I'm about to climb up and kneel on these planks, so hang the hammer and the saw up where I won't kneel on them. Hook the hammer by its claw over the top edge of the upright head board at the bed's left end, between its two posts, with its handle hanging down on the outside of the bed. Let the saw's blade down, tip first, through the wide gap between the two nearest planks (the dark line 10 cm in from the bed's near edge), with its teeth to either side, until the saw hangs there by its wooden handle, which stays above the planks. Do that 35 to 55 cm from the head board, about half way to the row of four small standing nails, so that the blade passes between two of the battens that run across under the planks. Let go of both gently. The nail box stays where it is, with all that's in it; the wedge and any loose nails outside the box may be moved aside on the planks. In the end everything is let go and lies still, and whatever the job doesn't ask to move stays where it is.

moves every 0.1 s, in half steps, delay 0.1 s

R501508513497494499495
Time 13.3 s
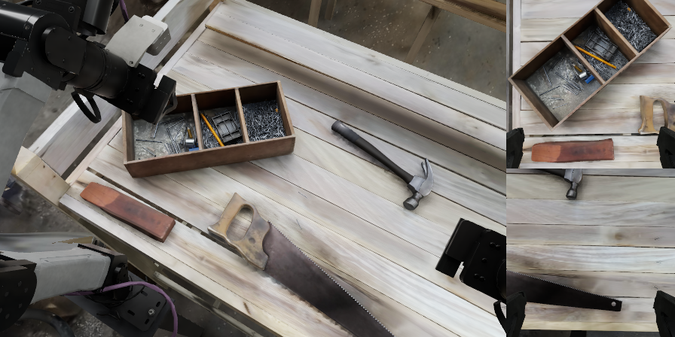C563 R572618275522589540588500453090 L459617344525587543587499451089

R504514528495486499495
R507534561486470496491
R507546588480454493493
R508560620476438486490
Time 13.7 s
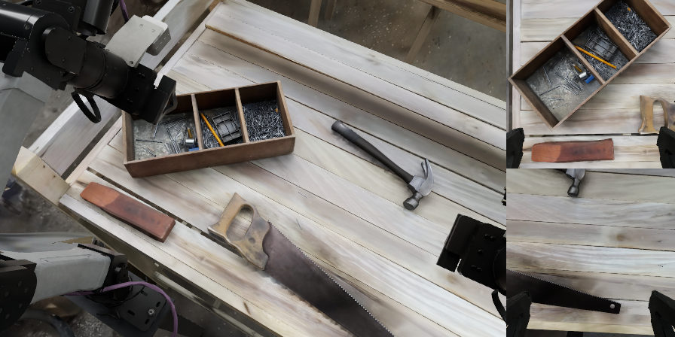C563 R573624282516592535593498463080 L459617344525587543587499451089

R511564636476428482493
R509570645475420477490
R507574646476418474493
R505578642478416473491
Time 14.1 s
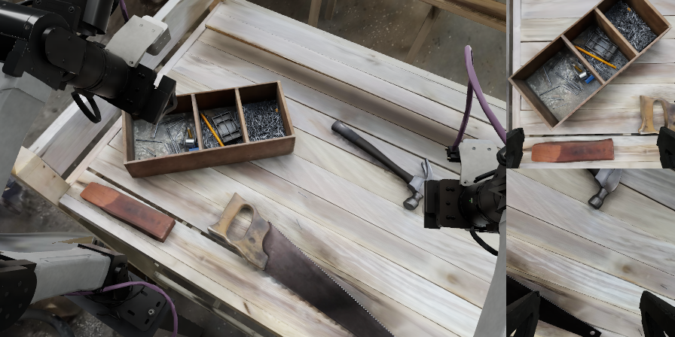C563 R574638304510596526599490500067 L459617344525587543587499451089

R504582636480416472494
R504588631481416471492
R501594626481416471495
R499600616482422473500
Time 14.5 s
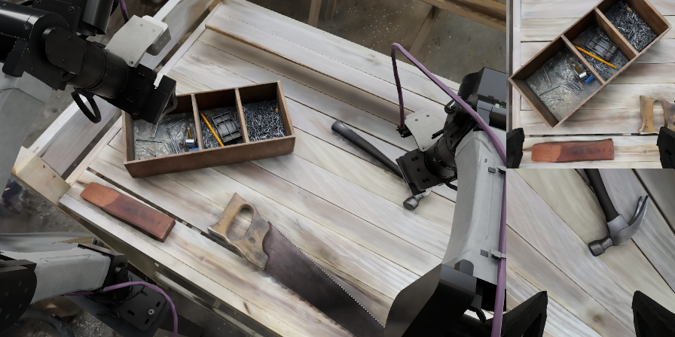C563 R575654325512597520589481541057 L459617344525587543587499451089

R499606604486428476500
R502598577489444481500
R505588557492456486500
R507560537497472490500
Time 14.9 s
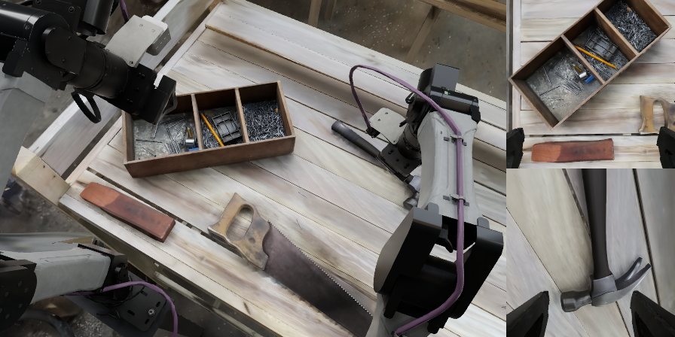C563 R575672338514597517571478567057 L459617344525587543587499451089

R506540527499482494500
R500520516500490496500
R496510509499492498500
R496508505497494499500
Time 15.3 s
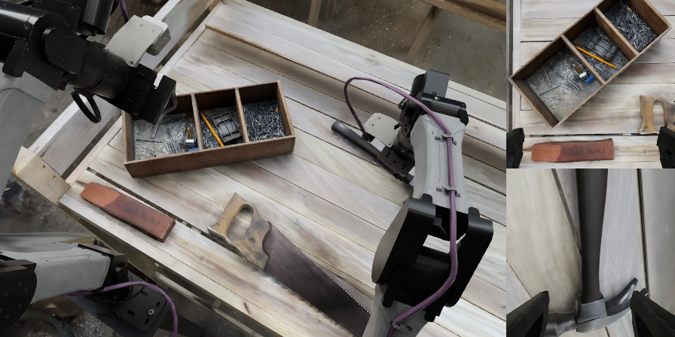C563 R577676341516597519567475570057 L459617344525587543587499451089

R494510501496496500500
R493510499496496500500
R493510499496496500500
R493510499496496500500
R492510498496496500500
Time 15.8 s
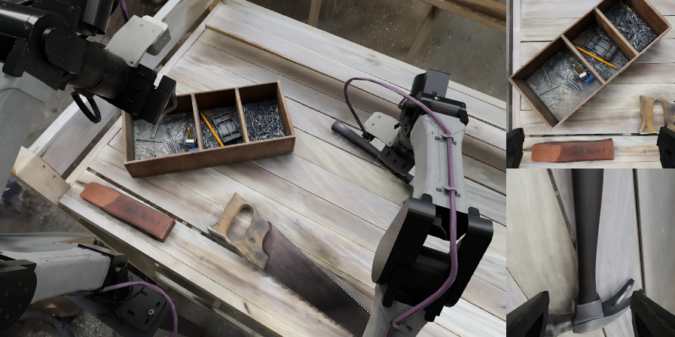C563 R577676342517597520567474570057 L459617344525587543587499451089

R492510498496496500500
R492510498496496500500
R492510498496496500500
R492510498494496501500
R490510499495496503500
R490510499
R491508496
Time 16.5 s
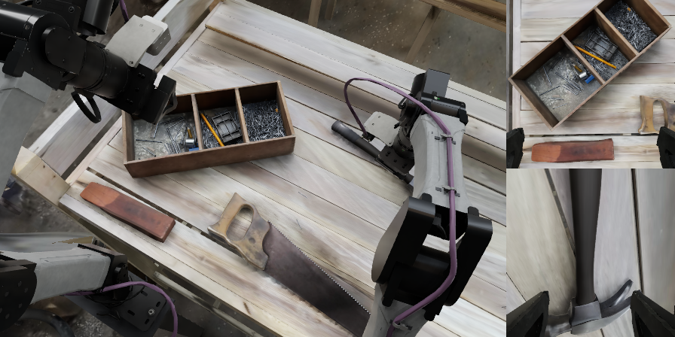C563 R577677342517597520566474571057 L459617344525587543587499451089

R491506496
R491506496
R491506496
R491506496
R494524497497500502500
R499540498497504502500
R503568498497508502500
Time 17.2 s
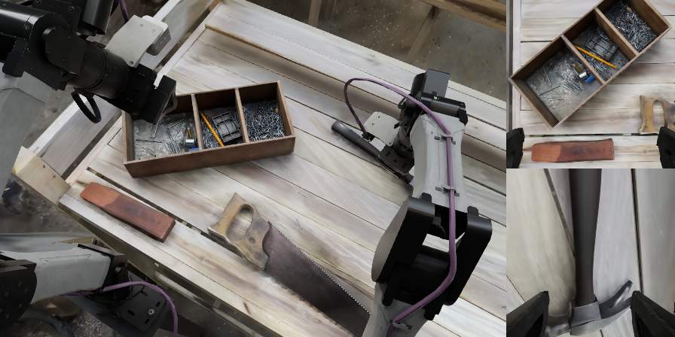C563 R578677342517597520566474571057 L459617344525587543587499451089

R506592499498510504500
R505588497498510504491
R506570499499510503491
R505546501501508502490
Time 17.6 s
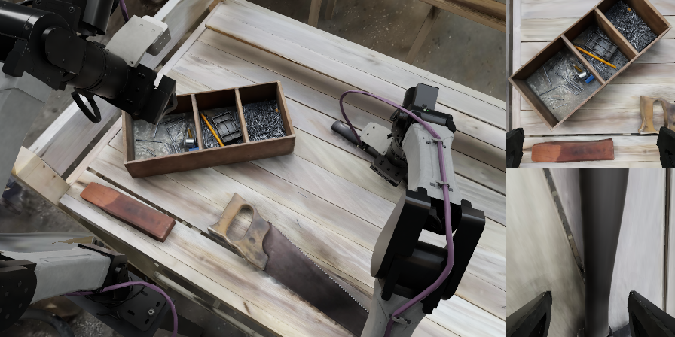C563 R577689342516597517567476570049 L459617344525587543587499451089

R505534501503506501494
R504542495501506502494
R502548492
R503548494
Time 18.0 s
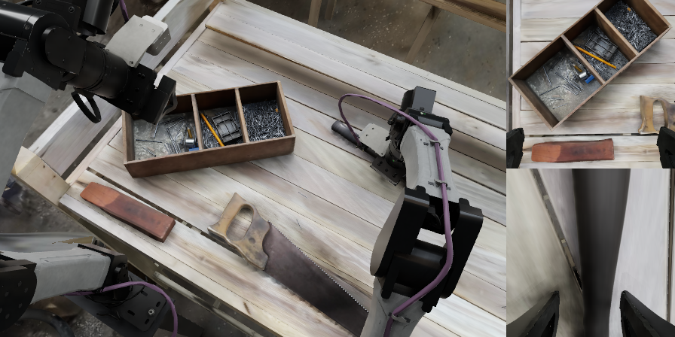C563 R578690343517597519568475569041 L459617344525587543587499451089

R503548494
R501548495498504501460
R503548494498504501460
R498548488494504506480
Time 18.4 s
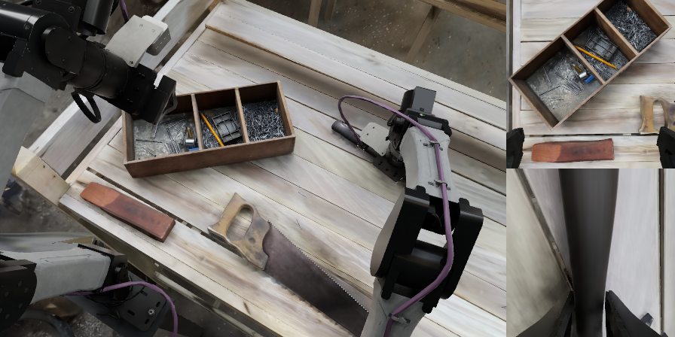C563 R579690344519596521567472568023 L459617344525587543587499451089

R495548482492504507479
R495548482494504506479
R495548482494504506490
R499534487492504507490
R504522491492504507490
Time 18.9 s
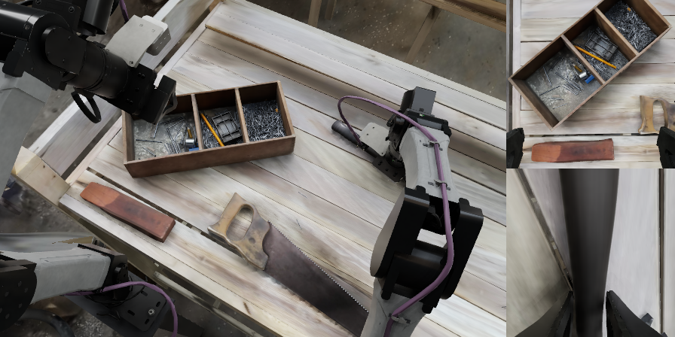C563 R579690344519596521567471568023 L459617344525587543587499451089

R504522491492504507490
R504522491494504506490
R504522491496504505490
R504522491496504505490
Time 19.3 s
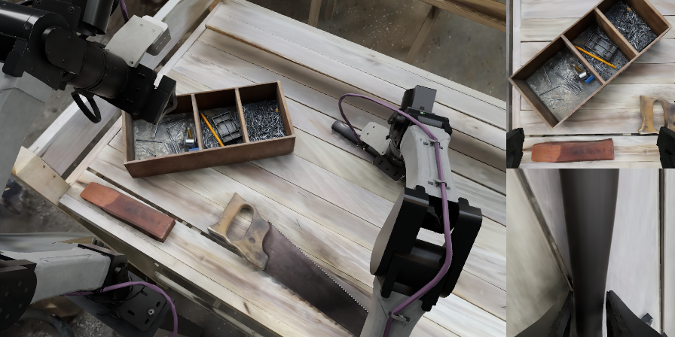C563 R579690344518596520567473569023 L459617344525587543587499451089

R504522491496504505490
R504522491496504505490
R504522491496504505490
R504522491496504505490
R504522491496504505490
R504522491495504503490
R502522492495502503490
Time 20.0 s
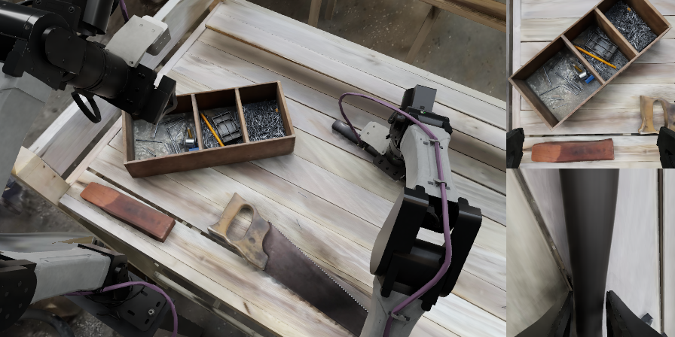C563 R579690344518596520568473568023 L459617344525587543587499451089

R503522489
R503522489
R503522489
R503528489497502502514
R502536487497502502505
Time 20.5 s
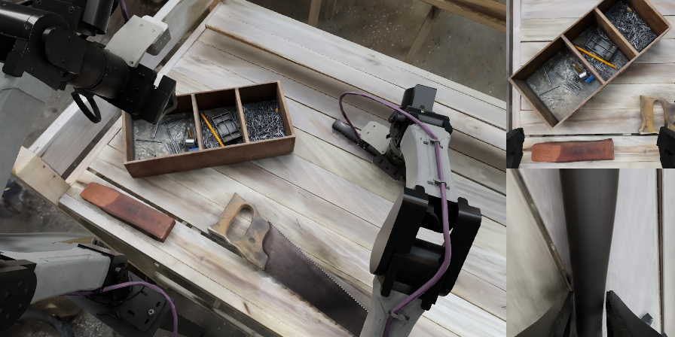C563 R579690344518596520568473568023 L459617344525587543587499451089

R502534487
R498532485495502503500
R500532488
R500532488
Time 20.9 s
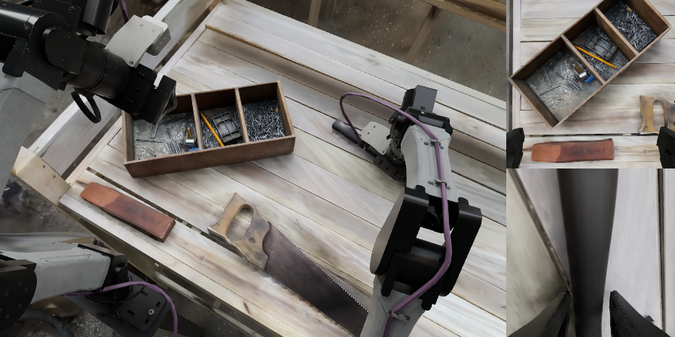C563 R579690345517596520568473568028 L459617344525587543587499451089

R500532488
R500532488
R500532488497502502473
R500530488497502502473
R500530488496502500478
R500530488496502500478
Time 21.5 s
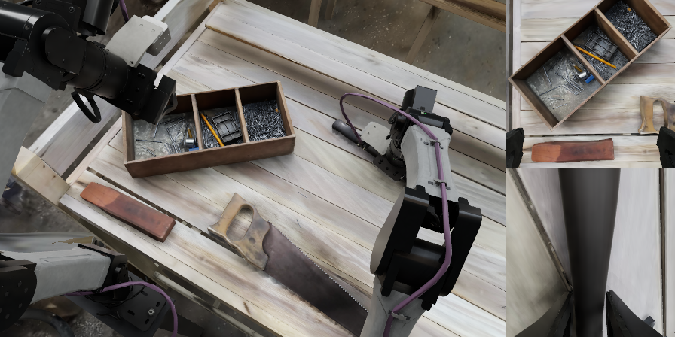C563 R579690345517596520568474568023 L459617344525587543587499451089

R500530488496502500478
R500522488
R501516490
R501516490
R501516490
R501516490
R501516490
R501516490
R501516490
R501516490
R501516490
R501516490
R501516490
R501516490
R501516490
R501516490
R501504490 L502500499499500498500
R501492490 L503500498500500496500
R501458490500502500490 L506500494499500489500
R502426492503502498490 L510498490500500484500
R500384491511504496490 L515496487501500477500
R498342488518508495490 L516490484502500471500
R480318472521520497490 L519488485501500469495
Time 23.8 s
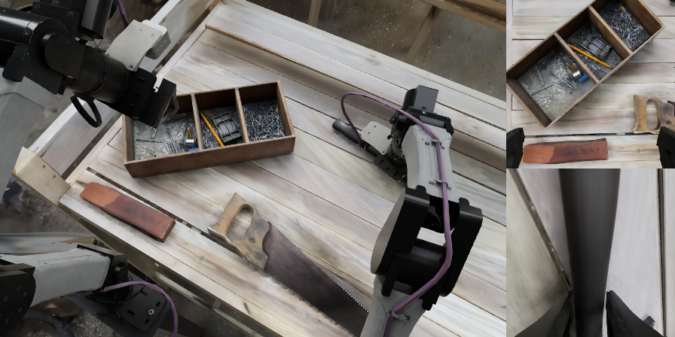C563 R578690343515597519570476568023 L460618342530586541587493451089

R467296466526532497490 L522486485500502468495
R448304458526552501490 L524488486500502468500
R434328448521566509490 L525488483500504468500
R411362440512576516490 L525488483501504469500
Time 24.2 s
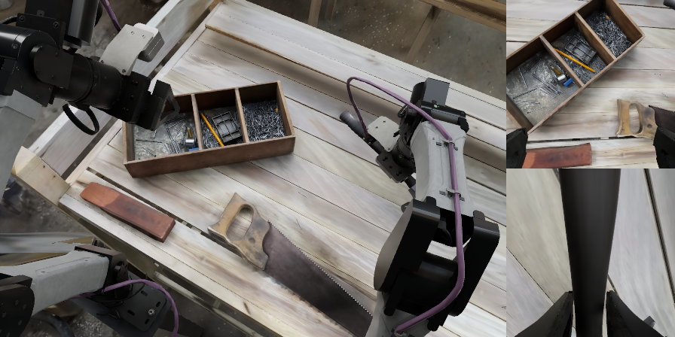C563 R573673336515597519584477550023 L461618340541582540586481452085

R398390429504584523490 L523484484503504468500
R394402431501588530490 L523484484503504468495
R395402433502592531490 L522484483503504468495
R397396444504594532490 L522484483502504471500
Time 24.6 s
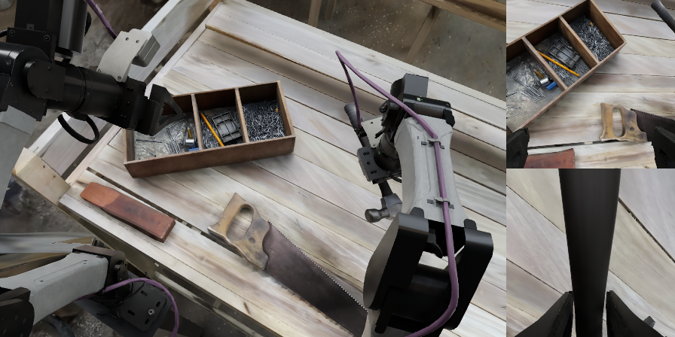C563 R558669329507599509599492514023 L463617337551576540583470452080

R393396450505594534490 L522484483502504471500
R389396462505592536490 L523484484502504471500
R385400469503592542490 L521484484501504469500
R384400479502590545490 L521482484503504468500
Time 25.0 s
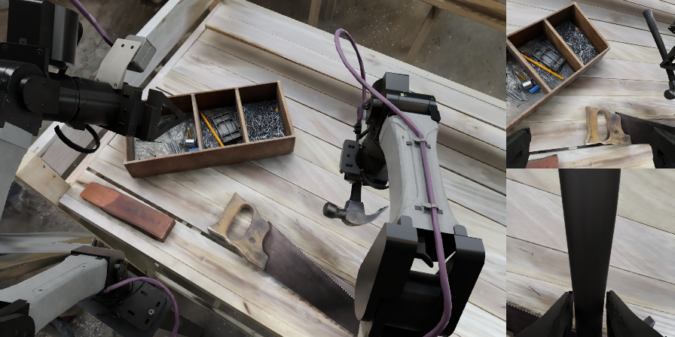C563 R545664327495600505595506469023 L465617334559571539579461452080

R386396486503590549490 L521482484504504470500
R389386494504590551490 L522482483504506470495
R390376501505588553490 L522480483503506468495
R394368503504588555490 L522480485503506468500
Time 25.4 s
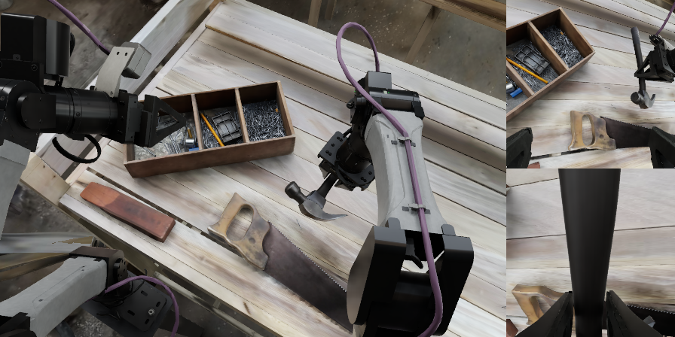C563 R533662328480598506570519431023 L467616331567563539573452452076

R396360507502586556490 L521478484503506468500
R403352507501586559490 L522478483503508468500
R405348508501586559490 L520476482505508468500
R415342505502584556490 L520476482504508466500
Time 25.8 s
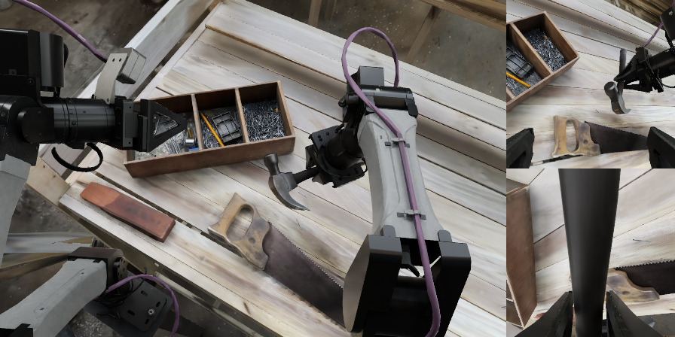C563 R525656330466593510529521407023 L469615329574555538567443452076

R422338501502582556490 L519476480504508466500
R430348494504570551490 L520474479504508466494
R438362489503558546490 L520472479504510466494
R446380490507538537490 L519472480502510467500
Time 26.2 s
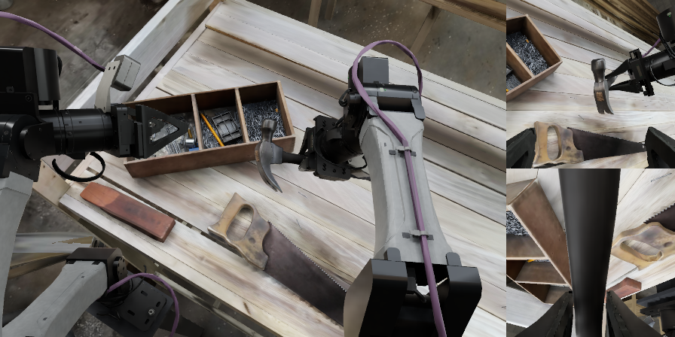C563 R521646330458589519487515402023 L470614326582544537558434452070

R452392493513524532490 L517474481503510468500
R455400493518510524490 L516478484503510473500
R458400494524502521490 L515478487503510477500
R458398494528498516490 L514480492504508484500
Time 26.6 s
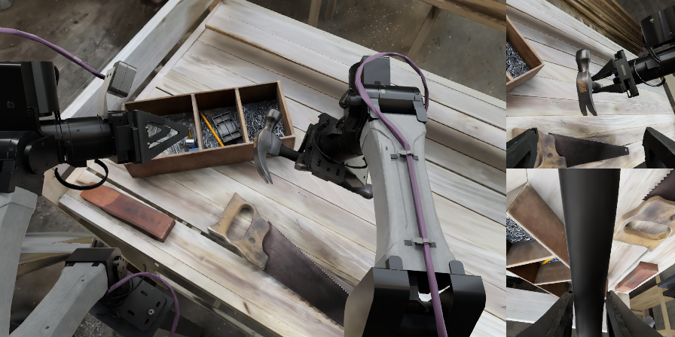C563 R521646330457588519474508404023 L472613324587535535549428451070

R458398494528494516490 L511482496505506488500
R460398495530494515490 L511488496504506491500
R460398495530492515490 L512490498505504493500
R460398495530492515490 L512492498504506495500
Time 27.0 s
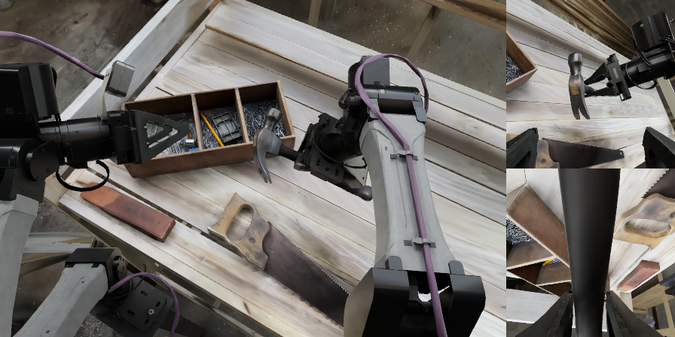C563 R521646330456588519473507404023 L473612324588532536547426451070

R460398495530492515490 L512492498504506495500
R460398495530492515490 L510492501505504497500
R460398495530492515490 L510492501505502497500
R463402496530492515490 L510496501
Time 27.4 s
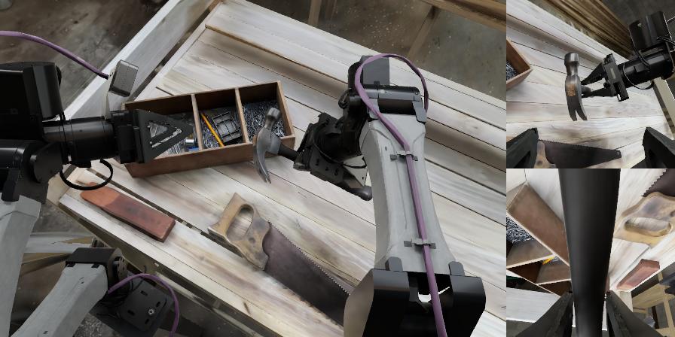C563 R520644330455587520473509404023 L474611324589531534545426450070

R470416496526494513490 L511498503
R482436501519496510490 L515498505
R490458503515498505490 L518500508
R493466504512500505490 L526502513506500499500
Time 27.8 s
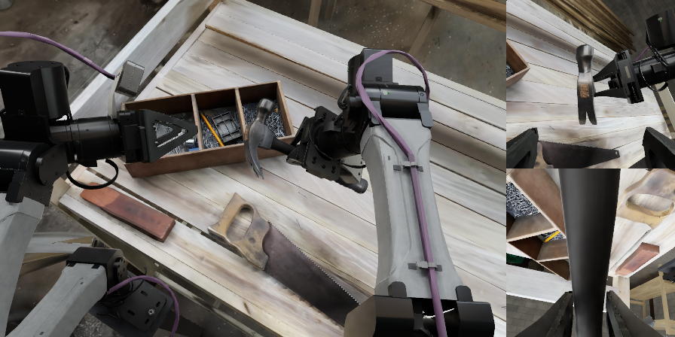C563 R517637329452584524475513404023 L476612324589531533544425451070

R494466506512500505490 L530504517506498499500
R493466504512500505490 L535502521506498499500
R493466504512498505490 L535500526508496498500
R493466504512498505490 L532498528508494498500
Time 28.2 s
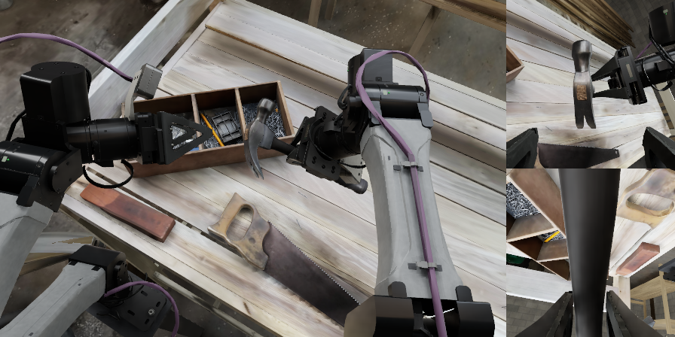C563 R517637329452584524474513404023 L482614325590531531543425450070

R493466504514498504490 L529498527508494498500
R493466504514498504490 L524498526508494498500
R493468504514498504490 L517496522508494498500
R493466504512498505490 L510494517508494498500
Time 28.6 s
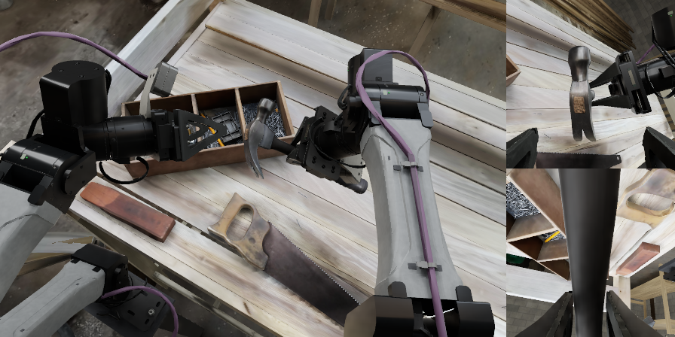C563 R517637329452584525474513404023 L486616327589532532544426450070

R493468504512498505490 L505490513505496497500
R495468503512498505490 L503490510505498497500
R495468503512498505490 L503492505505500497500
R495468503512498505490 L503492505506500499500
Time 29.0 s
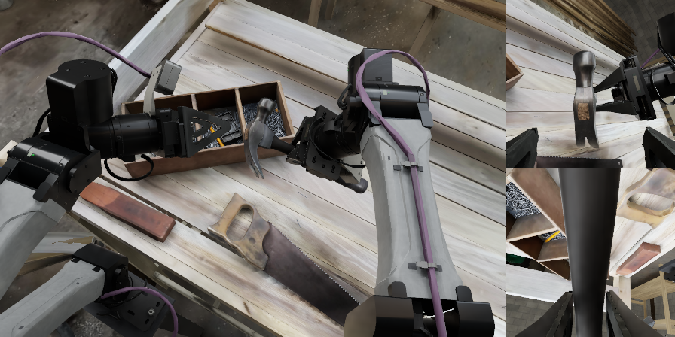C563 R517637329452584525474514404023 L486616329589532533545425451070

R493468504512498505490 L503492505506500499500
R493468504512498505490 L503492505506500499500
R495468503511498503490 L504492502506500499500
R497470502511498503490 L504492502506500499500
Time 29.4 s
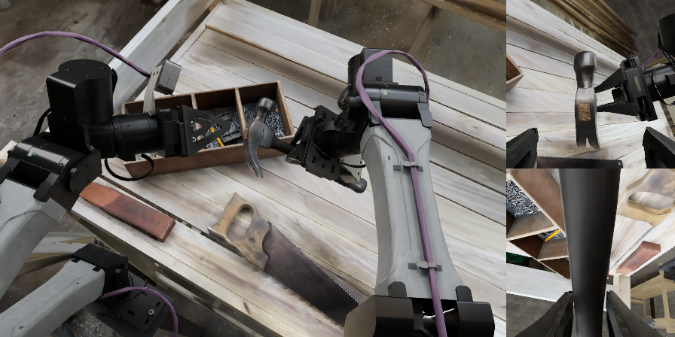C563 R517637329451584525475514404023 L486616329589532534545425451070

R497470502511498503490 L504492502506500499500
R497470502511498503490 L504490502505500497500
R497470502511500503490 L504490502505502497500
R497470502511500503490 L504490502505502497500
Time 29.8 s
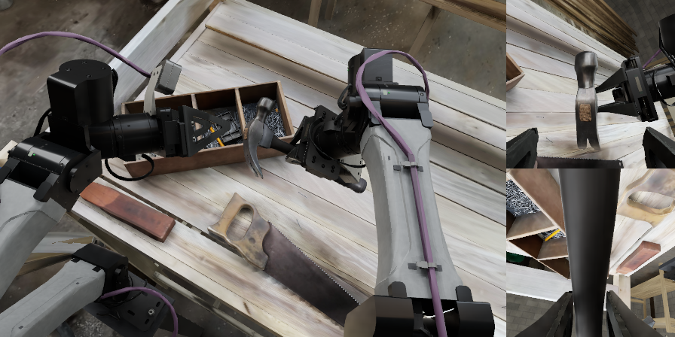C563 R516636329451583525475514404023 L486616329588532534546425451070

R497472502511500503490 L504490502506502499500
R497478502508500502490 L503490501506502499500
R498484504507500501490 L503490501508502498500
R499486503 L503490501508502498500
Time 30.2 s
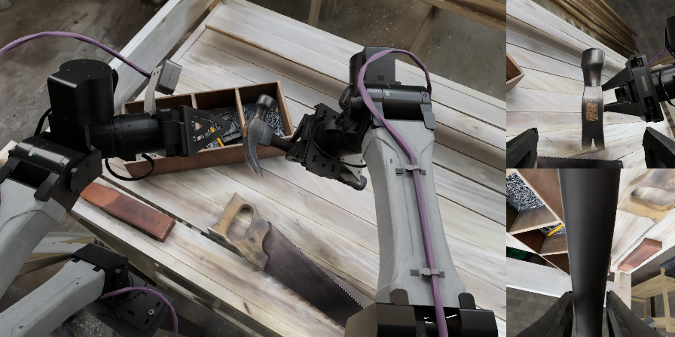C563 R516635329451583527475516405023 L486617329588532534546425452070

R499486503 L503490501508502498500
R499486503 L503490501508502498500
R499486503 L503490501508502498500
R499486503 L503492501505502497500
R499486503 L502494499
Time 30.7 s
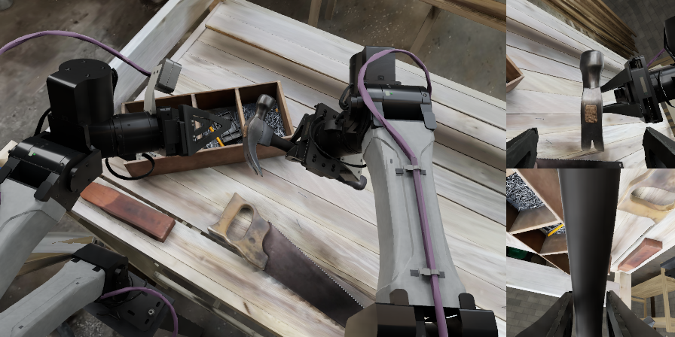C563 R516634329451582527475517405023 L487616329589531534545426450070

R498490501 L502496499
R498494501
hold
hold
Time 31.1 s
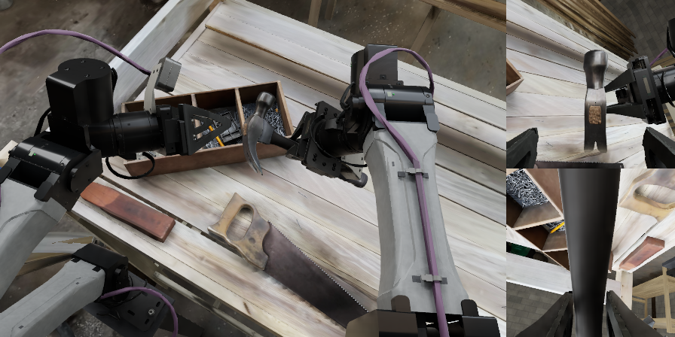C563 R516633329451582529475518405023 L487615329589530535545426450070

hold
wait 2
L513506499
L527512503500504500500
L553522509497504499500
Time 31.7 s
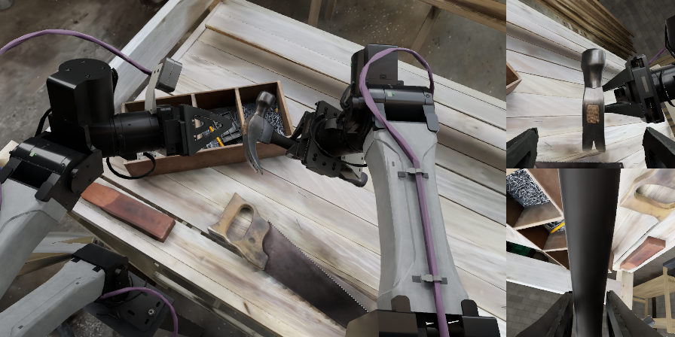C563 R516633329451582529475519405023 L489616328590529532543426448070

L567528521496502498500
L569530528
L561524534499494498500
L541508532501490497500
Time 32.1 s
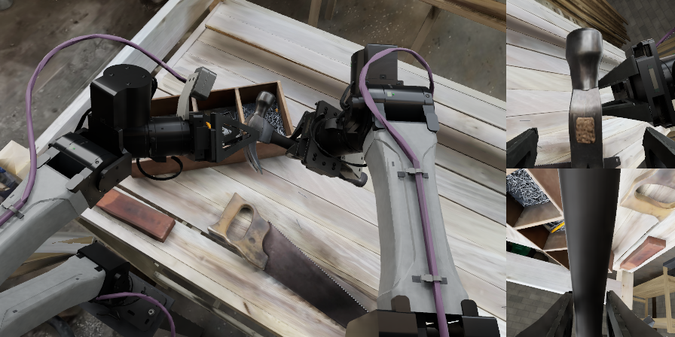C563 R516633329451582529475519405023 L500623329591532525540424448070

L525490527504490495500
L510490522504490495500
L503492517503492498500
L502498512500492500460
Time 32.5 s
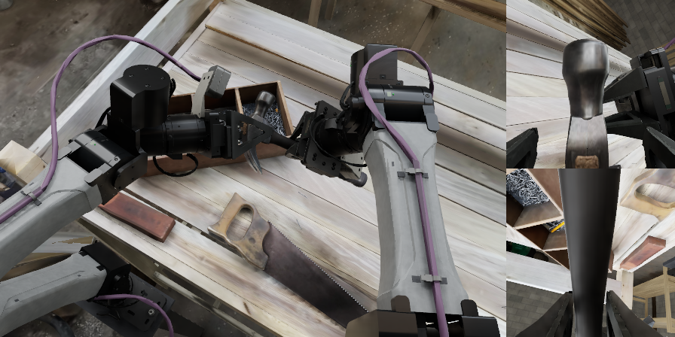C563 R516633329450582529475519405023 L503622331592529527539425447070

L501502511498494501460
L501502511498494501460
L501502511498494501469
L501500506500496500476
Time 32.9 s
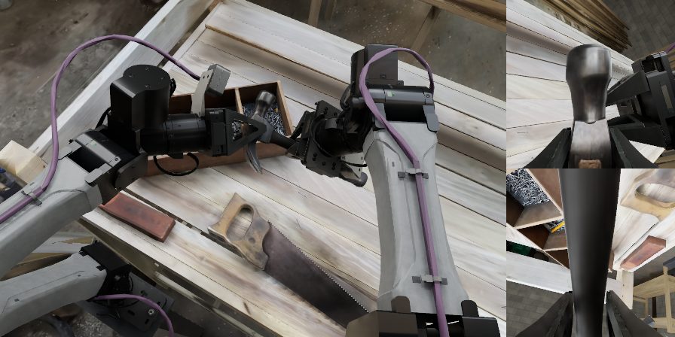C563 R516633329451582530474519405023 L503622331591530528540425448024

L502500508500496500476
L502500508500496500476
R500502500498498501533 L502498508
R500502500498498501533 L501498506
R502504499497500499528 L501496506
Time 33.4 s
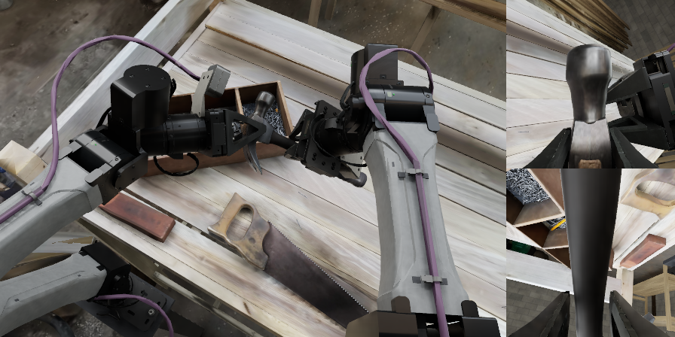C563 R514630330446579531475520405054 L502626331590534528543424451024

R512520498493502492500 L505470509508498493490
R519532496489504488500 L510444510515500487490
R521538497488504486500 L511434512520500482490
R523542496485506486500 L511434512520500482490
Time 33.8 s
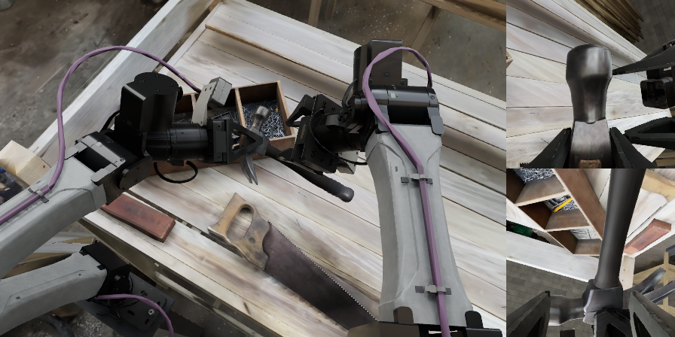C563 R513627330444576533476523406055 L501631330588539527547424455024

R530530492487506485523 L511434512520500482490
R539520487486506483523 L511434512521500484490
R551502480486506483514 L509432516521498484490
R560488473484506484500 L506430519521498484490
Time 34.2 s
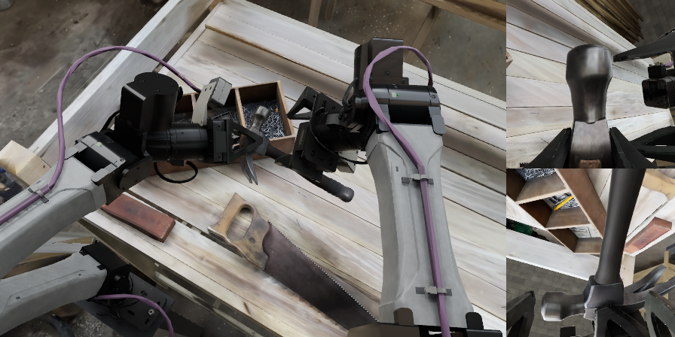C563 R513624330443575534476524406079 L501631331588539527547424455024

R566492467482506485500 L491420540525488483490
R563504464478504485500 L474410559529480486490
R548530468475502484500 L444392592537466488490
R536546475473502485500 L422372614545454490490
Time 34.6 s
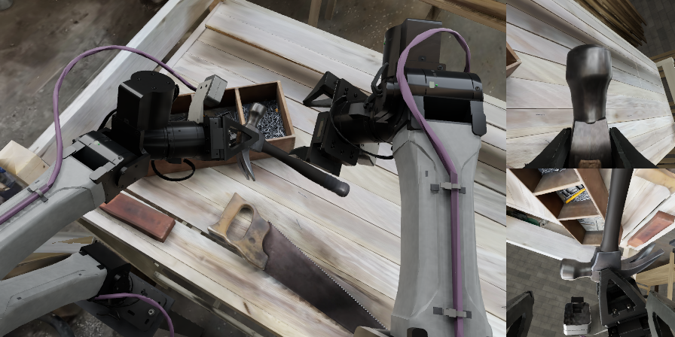C563 R519614327444574538474528407079 L497632335585541533552425460024

R531562482473502485500 L403348624552446494490
R533562488477502483500 L390336622555444496490
R534562487483494475500 L377334611557442502490
R538564483491486468500 L368338600554440506490
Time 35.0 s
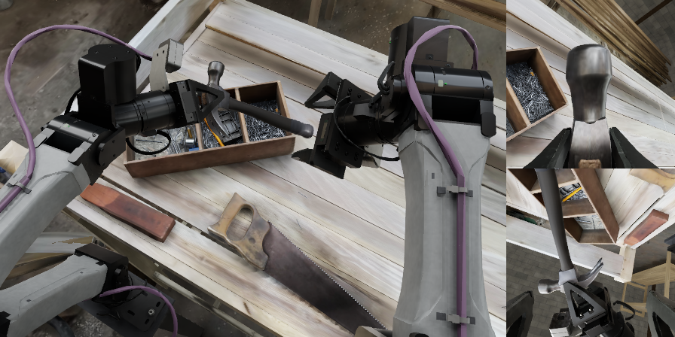C563 R519614326444574536476527407079 L479621353569538561565431468024

R542564474502474455500 L360338586553436511490
R547566466511464443500 L354336574550434515490
R553558463520454431500 L347332559547430522490
R559554466528448424500 L340328550544428525490
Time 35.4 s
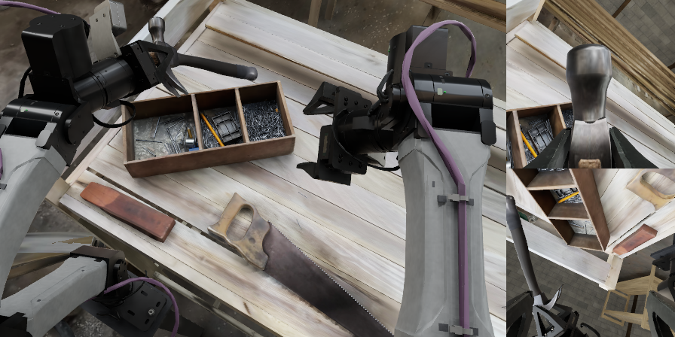C563 R520615321448578536496540408079 L457610365542537583580441486024

R560556468531442420500 L336332536539422528490
R561558470530440419500 L333338526533418530490
R561556474529440417500 L339358516521416532490
R562552476530440416500 L342374509511412531490
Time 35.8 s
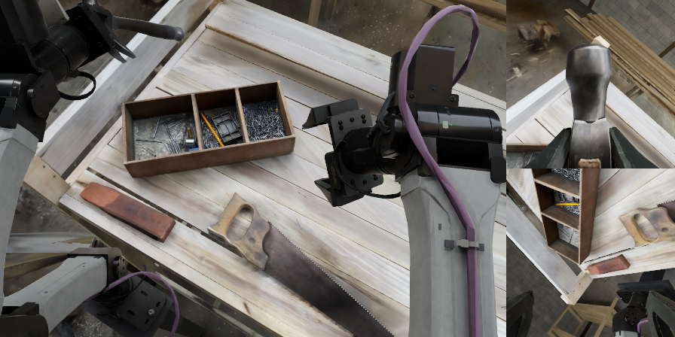C563 R521615315460581542534556424079 L434598370505538592588454514024

R563548478529440414500 L351412509496414530490
R566544479529440414500 L355446511485414527490
R565540481528440412500 L358492514473418522490
R565540484527440413500 L364526515466420517490
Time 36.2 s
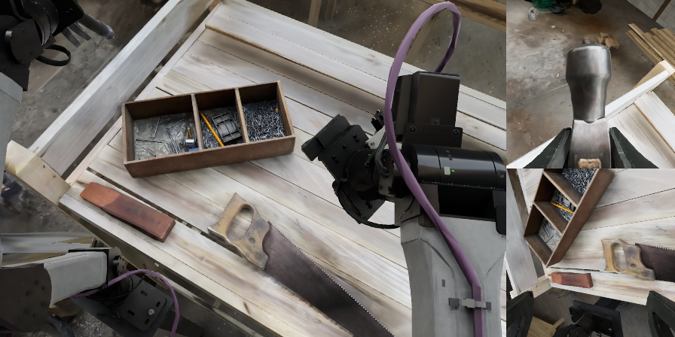C563 R524616308470581551570555454079 L416598375469552580582473550024

R563538485526442412496 L367552509465426511490
R562536488525444410500 L370564503466430508490
R562532488525446410500 L389562492472438504490
R560530489525446410500 L407554486480446502490
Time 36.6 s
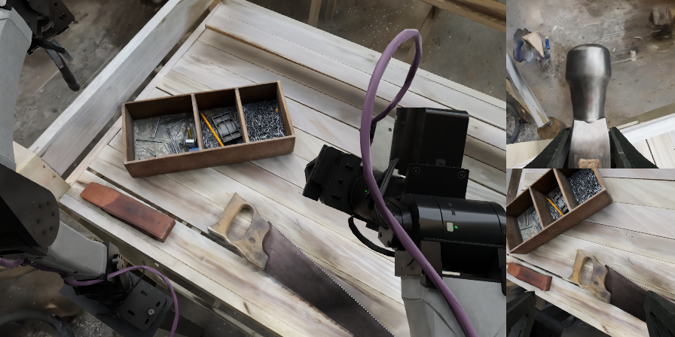C563 R526616303479577560593534489076 L399620377450573547565495576024

R559528490524448408500 L437532483493460504490
R557528491524450408500 L456514484500468504490
R556526493524452408500 L470494487507476508490
R554524494525454407500 L473490490508482509490
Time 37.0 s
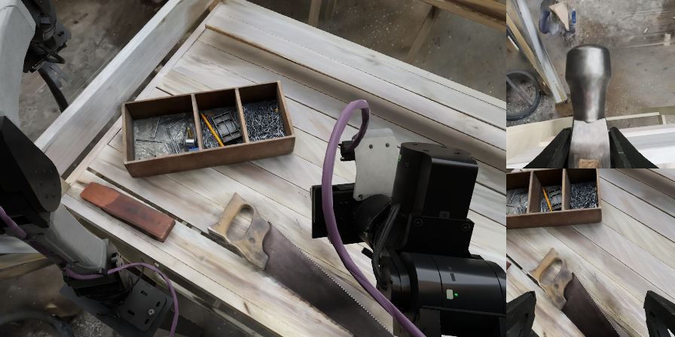C563 R528616297484569570597499523076 L395630375450580534555500583024

R554524497524456406500 L474484492507484512490
R550522499524458406500 L473476497509486511490
R548520500524460406500 L473464501512486514490
R548520500524464406500 L471462502512488514490
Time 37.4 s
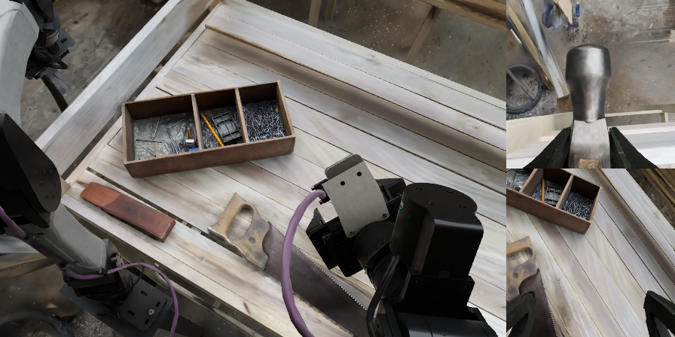C563 R529615293486558580580458544076 L395633374450581531554501584024

R544522500524466406495 L471462502512488514490
R539522501524466408495 L471462502511488515490
R533520502524468408500 L471462502511488515490
R529520502525470410500 L471462502511488515490
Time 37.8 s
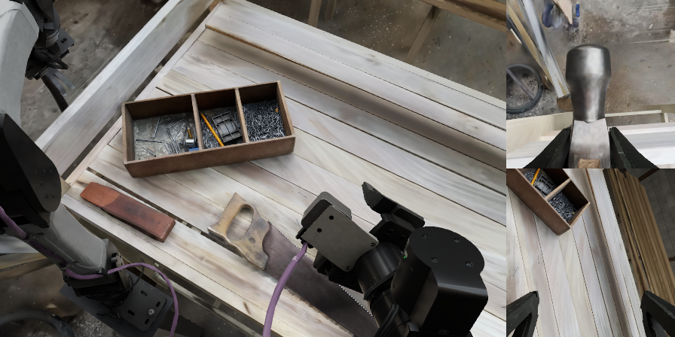C563 R530615289487546588545424546072 L395633374450581531554501584024

R522522502526470409500 L471462502511488515490
R522522502526472409500 L471462502512488514490
R522522506523478415500 L473462501511488515490
R520520507523482423500 L474462503511490515490
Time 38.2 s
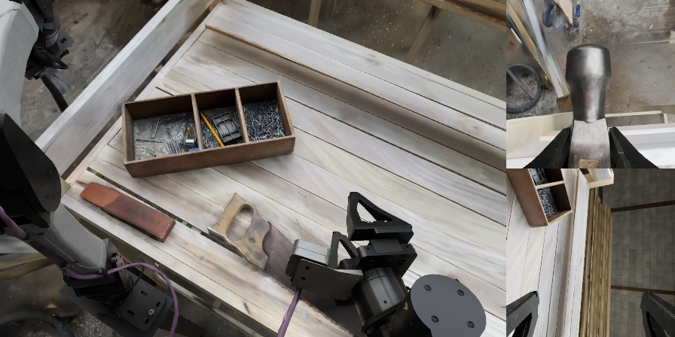C563 R529614286483531593502405532072 L395633374449581531553500585024

R523526512514490439500 L477464504510492513490
R527528515507498452500 L479464503510492513490
R531528519500506468500 L479464503510492513490
R532532521493512479500 L479464503510492513490
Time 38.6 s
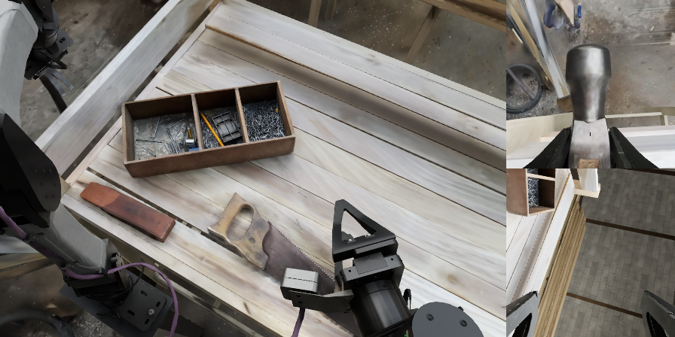C563 R528612285478524595477405519072 L394633374449580531552501585024

R537536520490516487500 L479464503510492513490
R537538520488518491500 L479464503510492513490
R537538520486518492500 L481466504509494511490
R539540519485520495500 L485474502508494509490
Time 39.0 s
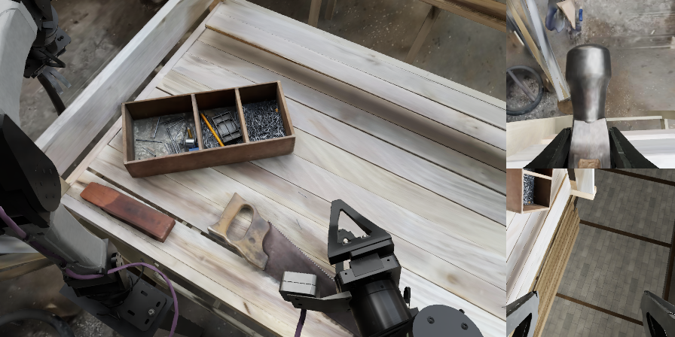C563 R528612285477523595473405516072 L393630374446578531551500586024

R539540519485520495500 L491484500506496506490
R539540519485520495500 L495490499
R539540519485520495500 L497492499
R539540519485520495500 L499492498
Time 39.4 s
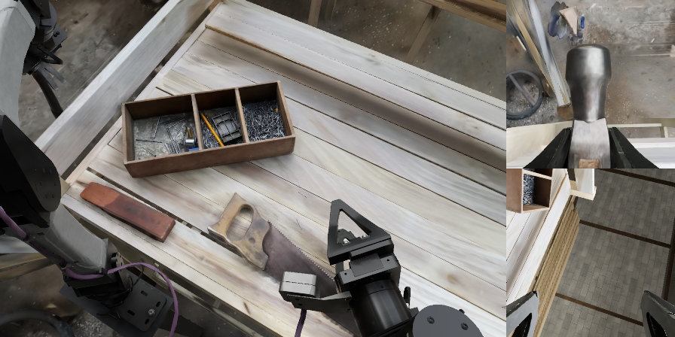C563 R528612285477523595473405516072 L392629374444577532549500587024

R539540519485520495500 L499492498
R539540519485520495500 L497492499
R536538519485520495500 L499492498
R532532516488518495500 L499494498
R526518508492514498500 L499494498
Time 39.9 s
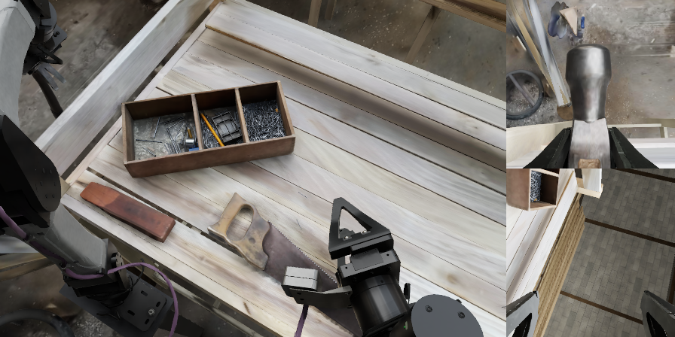C563 R530615287481527594473406521072 L392629374444577532549500587024

R520510503496512498500 L497494499
R517508502496510498500 L499494498
R515508503496510498500 L499494498
R515508503496510498500 L499494498
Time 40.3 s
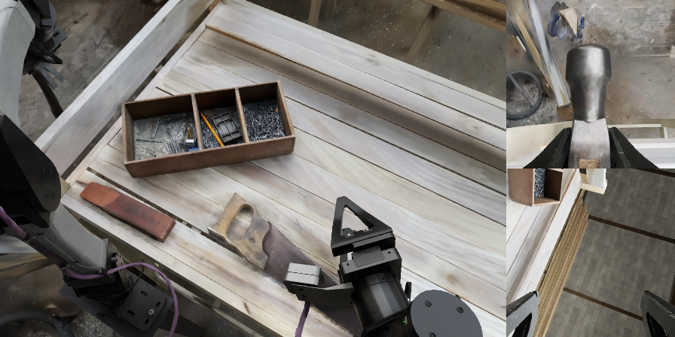C563 R531616287482527594473406522072 L392629375444577532549500587024

R515508503496510498500 L499494498
R515508503496510498500 L499494498
R515508503496510498500 L499494498
R513508502496508498500 L499494498
R512508500497506499500 L499494498
R510508501497506499500 L501496497
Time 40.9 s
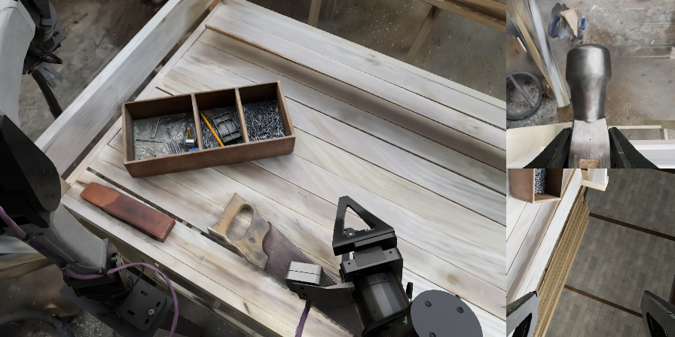C563 R531616287483528595473406522072 L392629375444576532549500587024

R508508502496504500500 L501496497
R510506501497506499500 L501496497
R510506501497506499500 L501496497
R510506501497506499500 L501496497
R510506501497506499500 L501496497
R508506502497506499500 L501496497
R507506501 L501496497
R505506501
R504506500
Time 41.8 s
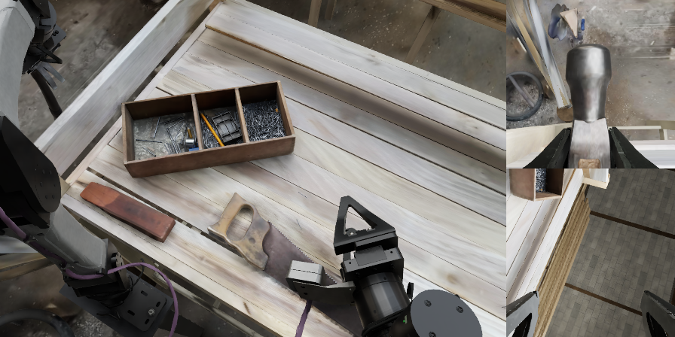C563 R532616287485528595473407523072 L392628374443576532549499587024

R503506501
R502504499
R503506501
R503506501
R503506501
R503506501
R503506501 L505518497498502497490
R502504499 L509534495499502494490
R502504499 L518564492499502489490
L525584491497502483490
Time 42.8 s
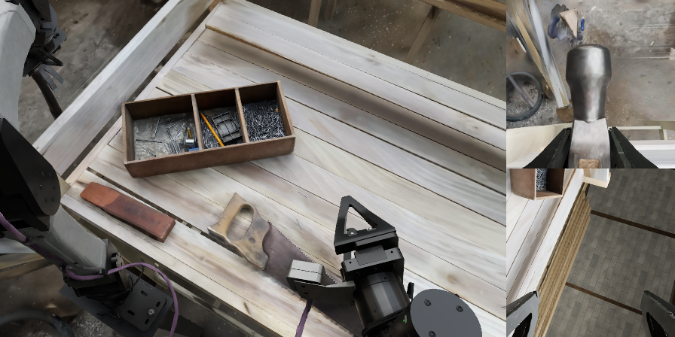C563 R532616287485528595473407524072 L392632373444576532549500587024

L526592497498502480490
L525592504499504478490
L522578510502504478490
L519568510502502478490
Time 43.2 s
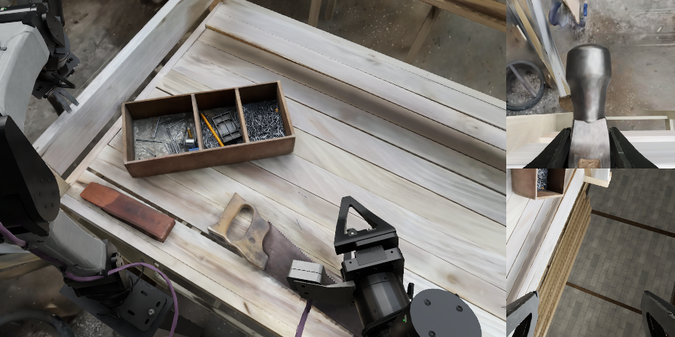C563 R532617287486529595473407524072 L394645370448581528549501587024

L516554512501502481490
L515548510500502484490
L516550507496502484490
L514554504494502485490
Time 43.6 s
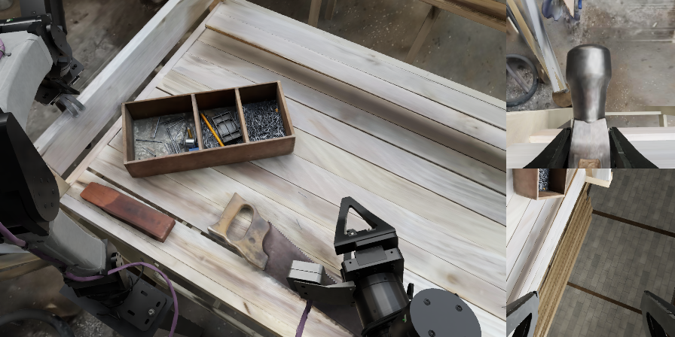C563 R532617287486529595473407525072 L395649371451582530549497587024

L513550502494502485490
L513550502492502486490
L513548502492502486490
L513548502492502486490
L513548502492502486490
L514548501492502486490
L514548501492502486490
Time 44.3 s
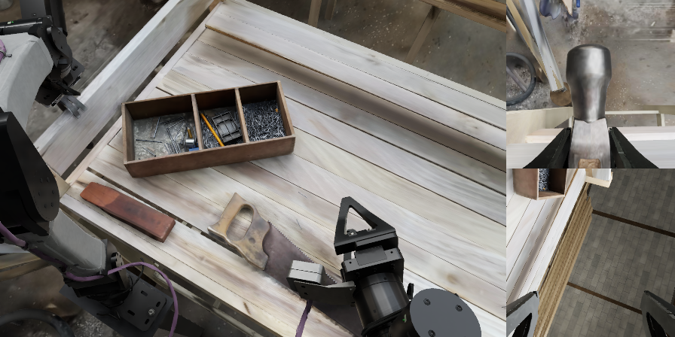C563 R532617287486529595473407525072 L395649371452582530549496587024

L514546501491502489490
L514546501491502489490
L514546501491502489490
L514546501491502489490
L514546501491502489490
L514546501491502489490
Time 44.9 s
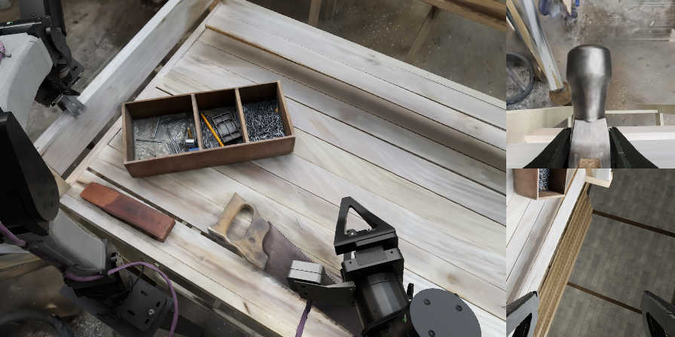C563 R532617287486529595473407525072 L395650372453583531549495587024

L513542499491502489490
L512538498492502491490
L512534498492502491490
L511530496492502493490
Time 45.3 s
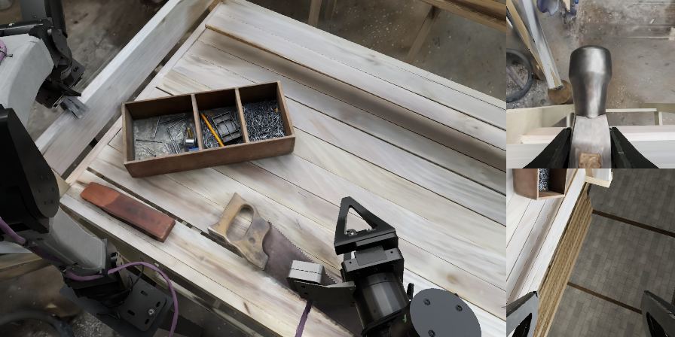C563 R532617287486529595473407525072 L395652372454583531548495587024

L511528496492502493490
L513526495492504493490
L512524493492504493490
L512522493492504493490
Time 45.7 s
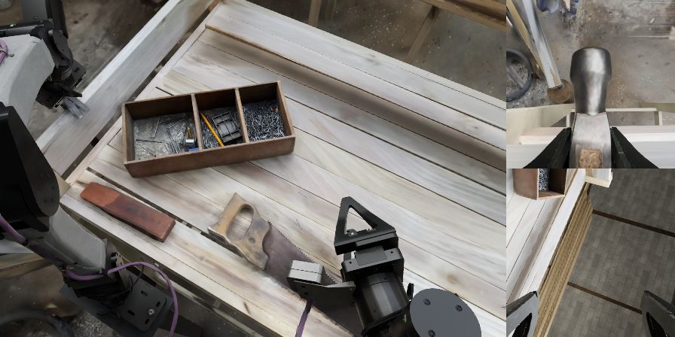C563 R532617287486529595473407525072 L395652372454583530548495588024

L512522493492504493490
L512522493492504493490
L512522493492504493490
L512522493492504493490
L512522493492504493490
L510520494493502495490
L509520492493502495490
L509520492493502495490
L509520492493502495490
L509520492493502495490
L509520492493502495490
L509520492493502495490
L509520492493502495490
L509520492493502495490
L516522488493502495490
L525526483493502495490
L532528479493502495490
L535530473493500495490
L535530473490502494514
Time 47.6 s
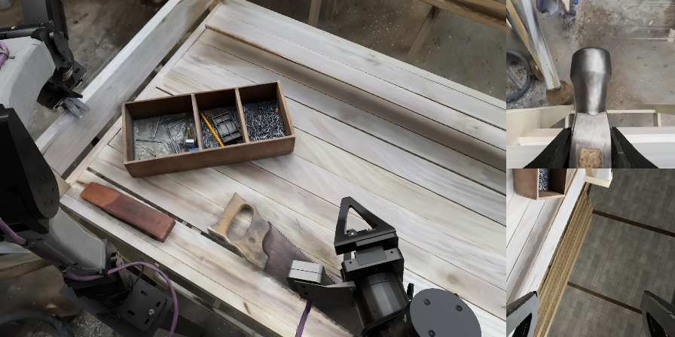C563 R532617287486529595473407525072 L395652372452582532547494588024

L534530474488502491506
L534530474485504490505
L518508478490502494500
L512494481492502498500
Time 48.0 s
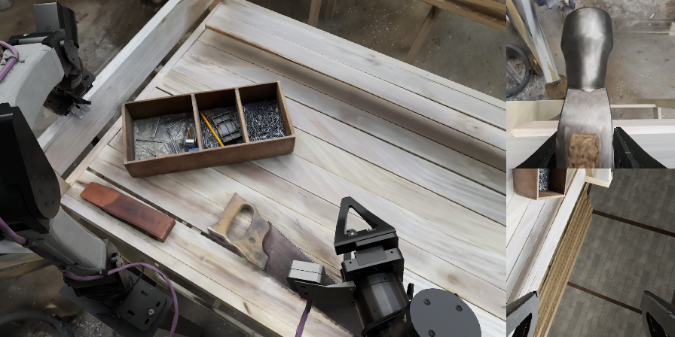C563 R532617287486529595473407525072 L398657371456584530548494588030

L511494482493502499500
L511494482493502499500
L511494482492502498525
L511494482492502498525
L510492481493502499513
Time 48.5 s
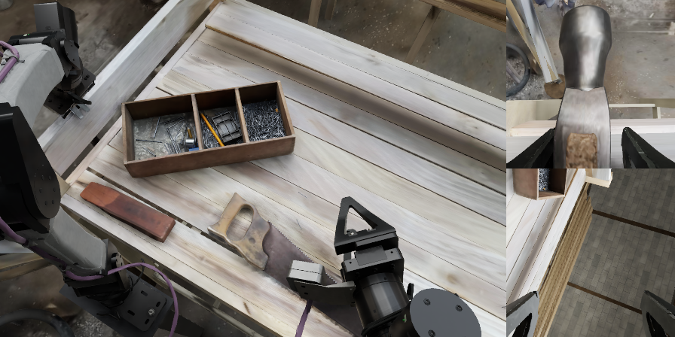C563 R532617287486529595473407525072 L398657372456585531548493587054

L509494479491502500500
L510494478491502500500
L509494479491502500500
L513484474491502500500
L518474471491502500500
L534450462491504500500
L547428453488506500500
L570410437484518500500
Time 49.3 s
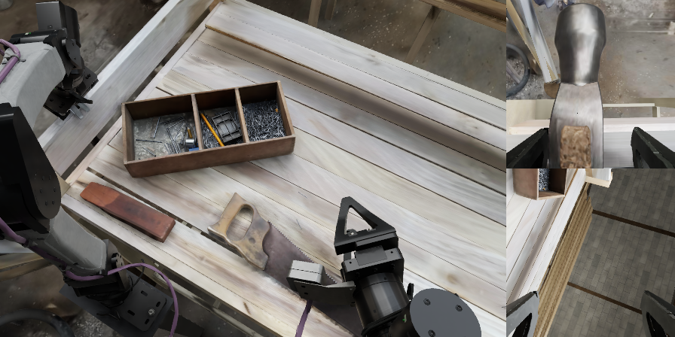C563 R532617287486529595473407525072 L401655371457585530549494587054

L583402423480528502500
L600420413473544501500
L615442407465560504500
L627480404458572503500
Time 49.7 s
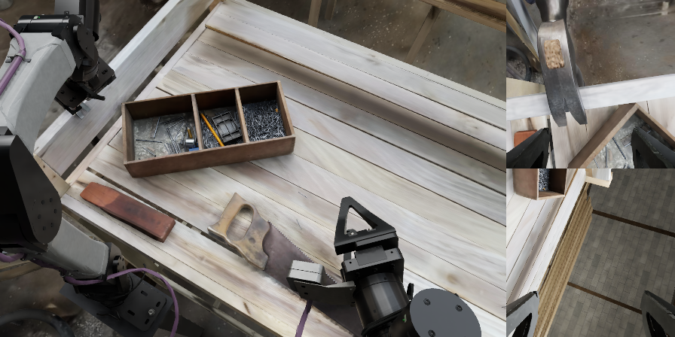C563 R532617287486529595473407525072 L418646365464588532565500576054

L632504404453580502500
L633524401453582502500
L630538396452582500500
L626548389453582499500
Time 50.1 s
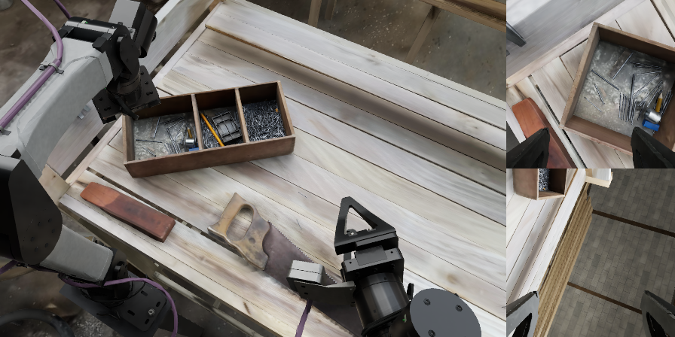C563 R532617287486529595473407525072 L443651356478594527591510541054

L623550389455582498500
L617554383453580499500
L615554382453580499500
L607554381455576498500
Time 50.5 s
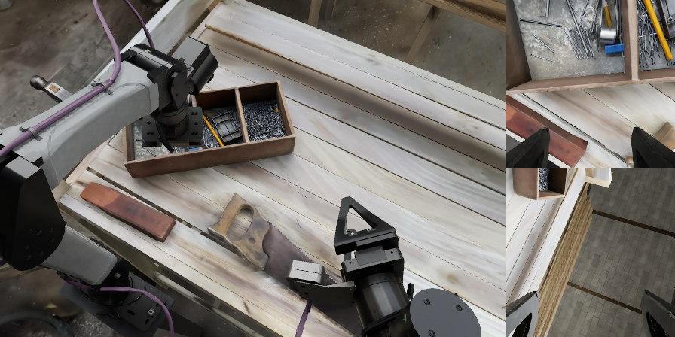C563 R532617287486529595473407525072 L466662341490598514599511497054

L606550382459574496500
L588550397465562495500
L573554410469554495500
L540552436477536497500
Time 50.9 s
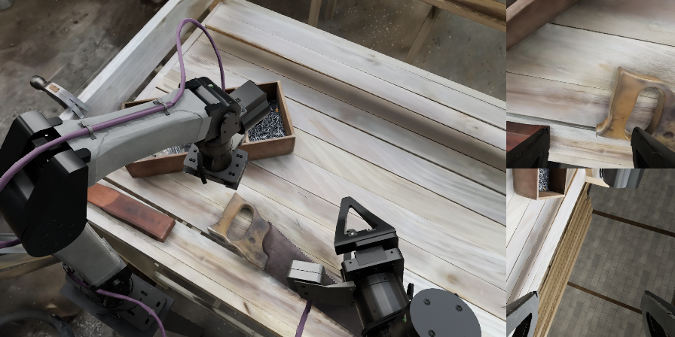C563 R532617287486529595473407525072 L485673326496600499593503462054

L521546456484524500500
L505526472491514500500
L497512483497510502500
L491498484497508502500
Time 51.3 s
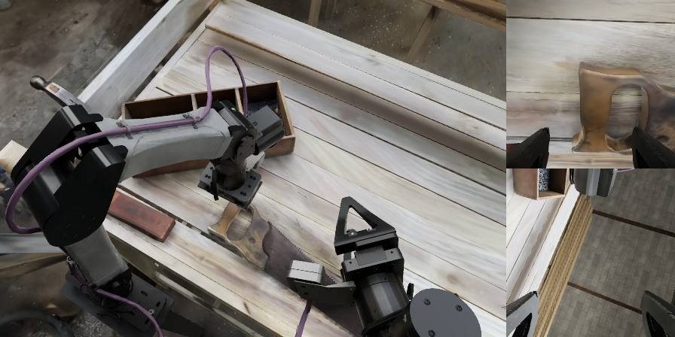C563 R532617287486529595473407525072 L488681322498600495589500455054

L487490485496506505500
L486488483495506507500
L483486482495506507500
L483486482495506507500
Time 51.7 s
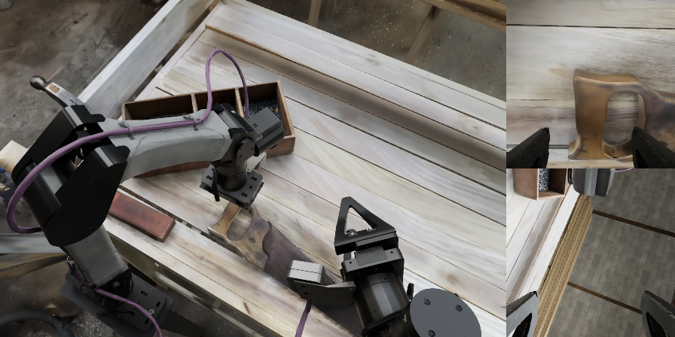C563 R532617287486529595473407525072 L489682323499600496589499455054

L483486482495506507500
L482486480495506507500
L480486481493506508500
L480486481493506508500
L480486481493506508500
L480486481494506510500
L480486481494506510500
L480486481494506510500
L480484481496504509500
L480484481495504507500
L481484483495504507500
L479484484495504507500
L479484484495504507500
L479484484495504507500
L479484484495504507500
L479484484495502507500
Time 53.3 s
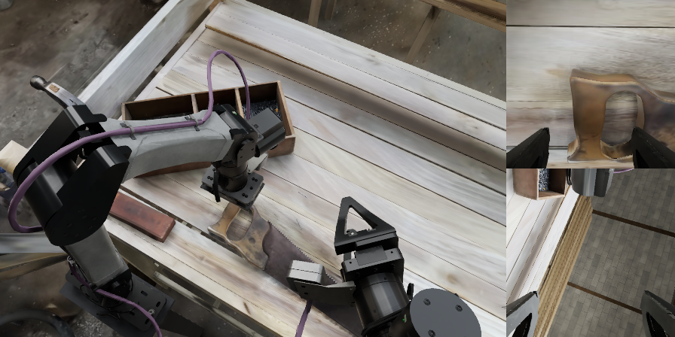C563 R532617287486529595473407525072 L489682322499600495589499454054

L482484485497502506500
L484484488497502506500
L485484490497502506500
L487484489499502505500
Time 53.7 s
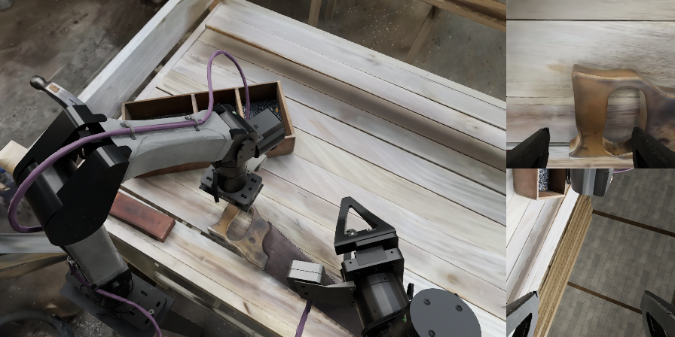C563 R532617287486529595473407525072 L489682321498600494589499454054

L487484489
L488486491
L488484491
L488484491
L488486491
L488484491
L488484491
L488486491
L488486491
L484500484
L481516479
L476540470499502505500
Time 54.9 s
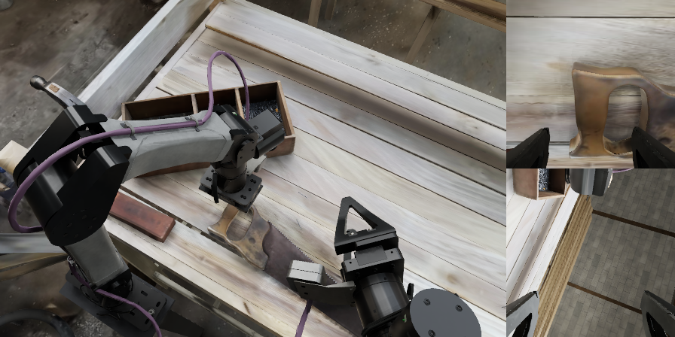C563 R532617287486529595473407525072 L488684320497600493588500453054

L478554469
L485546478
L493536488
L498528497
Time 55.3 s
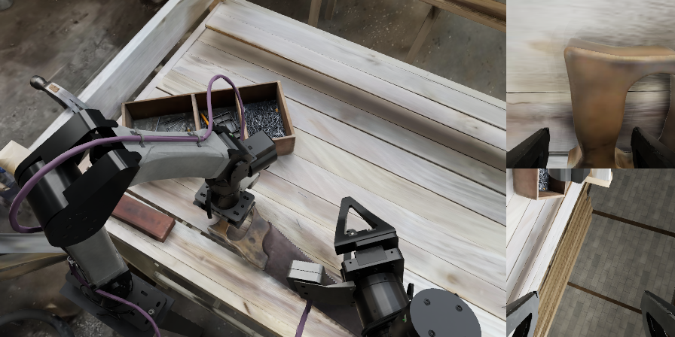C563 R532617287486529595473407525072 L484692316496600493588500452054

L496526498
L493520495
L493512495
L491510492499498505500
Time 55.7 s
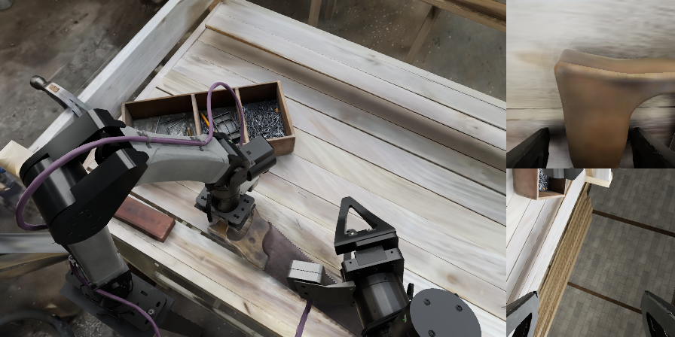C563 R532617287486529595473407525072 L485694316497600493588500452054

L491510492499498507500
L491510492499498507460
L491510492499498505460
L486510492498498508464
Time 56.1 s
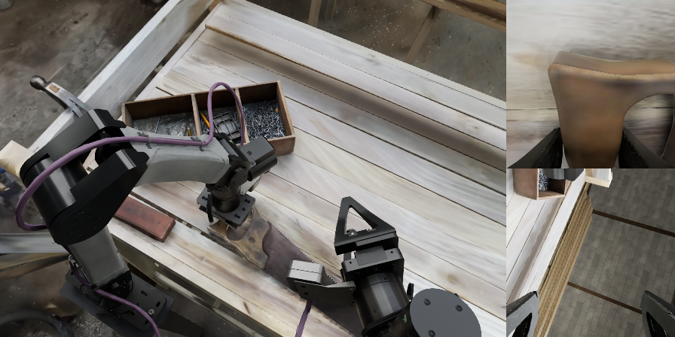C563 R532617287486529595473407525072 L486694316497600494588500452031

L483510491498498508470
L483510491498498508470
L483510491498498508470
L491504496498498508490
L497498502498498508490
L498498501498498508490
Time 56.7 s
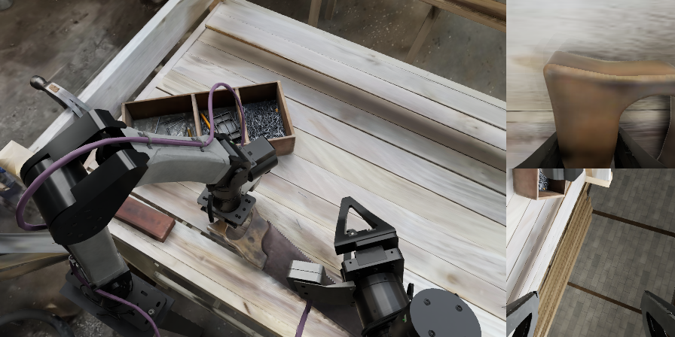C563 R532617287486529595473407525072 L486694316497600494588500452031

L498498501497498506490
L496498500
hold
hold
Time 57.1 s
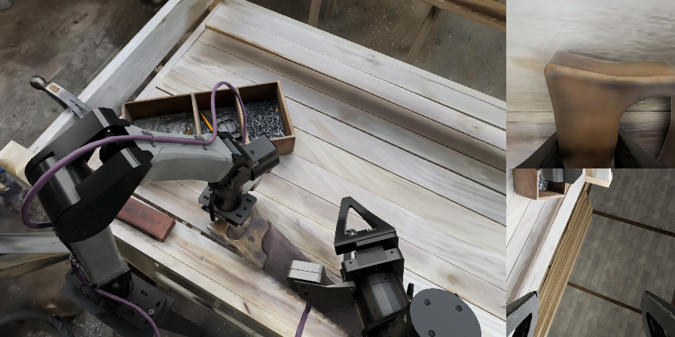C563 R532617287486529595473407525072 L486694316496600493588501452030

L499490503
L499482503498500501490
L500462500496500498490
L499444498493500495490
L501416497489500488490
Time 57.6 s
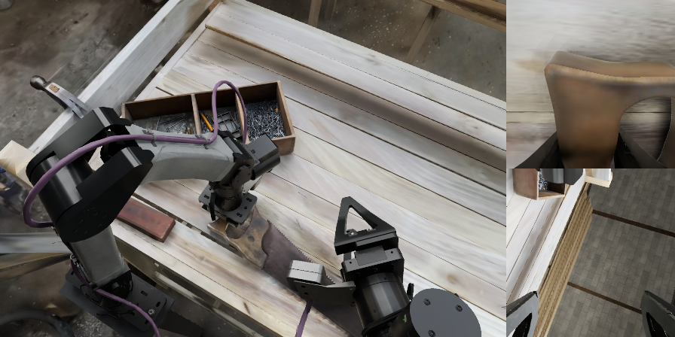C563 R532617287486529595473407525072 L485693317494600493588502452030

L504392500485500481490
L511382496481496474490
L516386488477494472490
L516404479473484476490
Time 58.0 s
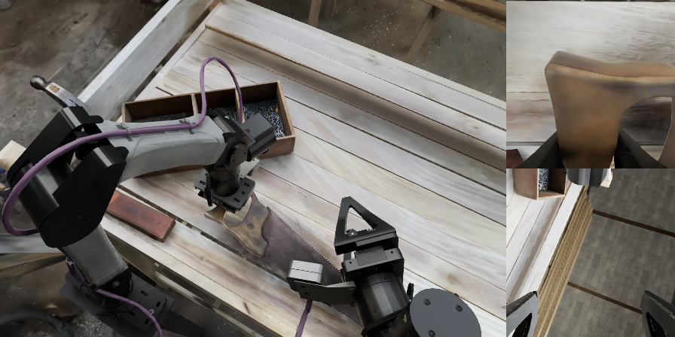C563 R532617287486529595473407525072 L486681321501600491589495455030

L514416476470478480490
L517426481470468485490
L522432485471460486490
L524438486472454488490
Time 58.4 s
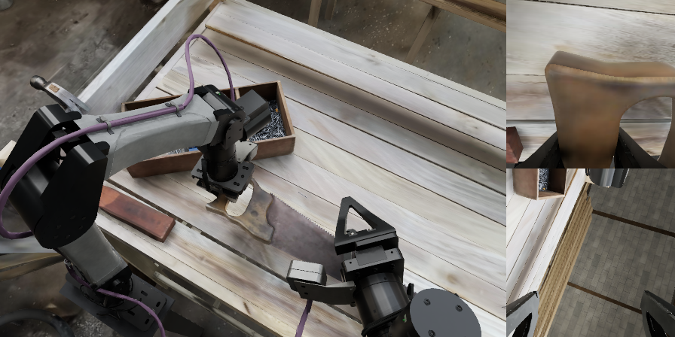C563 R532617287486529595473407525072 L487673322506599484593489466030

L524446486471450489490
L524450486469448490490
L525448491471448489490
R498504504 L528446493471448489490
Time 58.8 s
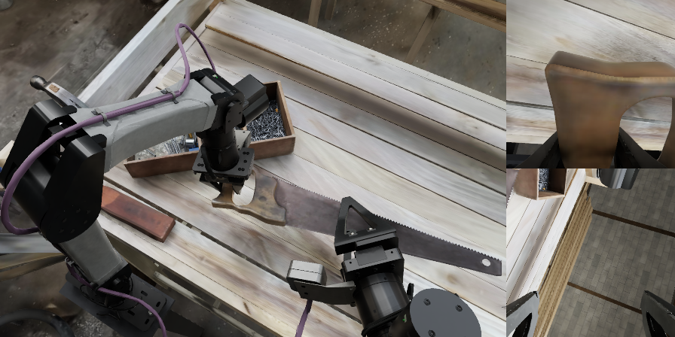C563 R532617287486529595473407525072 L489669324510597479599487490030

R496508505 L531444494472448488490
R491520508 L531444494472448488490
R484534512 L532442496472448488490
R478554517 L530444497475452489490
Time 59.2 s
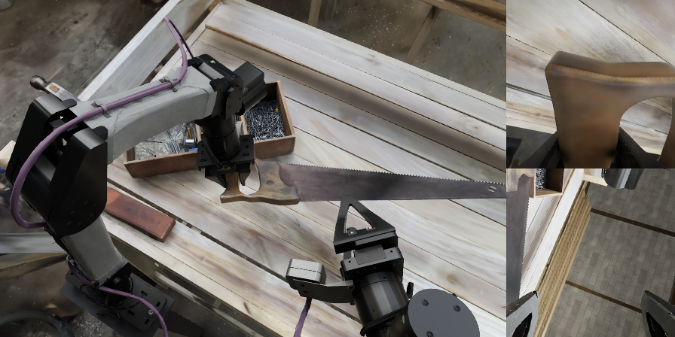C563 R531617288485527595472407523072 L491666325516595474598488515030

R477566520 L530446497477456488490
R476568523 L527450494480464486490
R480564525 L525454491483472487490
R481562527498506501500 L523460492488482486490
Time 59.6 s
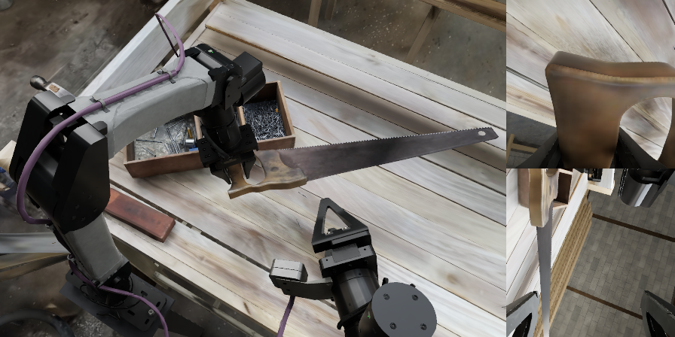C563 R526626290484529594472407524072 L492663326520594472594491534030

R482562529498506501500 L521462493491490484490
R478562526 L519464494493494483490
R478560526501506502500 L519466494493496483490
R479560524501506502500 L519466494496496484490
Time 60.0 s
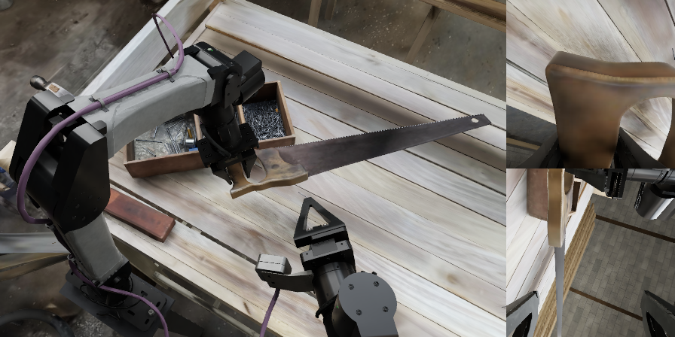C563 R521635294484531594471408525072 L492662326520593471592492538030

R479556524504506502500 L519466494496498484490
R484548521504506502500 L520466495496498484490
R486538520504506502500 L519466496496498484490
R493524516504504502500 L519466496496498484490
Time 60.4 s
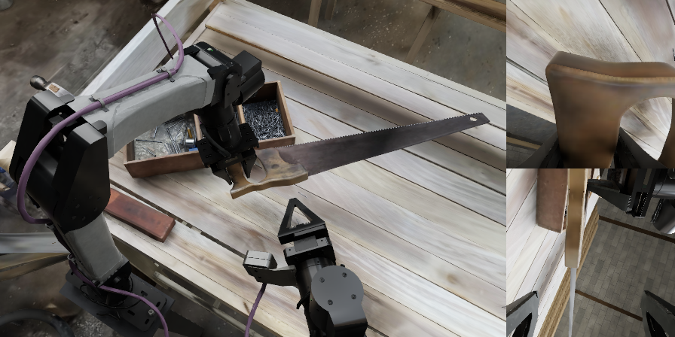C563 R518643297485532594471408526072 L492663326520593471592492538030

R495520512 L520466495497500483490
R499516510 L520466495497500483490
R498520508 L520466495497500483490
R497524511 L519466496497500483490
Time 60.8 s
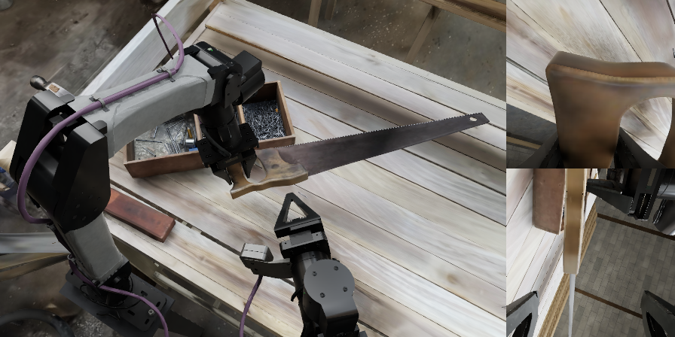C563 R517643300486529594472407525072 L492663326520593471592492539030

R496526514 L519466496497500483490
R497526520 L519468496497500483490
R498524524 L516472496497500486490
R495518528 L514472497497500486490
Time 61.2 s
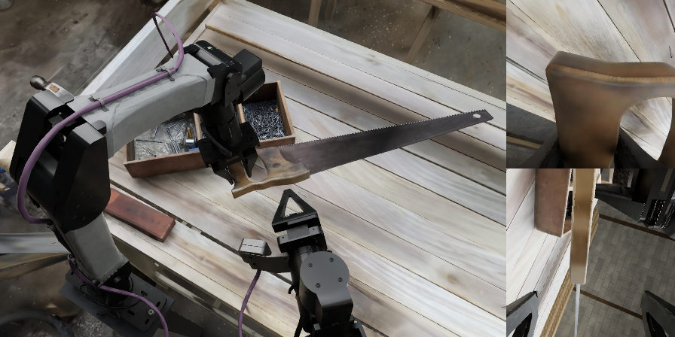C563 R517646303486531594471408527072 L493662326522593470592491539030

R495512531 L514472497498500488490
R495504531 L511474496498500488490
R495496532505500501500 L511476496498500488490
R497494527505500501500 L511476496498500488490
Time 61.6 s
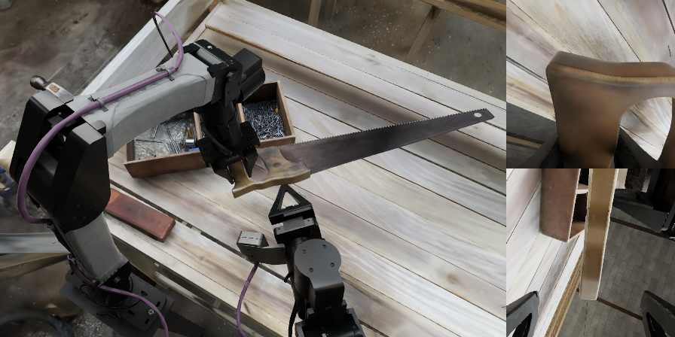C563 R516649307486533593471408528072 L493661326522593470592491539030

R498494522 L511476496498500488490
R500496512 L511476496498500488490
R501498506 L511476496498500488490
R502500503 L511476496498500488490
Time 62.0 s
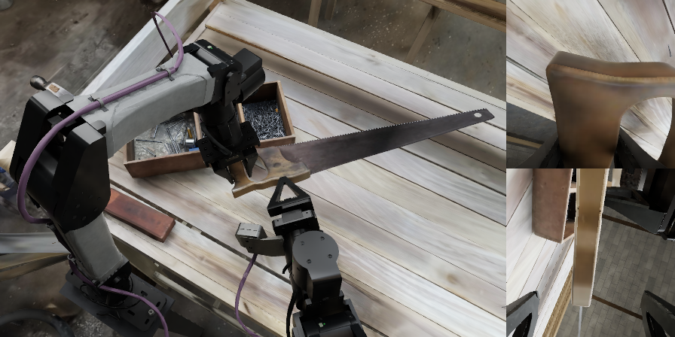C563 R515648309486531594472408526072 L493661326522593470592491539030

R502502503 L512478498498500488490
R501504502 L511480499501500490490
R501504502 L506486499502502492490
R501504502 L503488498
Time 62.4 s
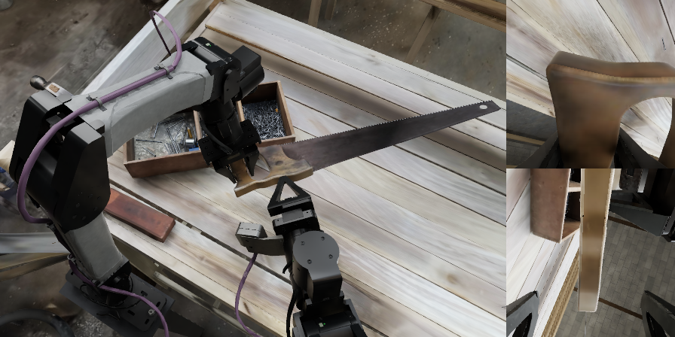C563 R516648309486531594472408526072 L494660326525591468591489540030

R501504502 L502488499
R501504502 L502488499
R501504502 L502488499
R501504502 L502488499
R501504502 L502488499
R498504501 L502490499
L502490499
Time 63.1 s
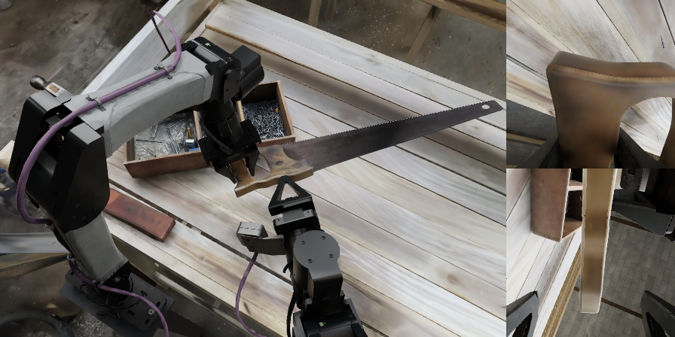C563 R516649310487531594472408526072 L495659325526591469591487539030

L500494500
hold
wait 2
R496504514499500503500
R495508528
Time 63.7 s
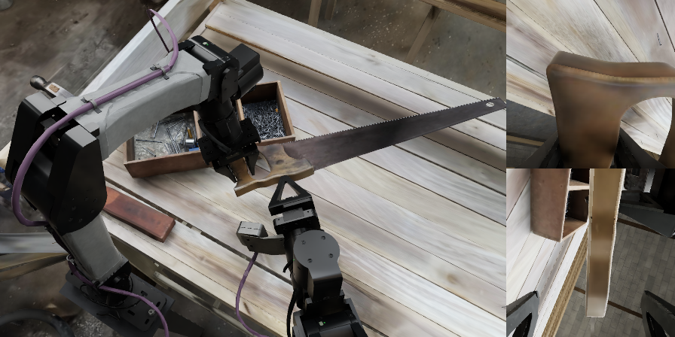C563 R516649310487531594472408526072 L495658325527591469591486539030

R492510555497502506500
R493506573497504511500
R494500575500504512500
R495500565501504511500
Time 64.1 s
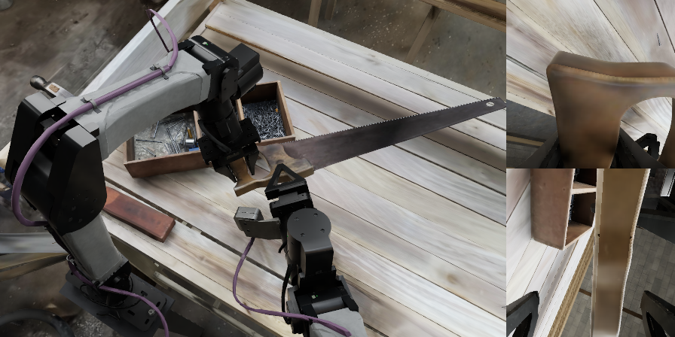C563 R514652320487534593474408530072 L495658325527591469591486539030

R497498539502502508500
R498498522501502506500
R500496509502500503460
R500498504502500503460
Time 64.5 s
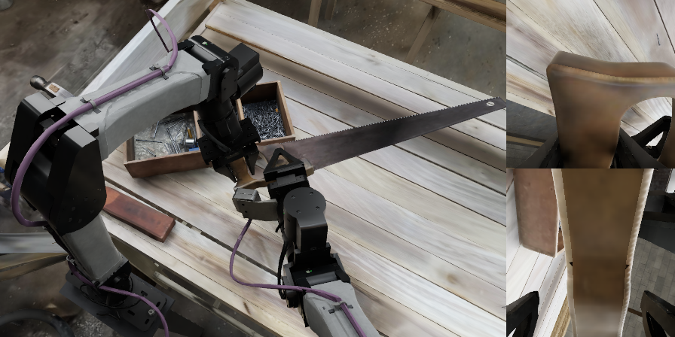C563 R514652325487533593476408529053 L495658325527591469591486539030

R501500502499500503460
R501502502499502503468
R503502501499502503477
R503504501498502504482
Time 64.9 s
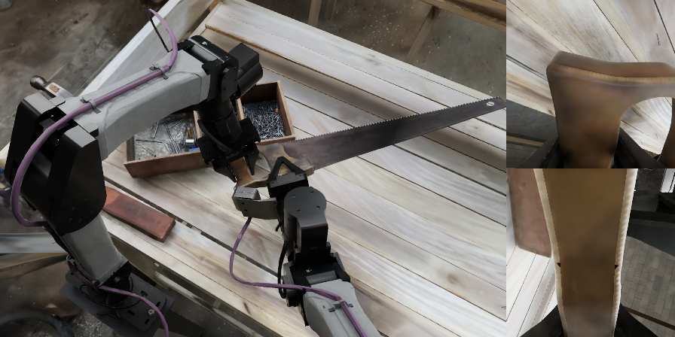C563 R514652326487532594476407529019 L495658325527591469591486539030

R503504501498502504482
R503504501498502504482
R503504501 L500502500498500501526
R503504501 L500502500498500501526
R503504501 L500502500498500501523
R502484503506500499490 L489512501500498509500
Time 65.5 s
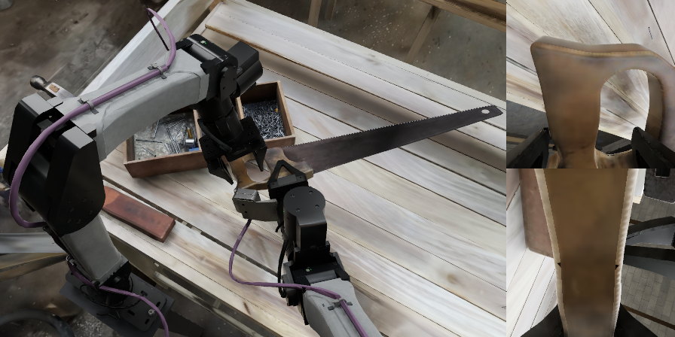C563 R514656324487538591479409535019 L497656325533589469590480538055

R501468506512500498490 L484518500499498514500
R502464508514500497490 L482522501500498516500
R499464507514500497490 L477512504500496516500
R499464507514500497490 L474502508501496513500
R499464507514500497490 L464478518508498509500
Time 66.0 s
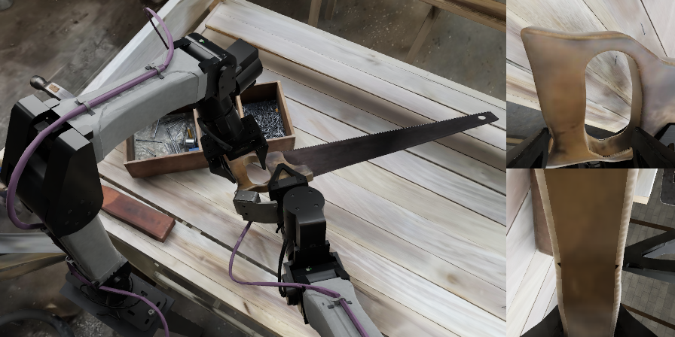C563 R514657324487539591479409536019 L498655326534589470590478538055

R499464507514500497490 L456458523510500506500
R499462507515500498490 L437442522522510502511
R499462507515500498490 L424436520528518500511
R496448509515500503490 L409442515540530498516
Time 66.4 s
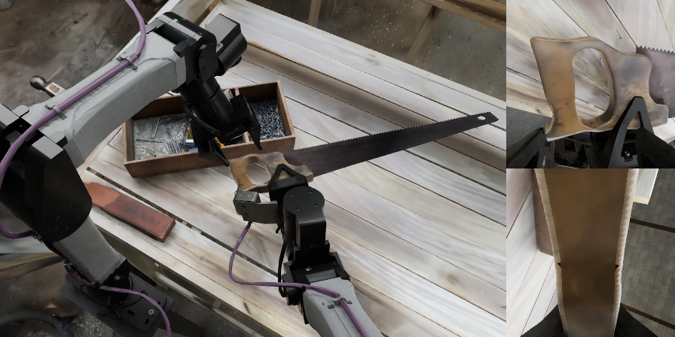C563 R514657324487539591479409536019 L493642331543588481588464532065

R495432512516500507490 L404448513550540499510
R495396515514502517490 L400458511559548499515
R494360517516504528490 L401466513563552501510
R496324516517504538490 L406476510563552506509
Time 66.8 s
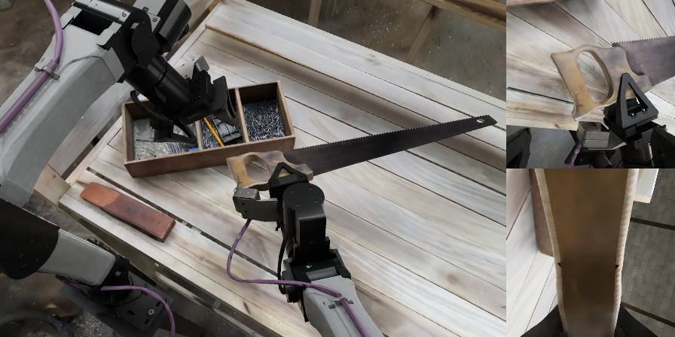C563 R513652325486540591485409538019 L480627334552585502585448501085

R501314513514504545490 L414484507561552507500
R505322504508502551490 L433498504551546508500
R506334494502498552490 L446506503540540509500
R503346482497494555490 L467518503523530512500
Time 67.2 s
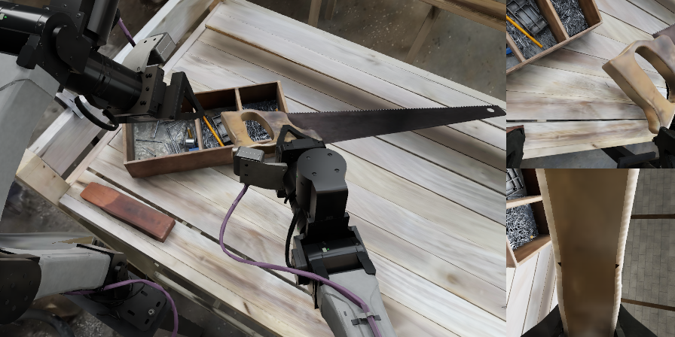C563 R514625329481530593509406532019 L469618334557579520580451466089

R501346474496492558490 L478528506510520513500
R494344462495486560490 L486536503498510513500
R489342456494484563490 L487538505493502511500
R478348446494480566490 L489538504488498511500
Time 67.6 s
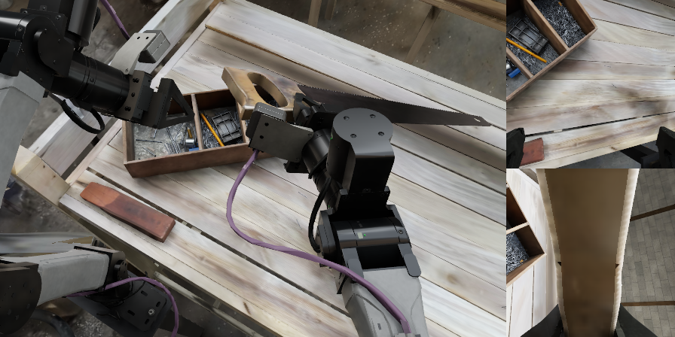C563 R516605328471527592535414537019 L468617334559578521576455454089

R470356439489476566490 L487536505488496511500
R459376431485472566490 L487536505488496511500
R450388429482468565490 L487536505488494511500
R442410430478466563490 L487536505488494511500
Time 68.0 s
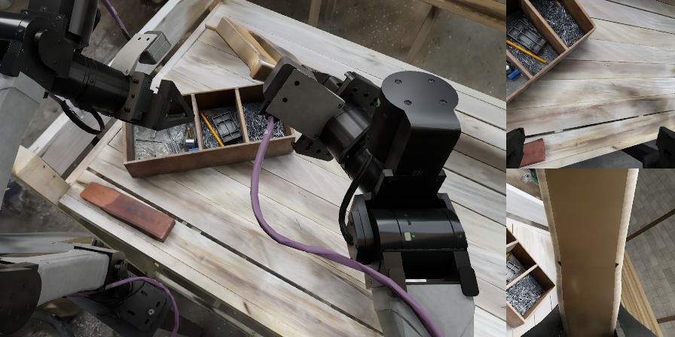C563 R512586322456522587557432546019 L469617334560577521576455453089

R434426429475464560490 L487536505486494512500
R426442431470464556490 L486536508486494512500
R420452433466462554490 L486536508486494512500
R413466432461462550490 L486536508486494512500
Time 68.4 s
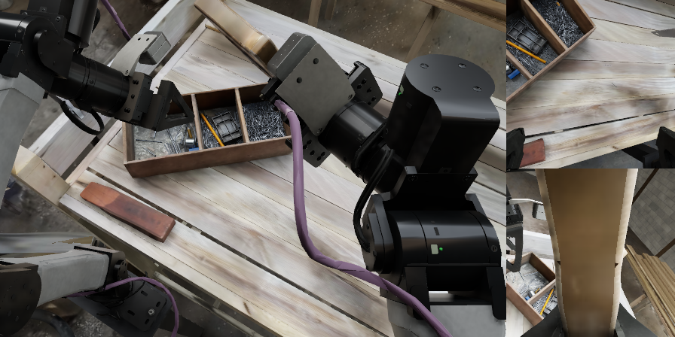C563 R505579314440520577566459562019 L468617334560577521576455452089

R404478433460460548490 L486536508486494512500
R403494435458460543490 L486536508486494512500
R407502438457462538490 L488534507488494511500
R424506447462468531490 L488530507490494510500
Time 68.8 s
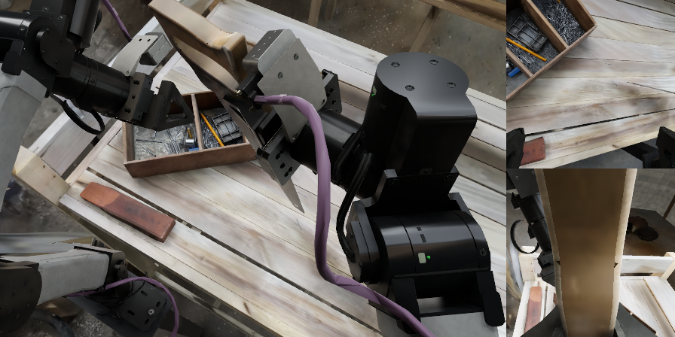C563 R491577306424519562560487579019 L468619334558579519577455454089

R436510456468474525490 L490518503495494507500
R460510470478482517490 L492510502496496505500
R473508481485488511490 L494510501496496505500
R485498486495492507490 L494508501498496504500
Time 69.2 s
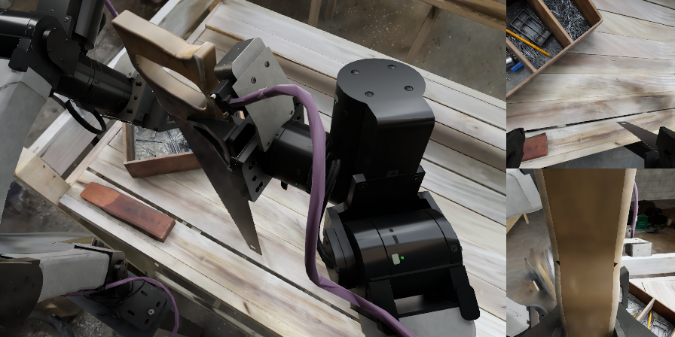C563 R485578302417519553554504584019 L467621335557580519578456455089

R486494487500492504490 L495508503498496504500
R486494487502492503490 L495508503498496504500
R488494486502492503490 L495508503498496504500
R488494486502492503490 L495508503498496504500
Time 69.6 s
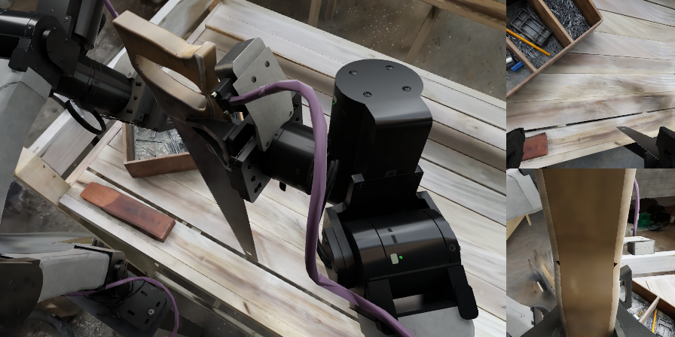C563 R485578302417519553555505584019 L467621335556580519578456455089

R489494488502492503490 L495508503498496504500
R489494488502492503490 L497508502
R489494488502492503490 L497506502
R489494488504492502490
R489494488504492502490
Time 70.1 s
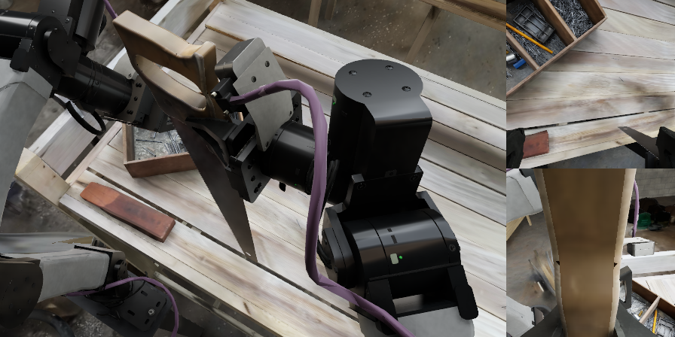C563 R485578302417519553555505584019 L467622335555581518579456457089

R489494488504492502490
R489494488504492502490
R489494488504492502490
R489494488504492502490
R492494491504494502490
R496494493
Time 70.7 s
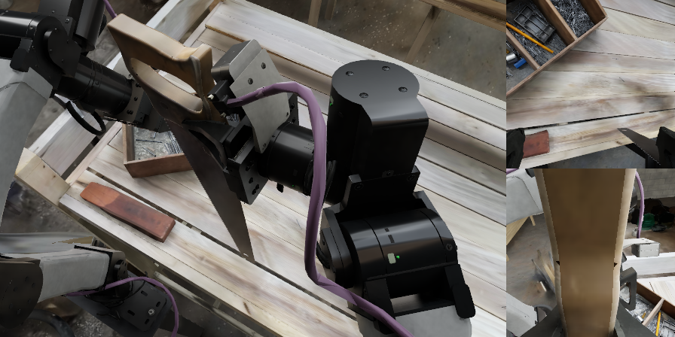C563 R484578301416519550552506585019 L467622335555581518579457457089

R498494497
R498494497
R500492496
R500494496
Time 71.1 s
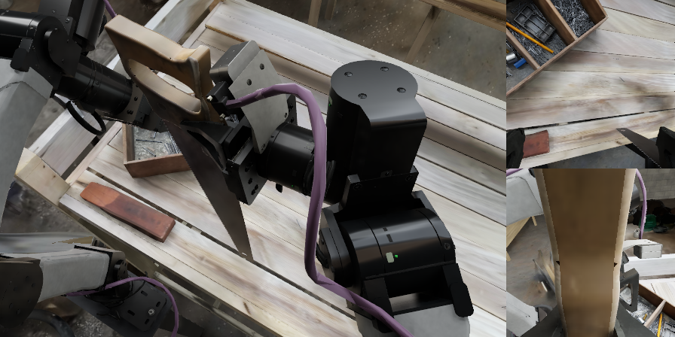C563 R484578301415518550552505585019 L467622335555582518579456457089

R500494496
R500494496
R500494496
R500494496
R500494496
R500494496
R500494496
R499506494
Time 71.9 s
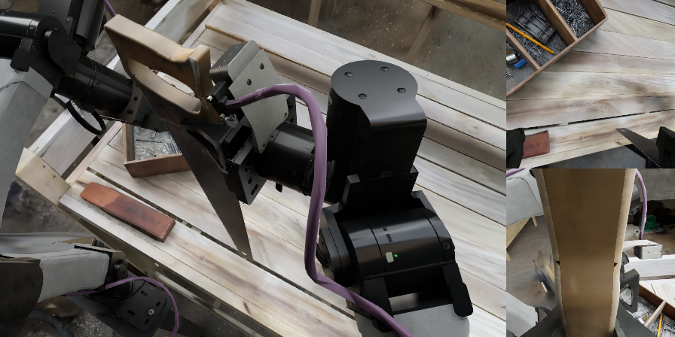C563 R483578301415518550551505586019 L467622335555581519579457457089

R499520494
R498540492500498500490
R498552492
R499548494
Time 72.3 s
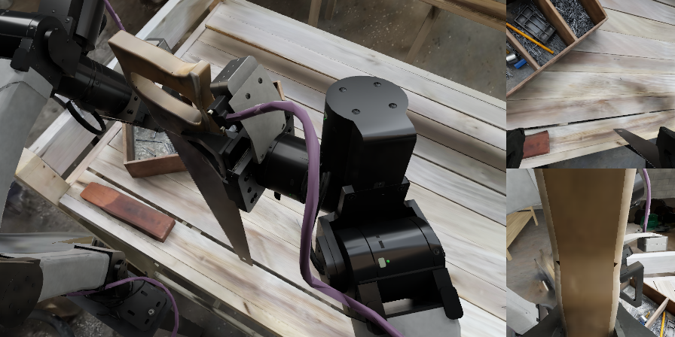C563 R483585300415519549551507586019 L467622335555581519579457457089

R498538497504498502490
R499514498505498501490
R499500498508498502490
R501490497508498502490
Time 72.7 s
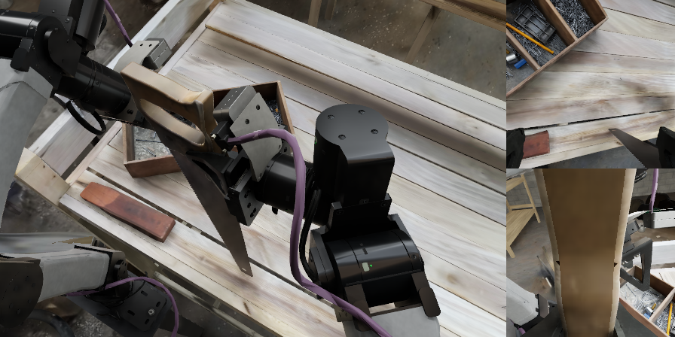C563 R483592300414519548550508586019 L467622335555581519579457457089

R501490497507500501490
R502492496
R502494496
R503494498
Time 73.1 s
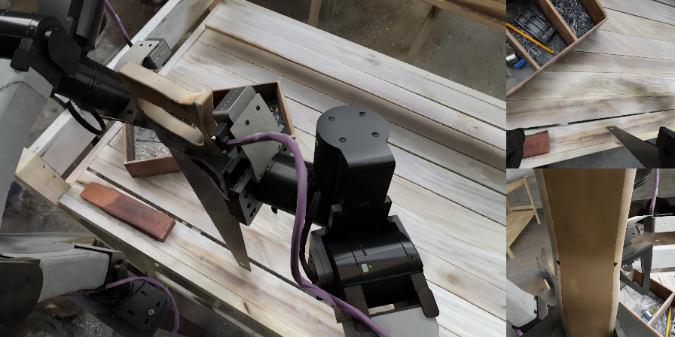C563 R483591300414518548550506587019 L467622335555581519579457457089

R502496499
hold
hold
R502496499
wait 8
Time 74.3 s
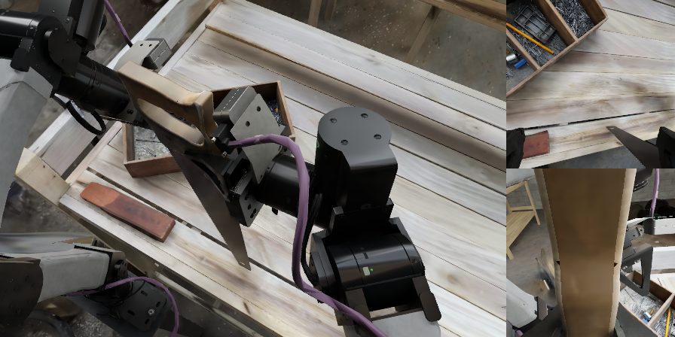C563 R483591299414517548550506587019 L467622335555581519579457457089

R503504501
R503508501
R506516499
R509524500
R512528498
R517526497
R520526495
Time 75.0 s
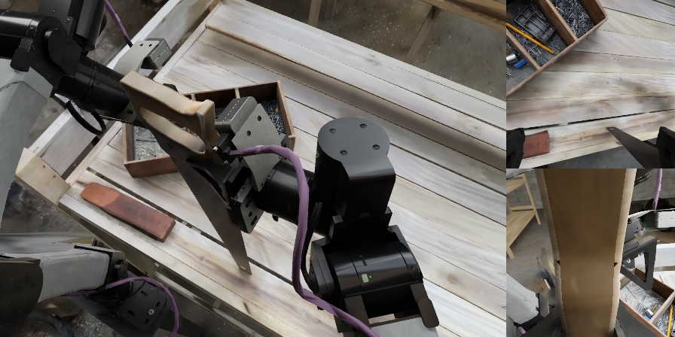C563 R483593297414517548549506587019 L467622335555581519579457457089

R522532499
R526534501
R528538505499502494490
R531540505499502494490
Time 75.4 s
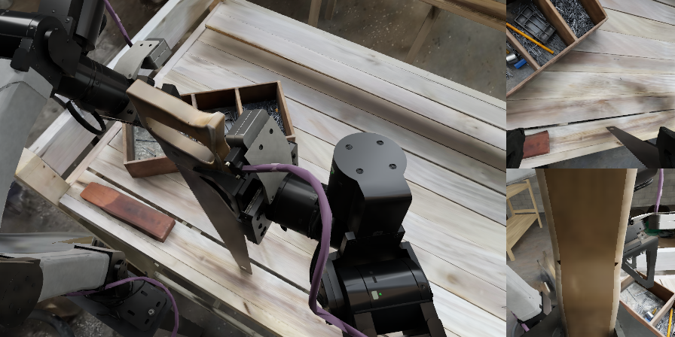C563 R486593295413514547548504588019 L467622335555581519579457457089

R532542505500502491490
R534544504500504491490
R535546505497504490490
R534548504497504490490
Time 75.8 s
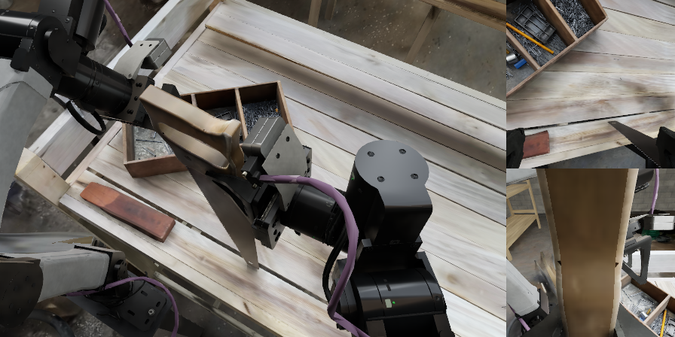C563 R490592293413512548548500588019 L467622335555581519579457457089

R534550504494504490490
R531544498495502491490
R527528491501498493490
R521524488500498496490
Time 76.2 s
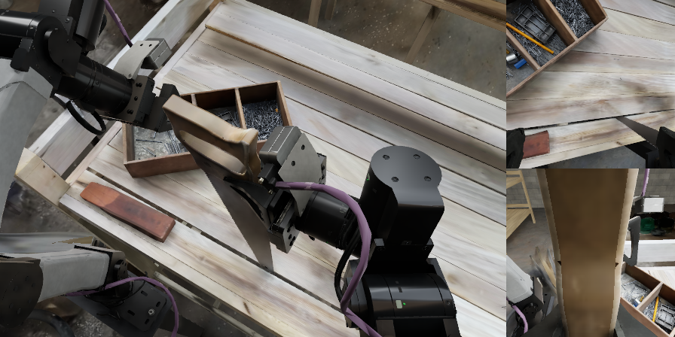C563 R495598294415516550551501586019 L467622335555581519579457457089

R516528488
R511532491
R509536492497498499490
R507530496
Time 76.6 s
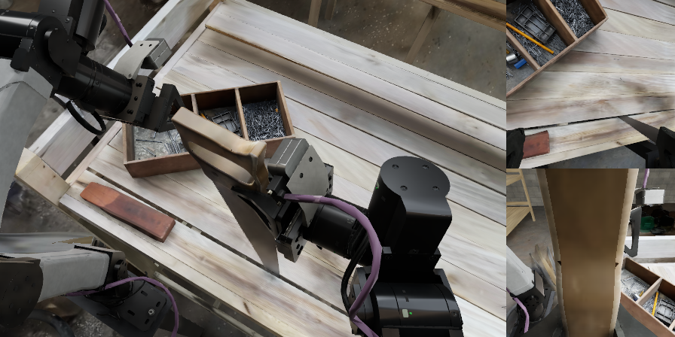C563 R496601292415517550551500586019 L467622335555581519579457457089

R506522499
R504512500
R503508498
R503508498
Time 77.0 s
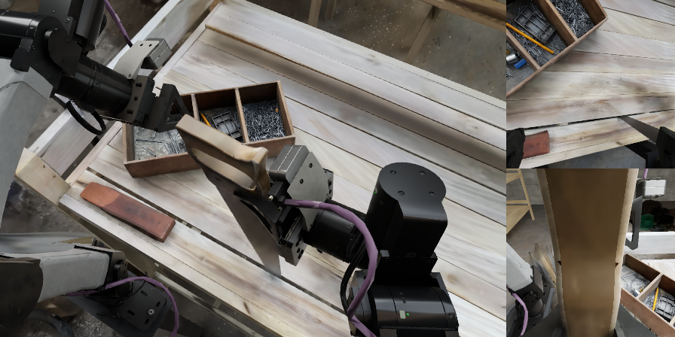C563 R496602292415518550551500586019 L467622335555581519579457457089

R503508498
R503508498
R503510498
R503508498
R503508498
R503508498
R503508498
R503508498
R502508499
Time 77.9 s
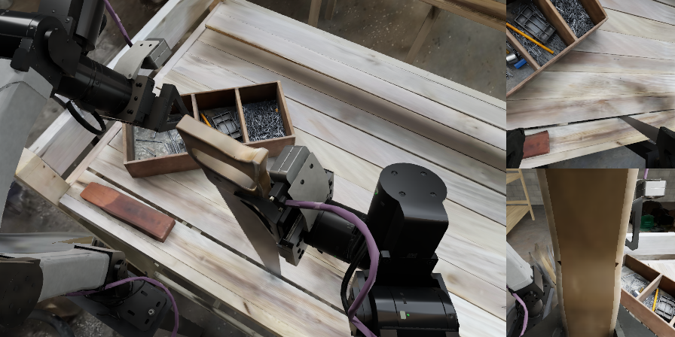C563 R497602292415517550551500586019 L467622335555581519579457457089

R502508499
R500506500
R500506500
R500506500
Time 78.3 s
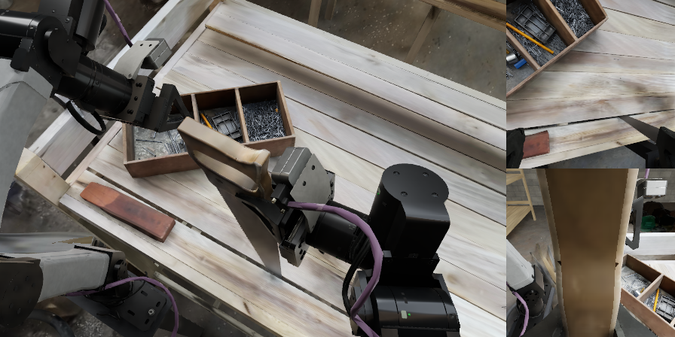C563 R497603291415517549550500587019 L467622335555581519579457457089

R500506500
R500504500
R501504502
R500504500
R501504502
R501504502
R500504500
R499518503
R498532504
R494566506
R490588506
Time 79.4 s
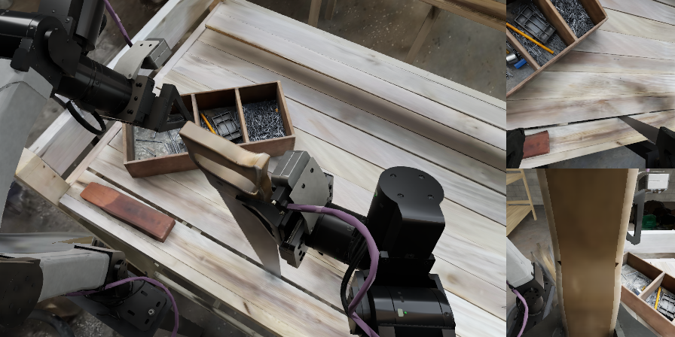C563 R497608292414518549550501587019 L467622335555581519579457457089

R488604507
R485606511498500501490
R486606512
R488608516497502499490
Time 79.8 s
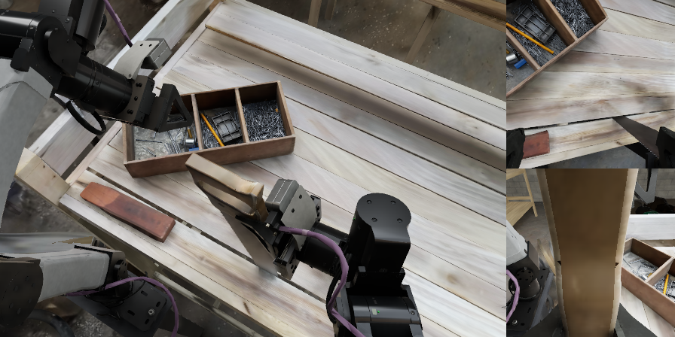C563 R496626291414518548549500587019 L467622335555581519579457457089

R492616514494504497490
R495618512493504492490
R496620509492504491490
R497624506491502489490
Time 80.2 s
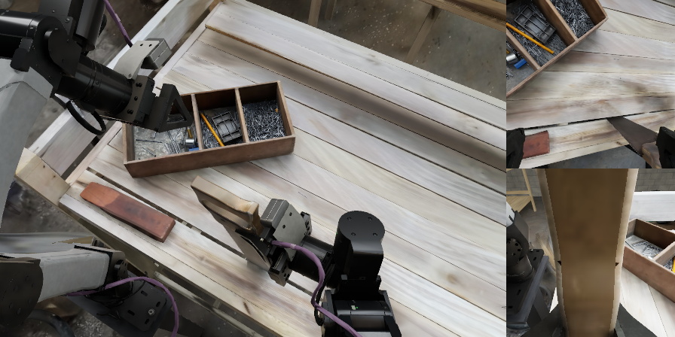C563 R495645292415522548549501587019 L467622335555581519579457457089

R499622503490502487490
R502620499490502487490
R508610493490502487490
R513602490491500484490
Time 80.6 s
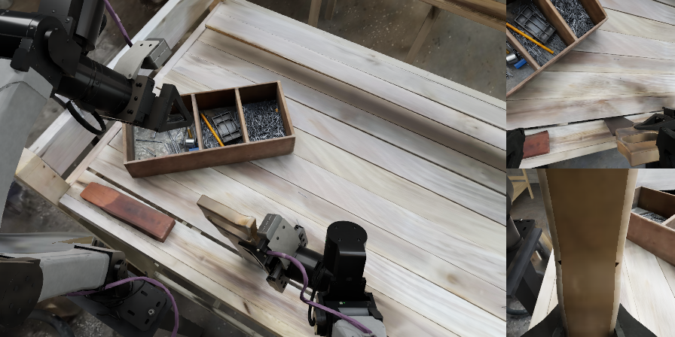C563 R496663292417529547549501587019 L467622335555581519579457457089

R518592487491500484490
R521588484489502485490
R519578485489502488490
R514566488492502491490
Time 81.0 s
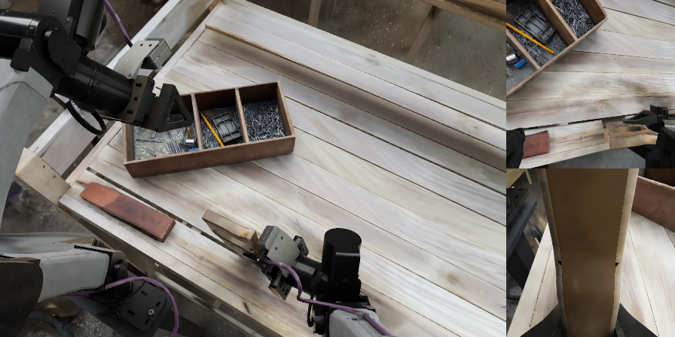C563 R498675290419536546549501587019 L467622335555581519579457457089

R507554492492500493490
R505546493495500496490
R503542494494502497490
R503540494495502499490
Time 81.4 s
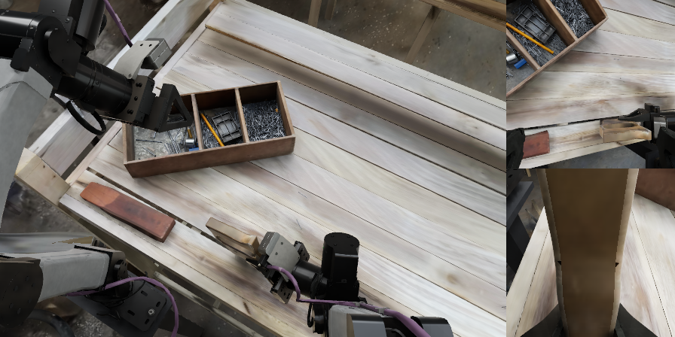C563 R499680289419538545549500587019 L467622335555581519579457457089

R503536494495502499490
R503532494495502499490
R503524494495502499490
R503520494493502499490
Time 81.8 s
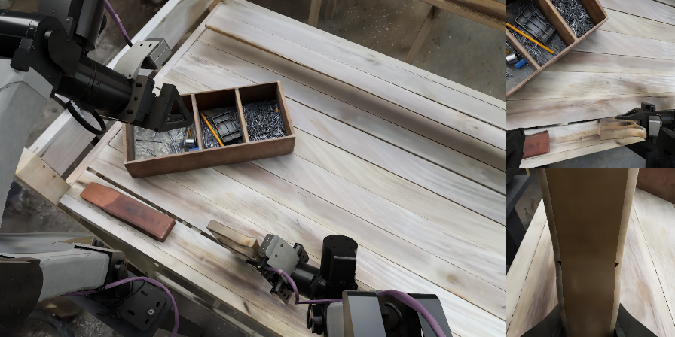C563 R499683290419537545549499587019 L467622335555581519579457457089

R502518492492502498490
R501520490490502499490
R502520492490502499490
R502520492490502499490
R502520492490502499490
R501520490490502499490
R501520490490502499490
R502518492490502499490
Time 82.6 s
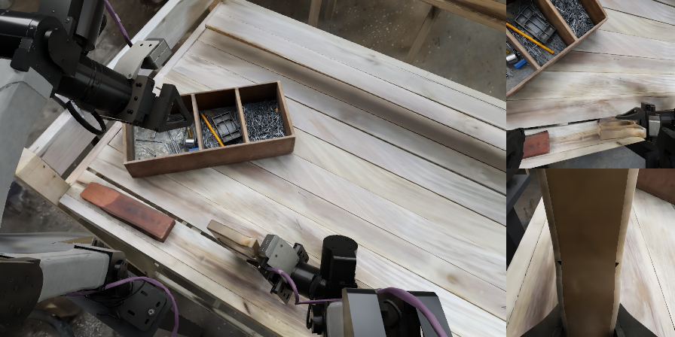C563 R499683290419537545549499587019 L467622335555581519579457457089

R502516492492502498490
R502518492492502498490
R502518492490502499490
R502516492491502500490
R501516490491502500490
R501516490491502500490
R501516490491502500490
R501516490491502500490
R501516490491502500490
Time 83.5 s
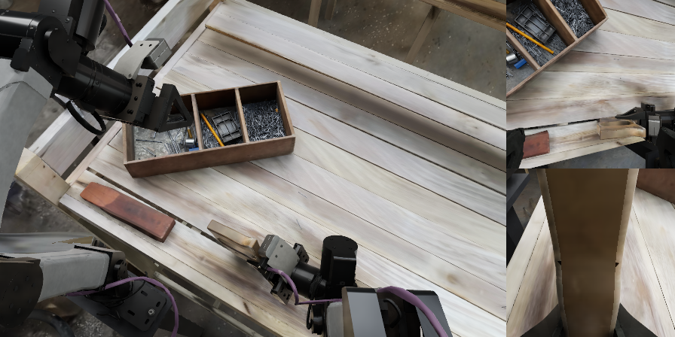C563 R499683290419537546549499587019 L467622335555581519579457457089

R500516491491502500490
R501516493490502499514
R501516493490502499508
R501514493490502499507
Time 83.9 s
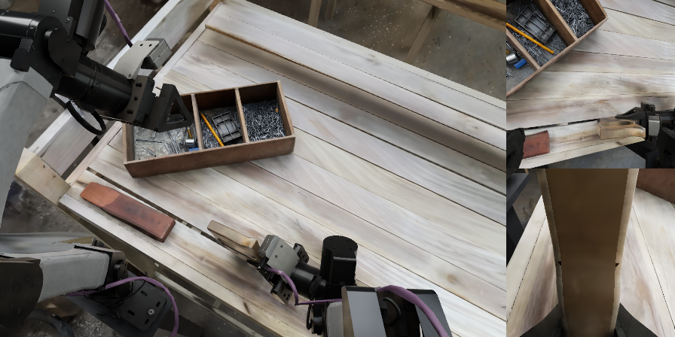C563 R499683290419537546549498587029 L467622335555581519579457457089

R501518490488502500500
R500520488487502501500
R500520488487502501500
R501522486484502500500
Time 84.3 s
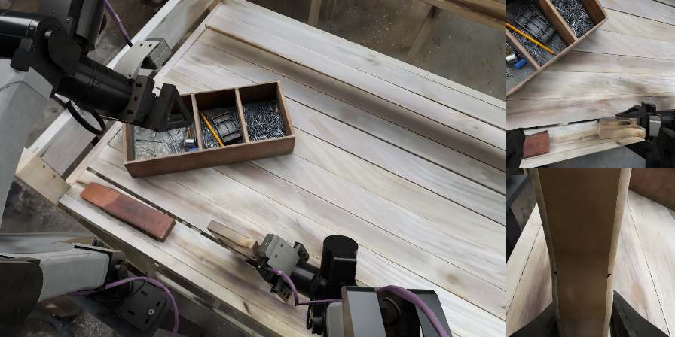C563 R499682291419536547549496587027 L467622335555581519579457457089

R500524484484502500529
R500524484482502501529
R500524484482502501516
R500524484482502501500
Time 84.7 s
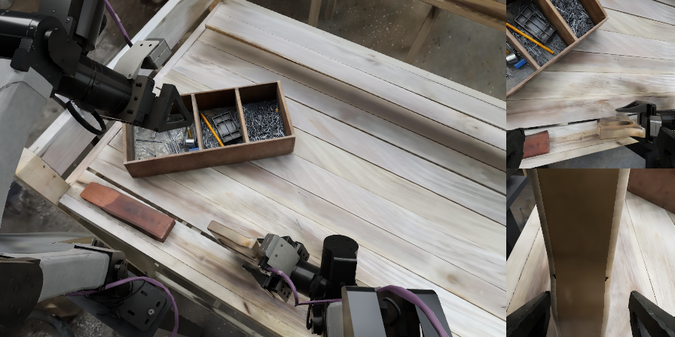C563 R499682291419536547549495587055 L467622335555581519579457457089

R500524484482502501500
R500524484482502501500
R509518479481502499500
R517512474480502497500
R537494463481502495506
R550478455483500494506
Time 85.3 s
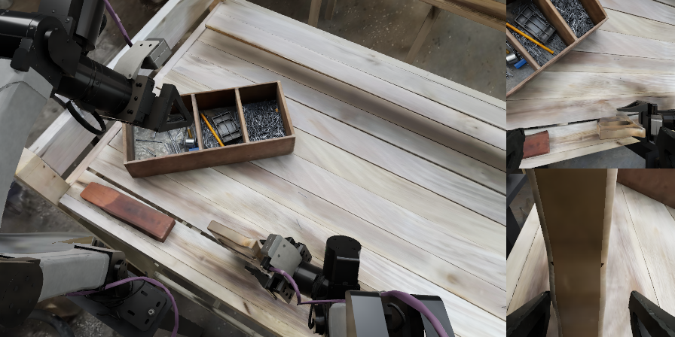C563 R502681290421538548550496586058 L467622335555581519579457457089

R556464445481498490525
R555460434473496490522
R546458423468494488519
R538458416462494490508
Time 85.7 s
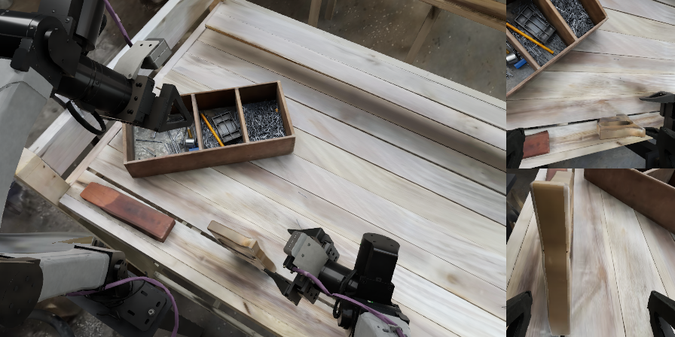C563 R514669289426542553553487584085 L467622335555581519579457457089

R518474418460492495505
R506488425462494498500
R493510435464494502500
R490516450470496503500
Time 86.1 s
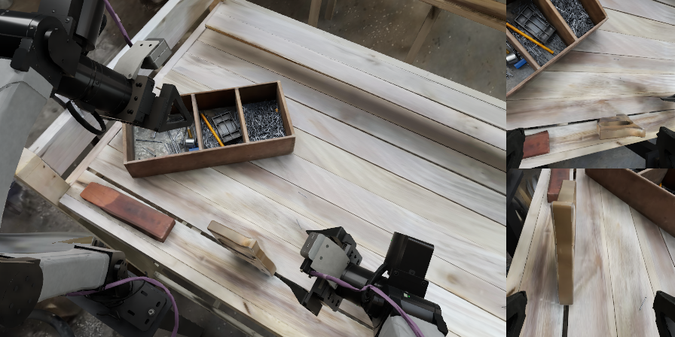C563 R518663283427548549551491585089 L467622335555581519579457457089

R491514464476498502500
R495510475482500501500
R497510479484500500500
R498508480484500500500
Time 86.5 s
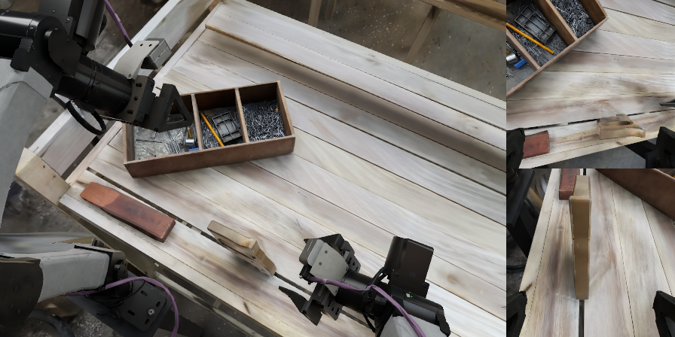C563 R518663281426549546550494586089 L467622335555581519579457457089

R498508480484500500500
R499508482484502500500
R499510482484502500500
R499510482484502500500
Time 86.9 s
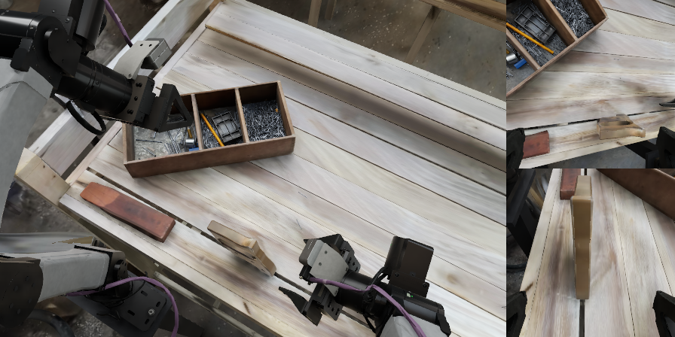C563 R518663281426549546550494587089 L467622335555581519579457457089

R499510482484502500500
R499510482484502500500
R499510482484502500500
R498508485487502501500
R498504488489500501500
R498502492492500502500
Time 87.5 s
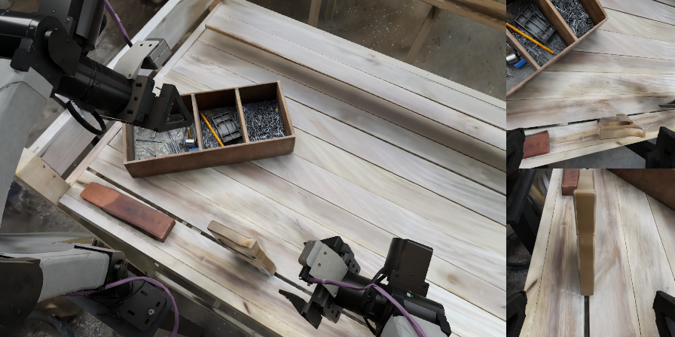C563 R518664280427552544550498587089 L467622335555581519579457457089

R499502494494500501500
R499502494
R499502494
R499502494
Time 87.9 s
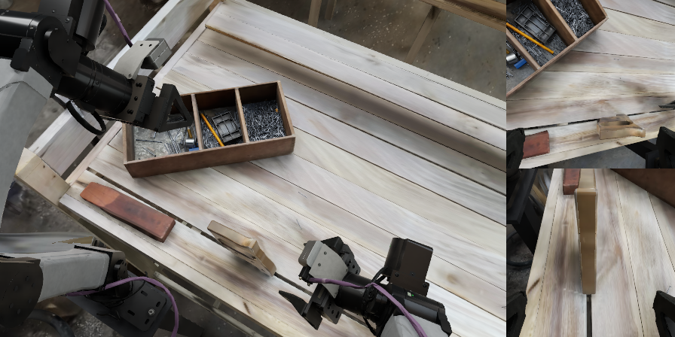C563 R518664279427552543550499586089 L467622335555581519579457457089

R497502495
R498502497
R498502497
R498502497
R498502497
R497502495
R498502497
R498502497
R498502497
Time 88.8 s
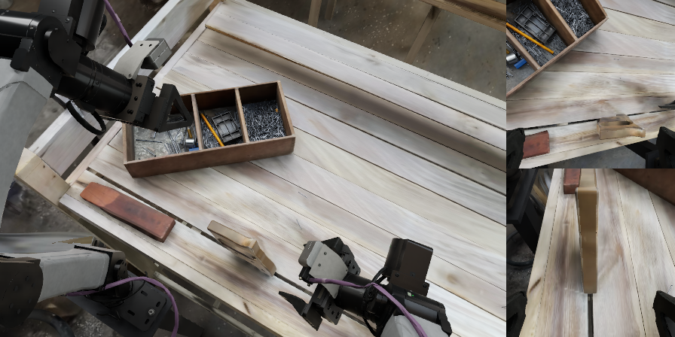C563 R518664279426552543550500586089 L467622335555581519579457457089

hold
hold
hold
hold
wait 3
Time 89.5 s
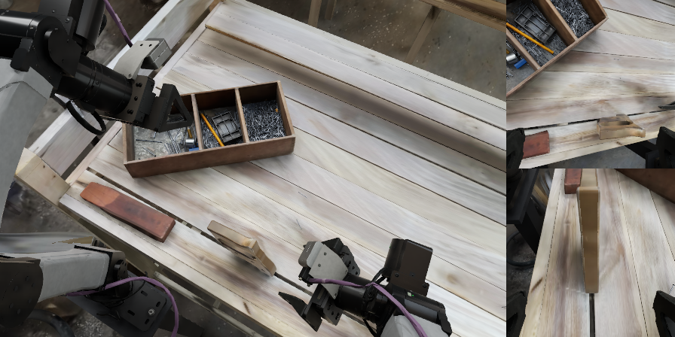C563 R517664279426552543550500586089 L467622335555581519579457457089

hold
hold
hold
hold
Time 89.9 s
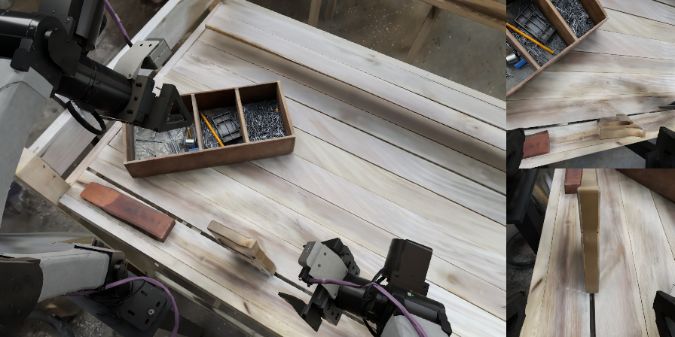C563 R517664279426552543550500586089 L467622335555581519579457457089

done
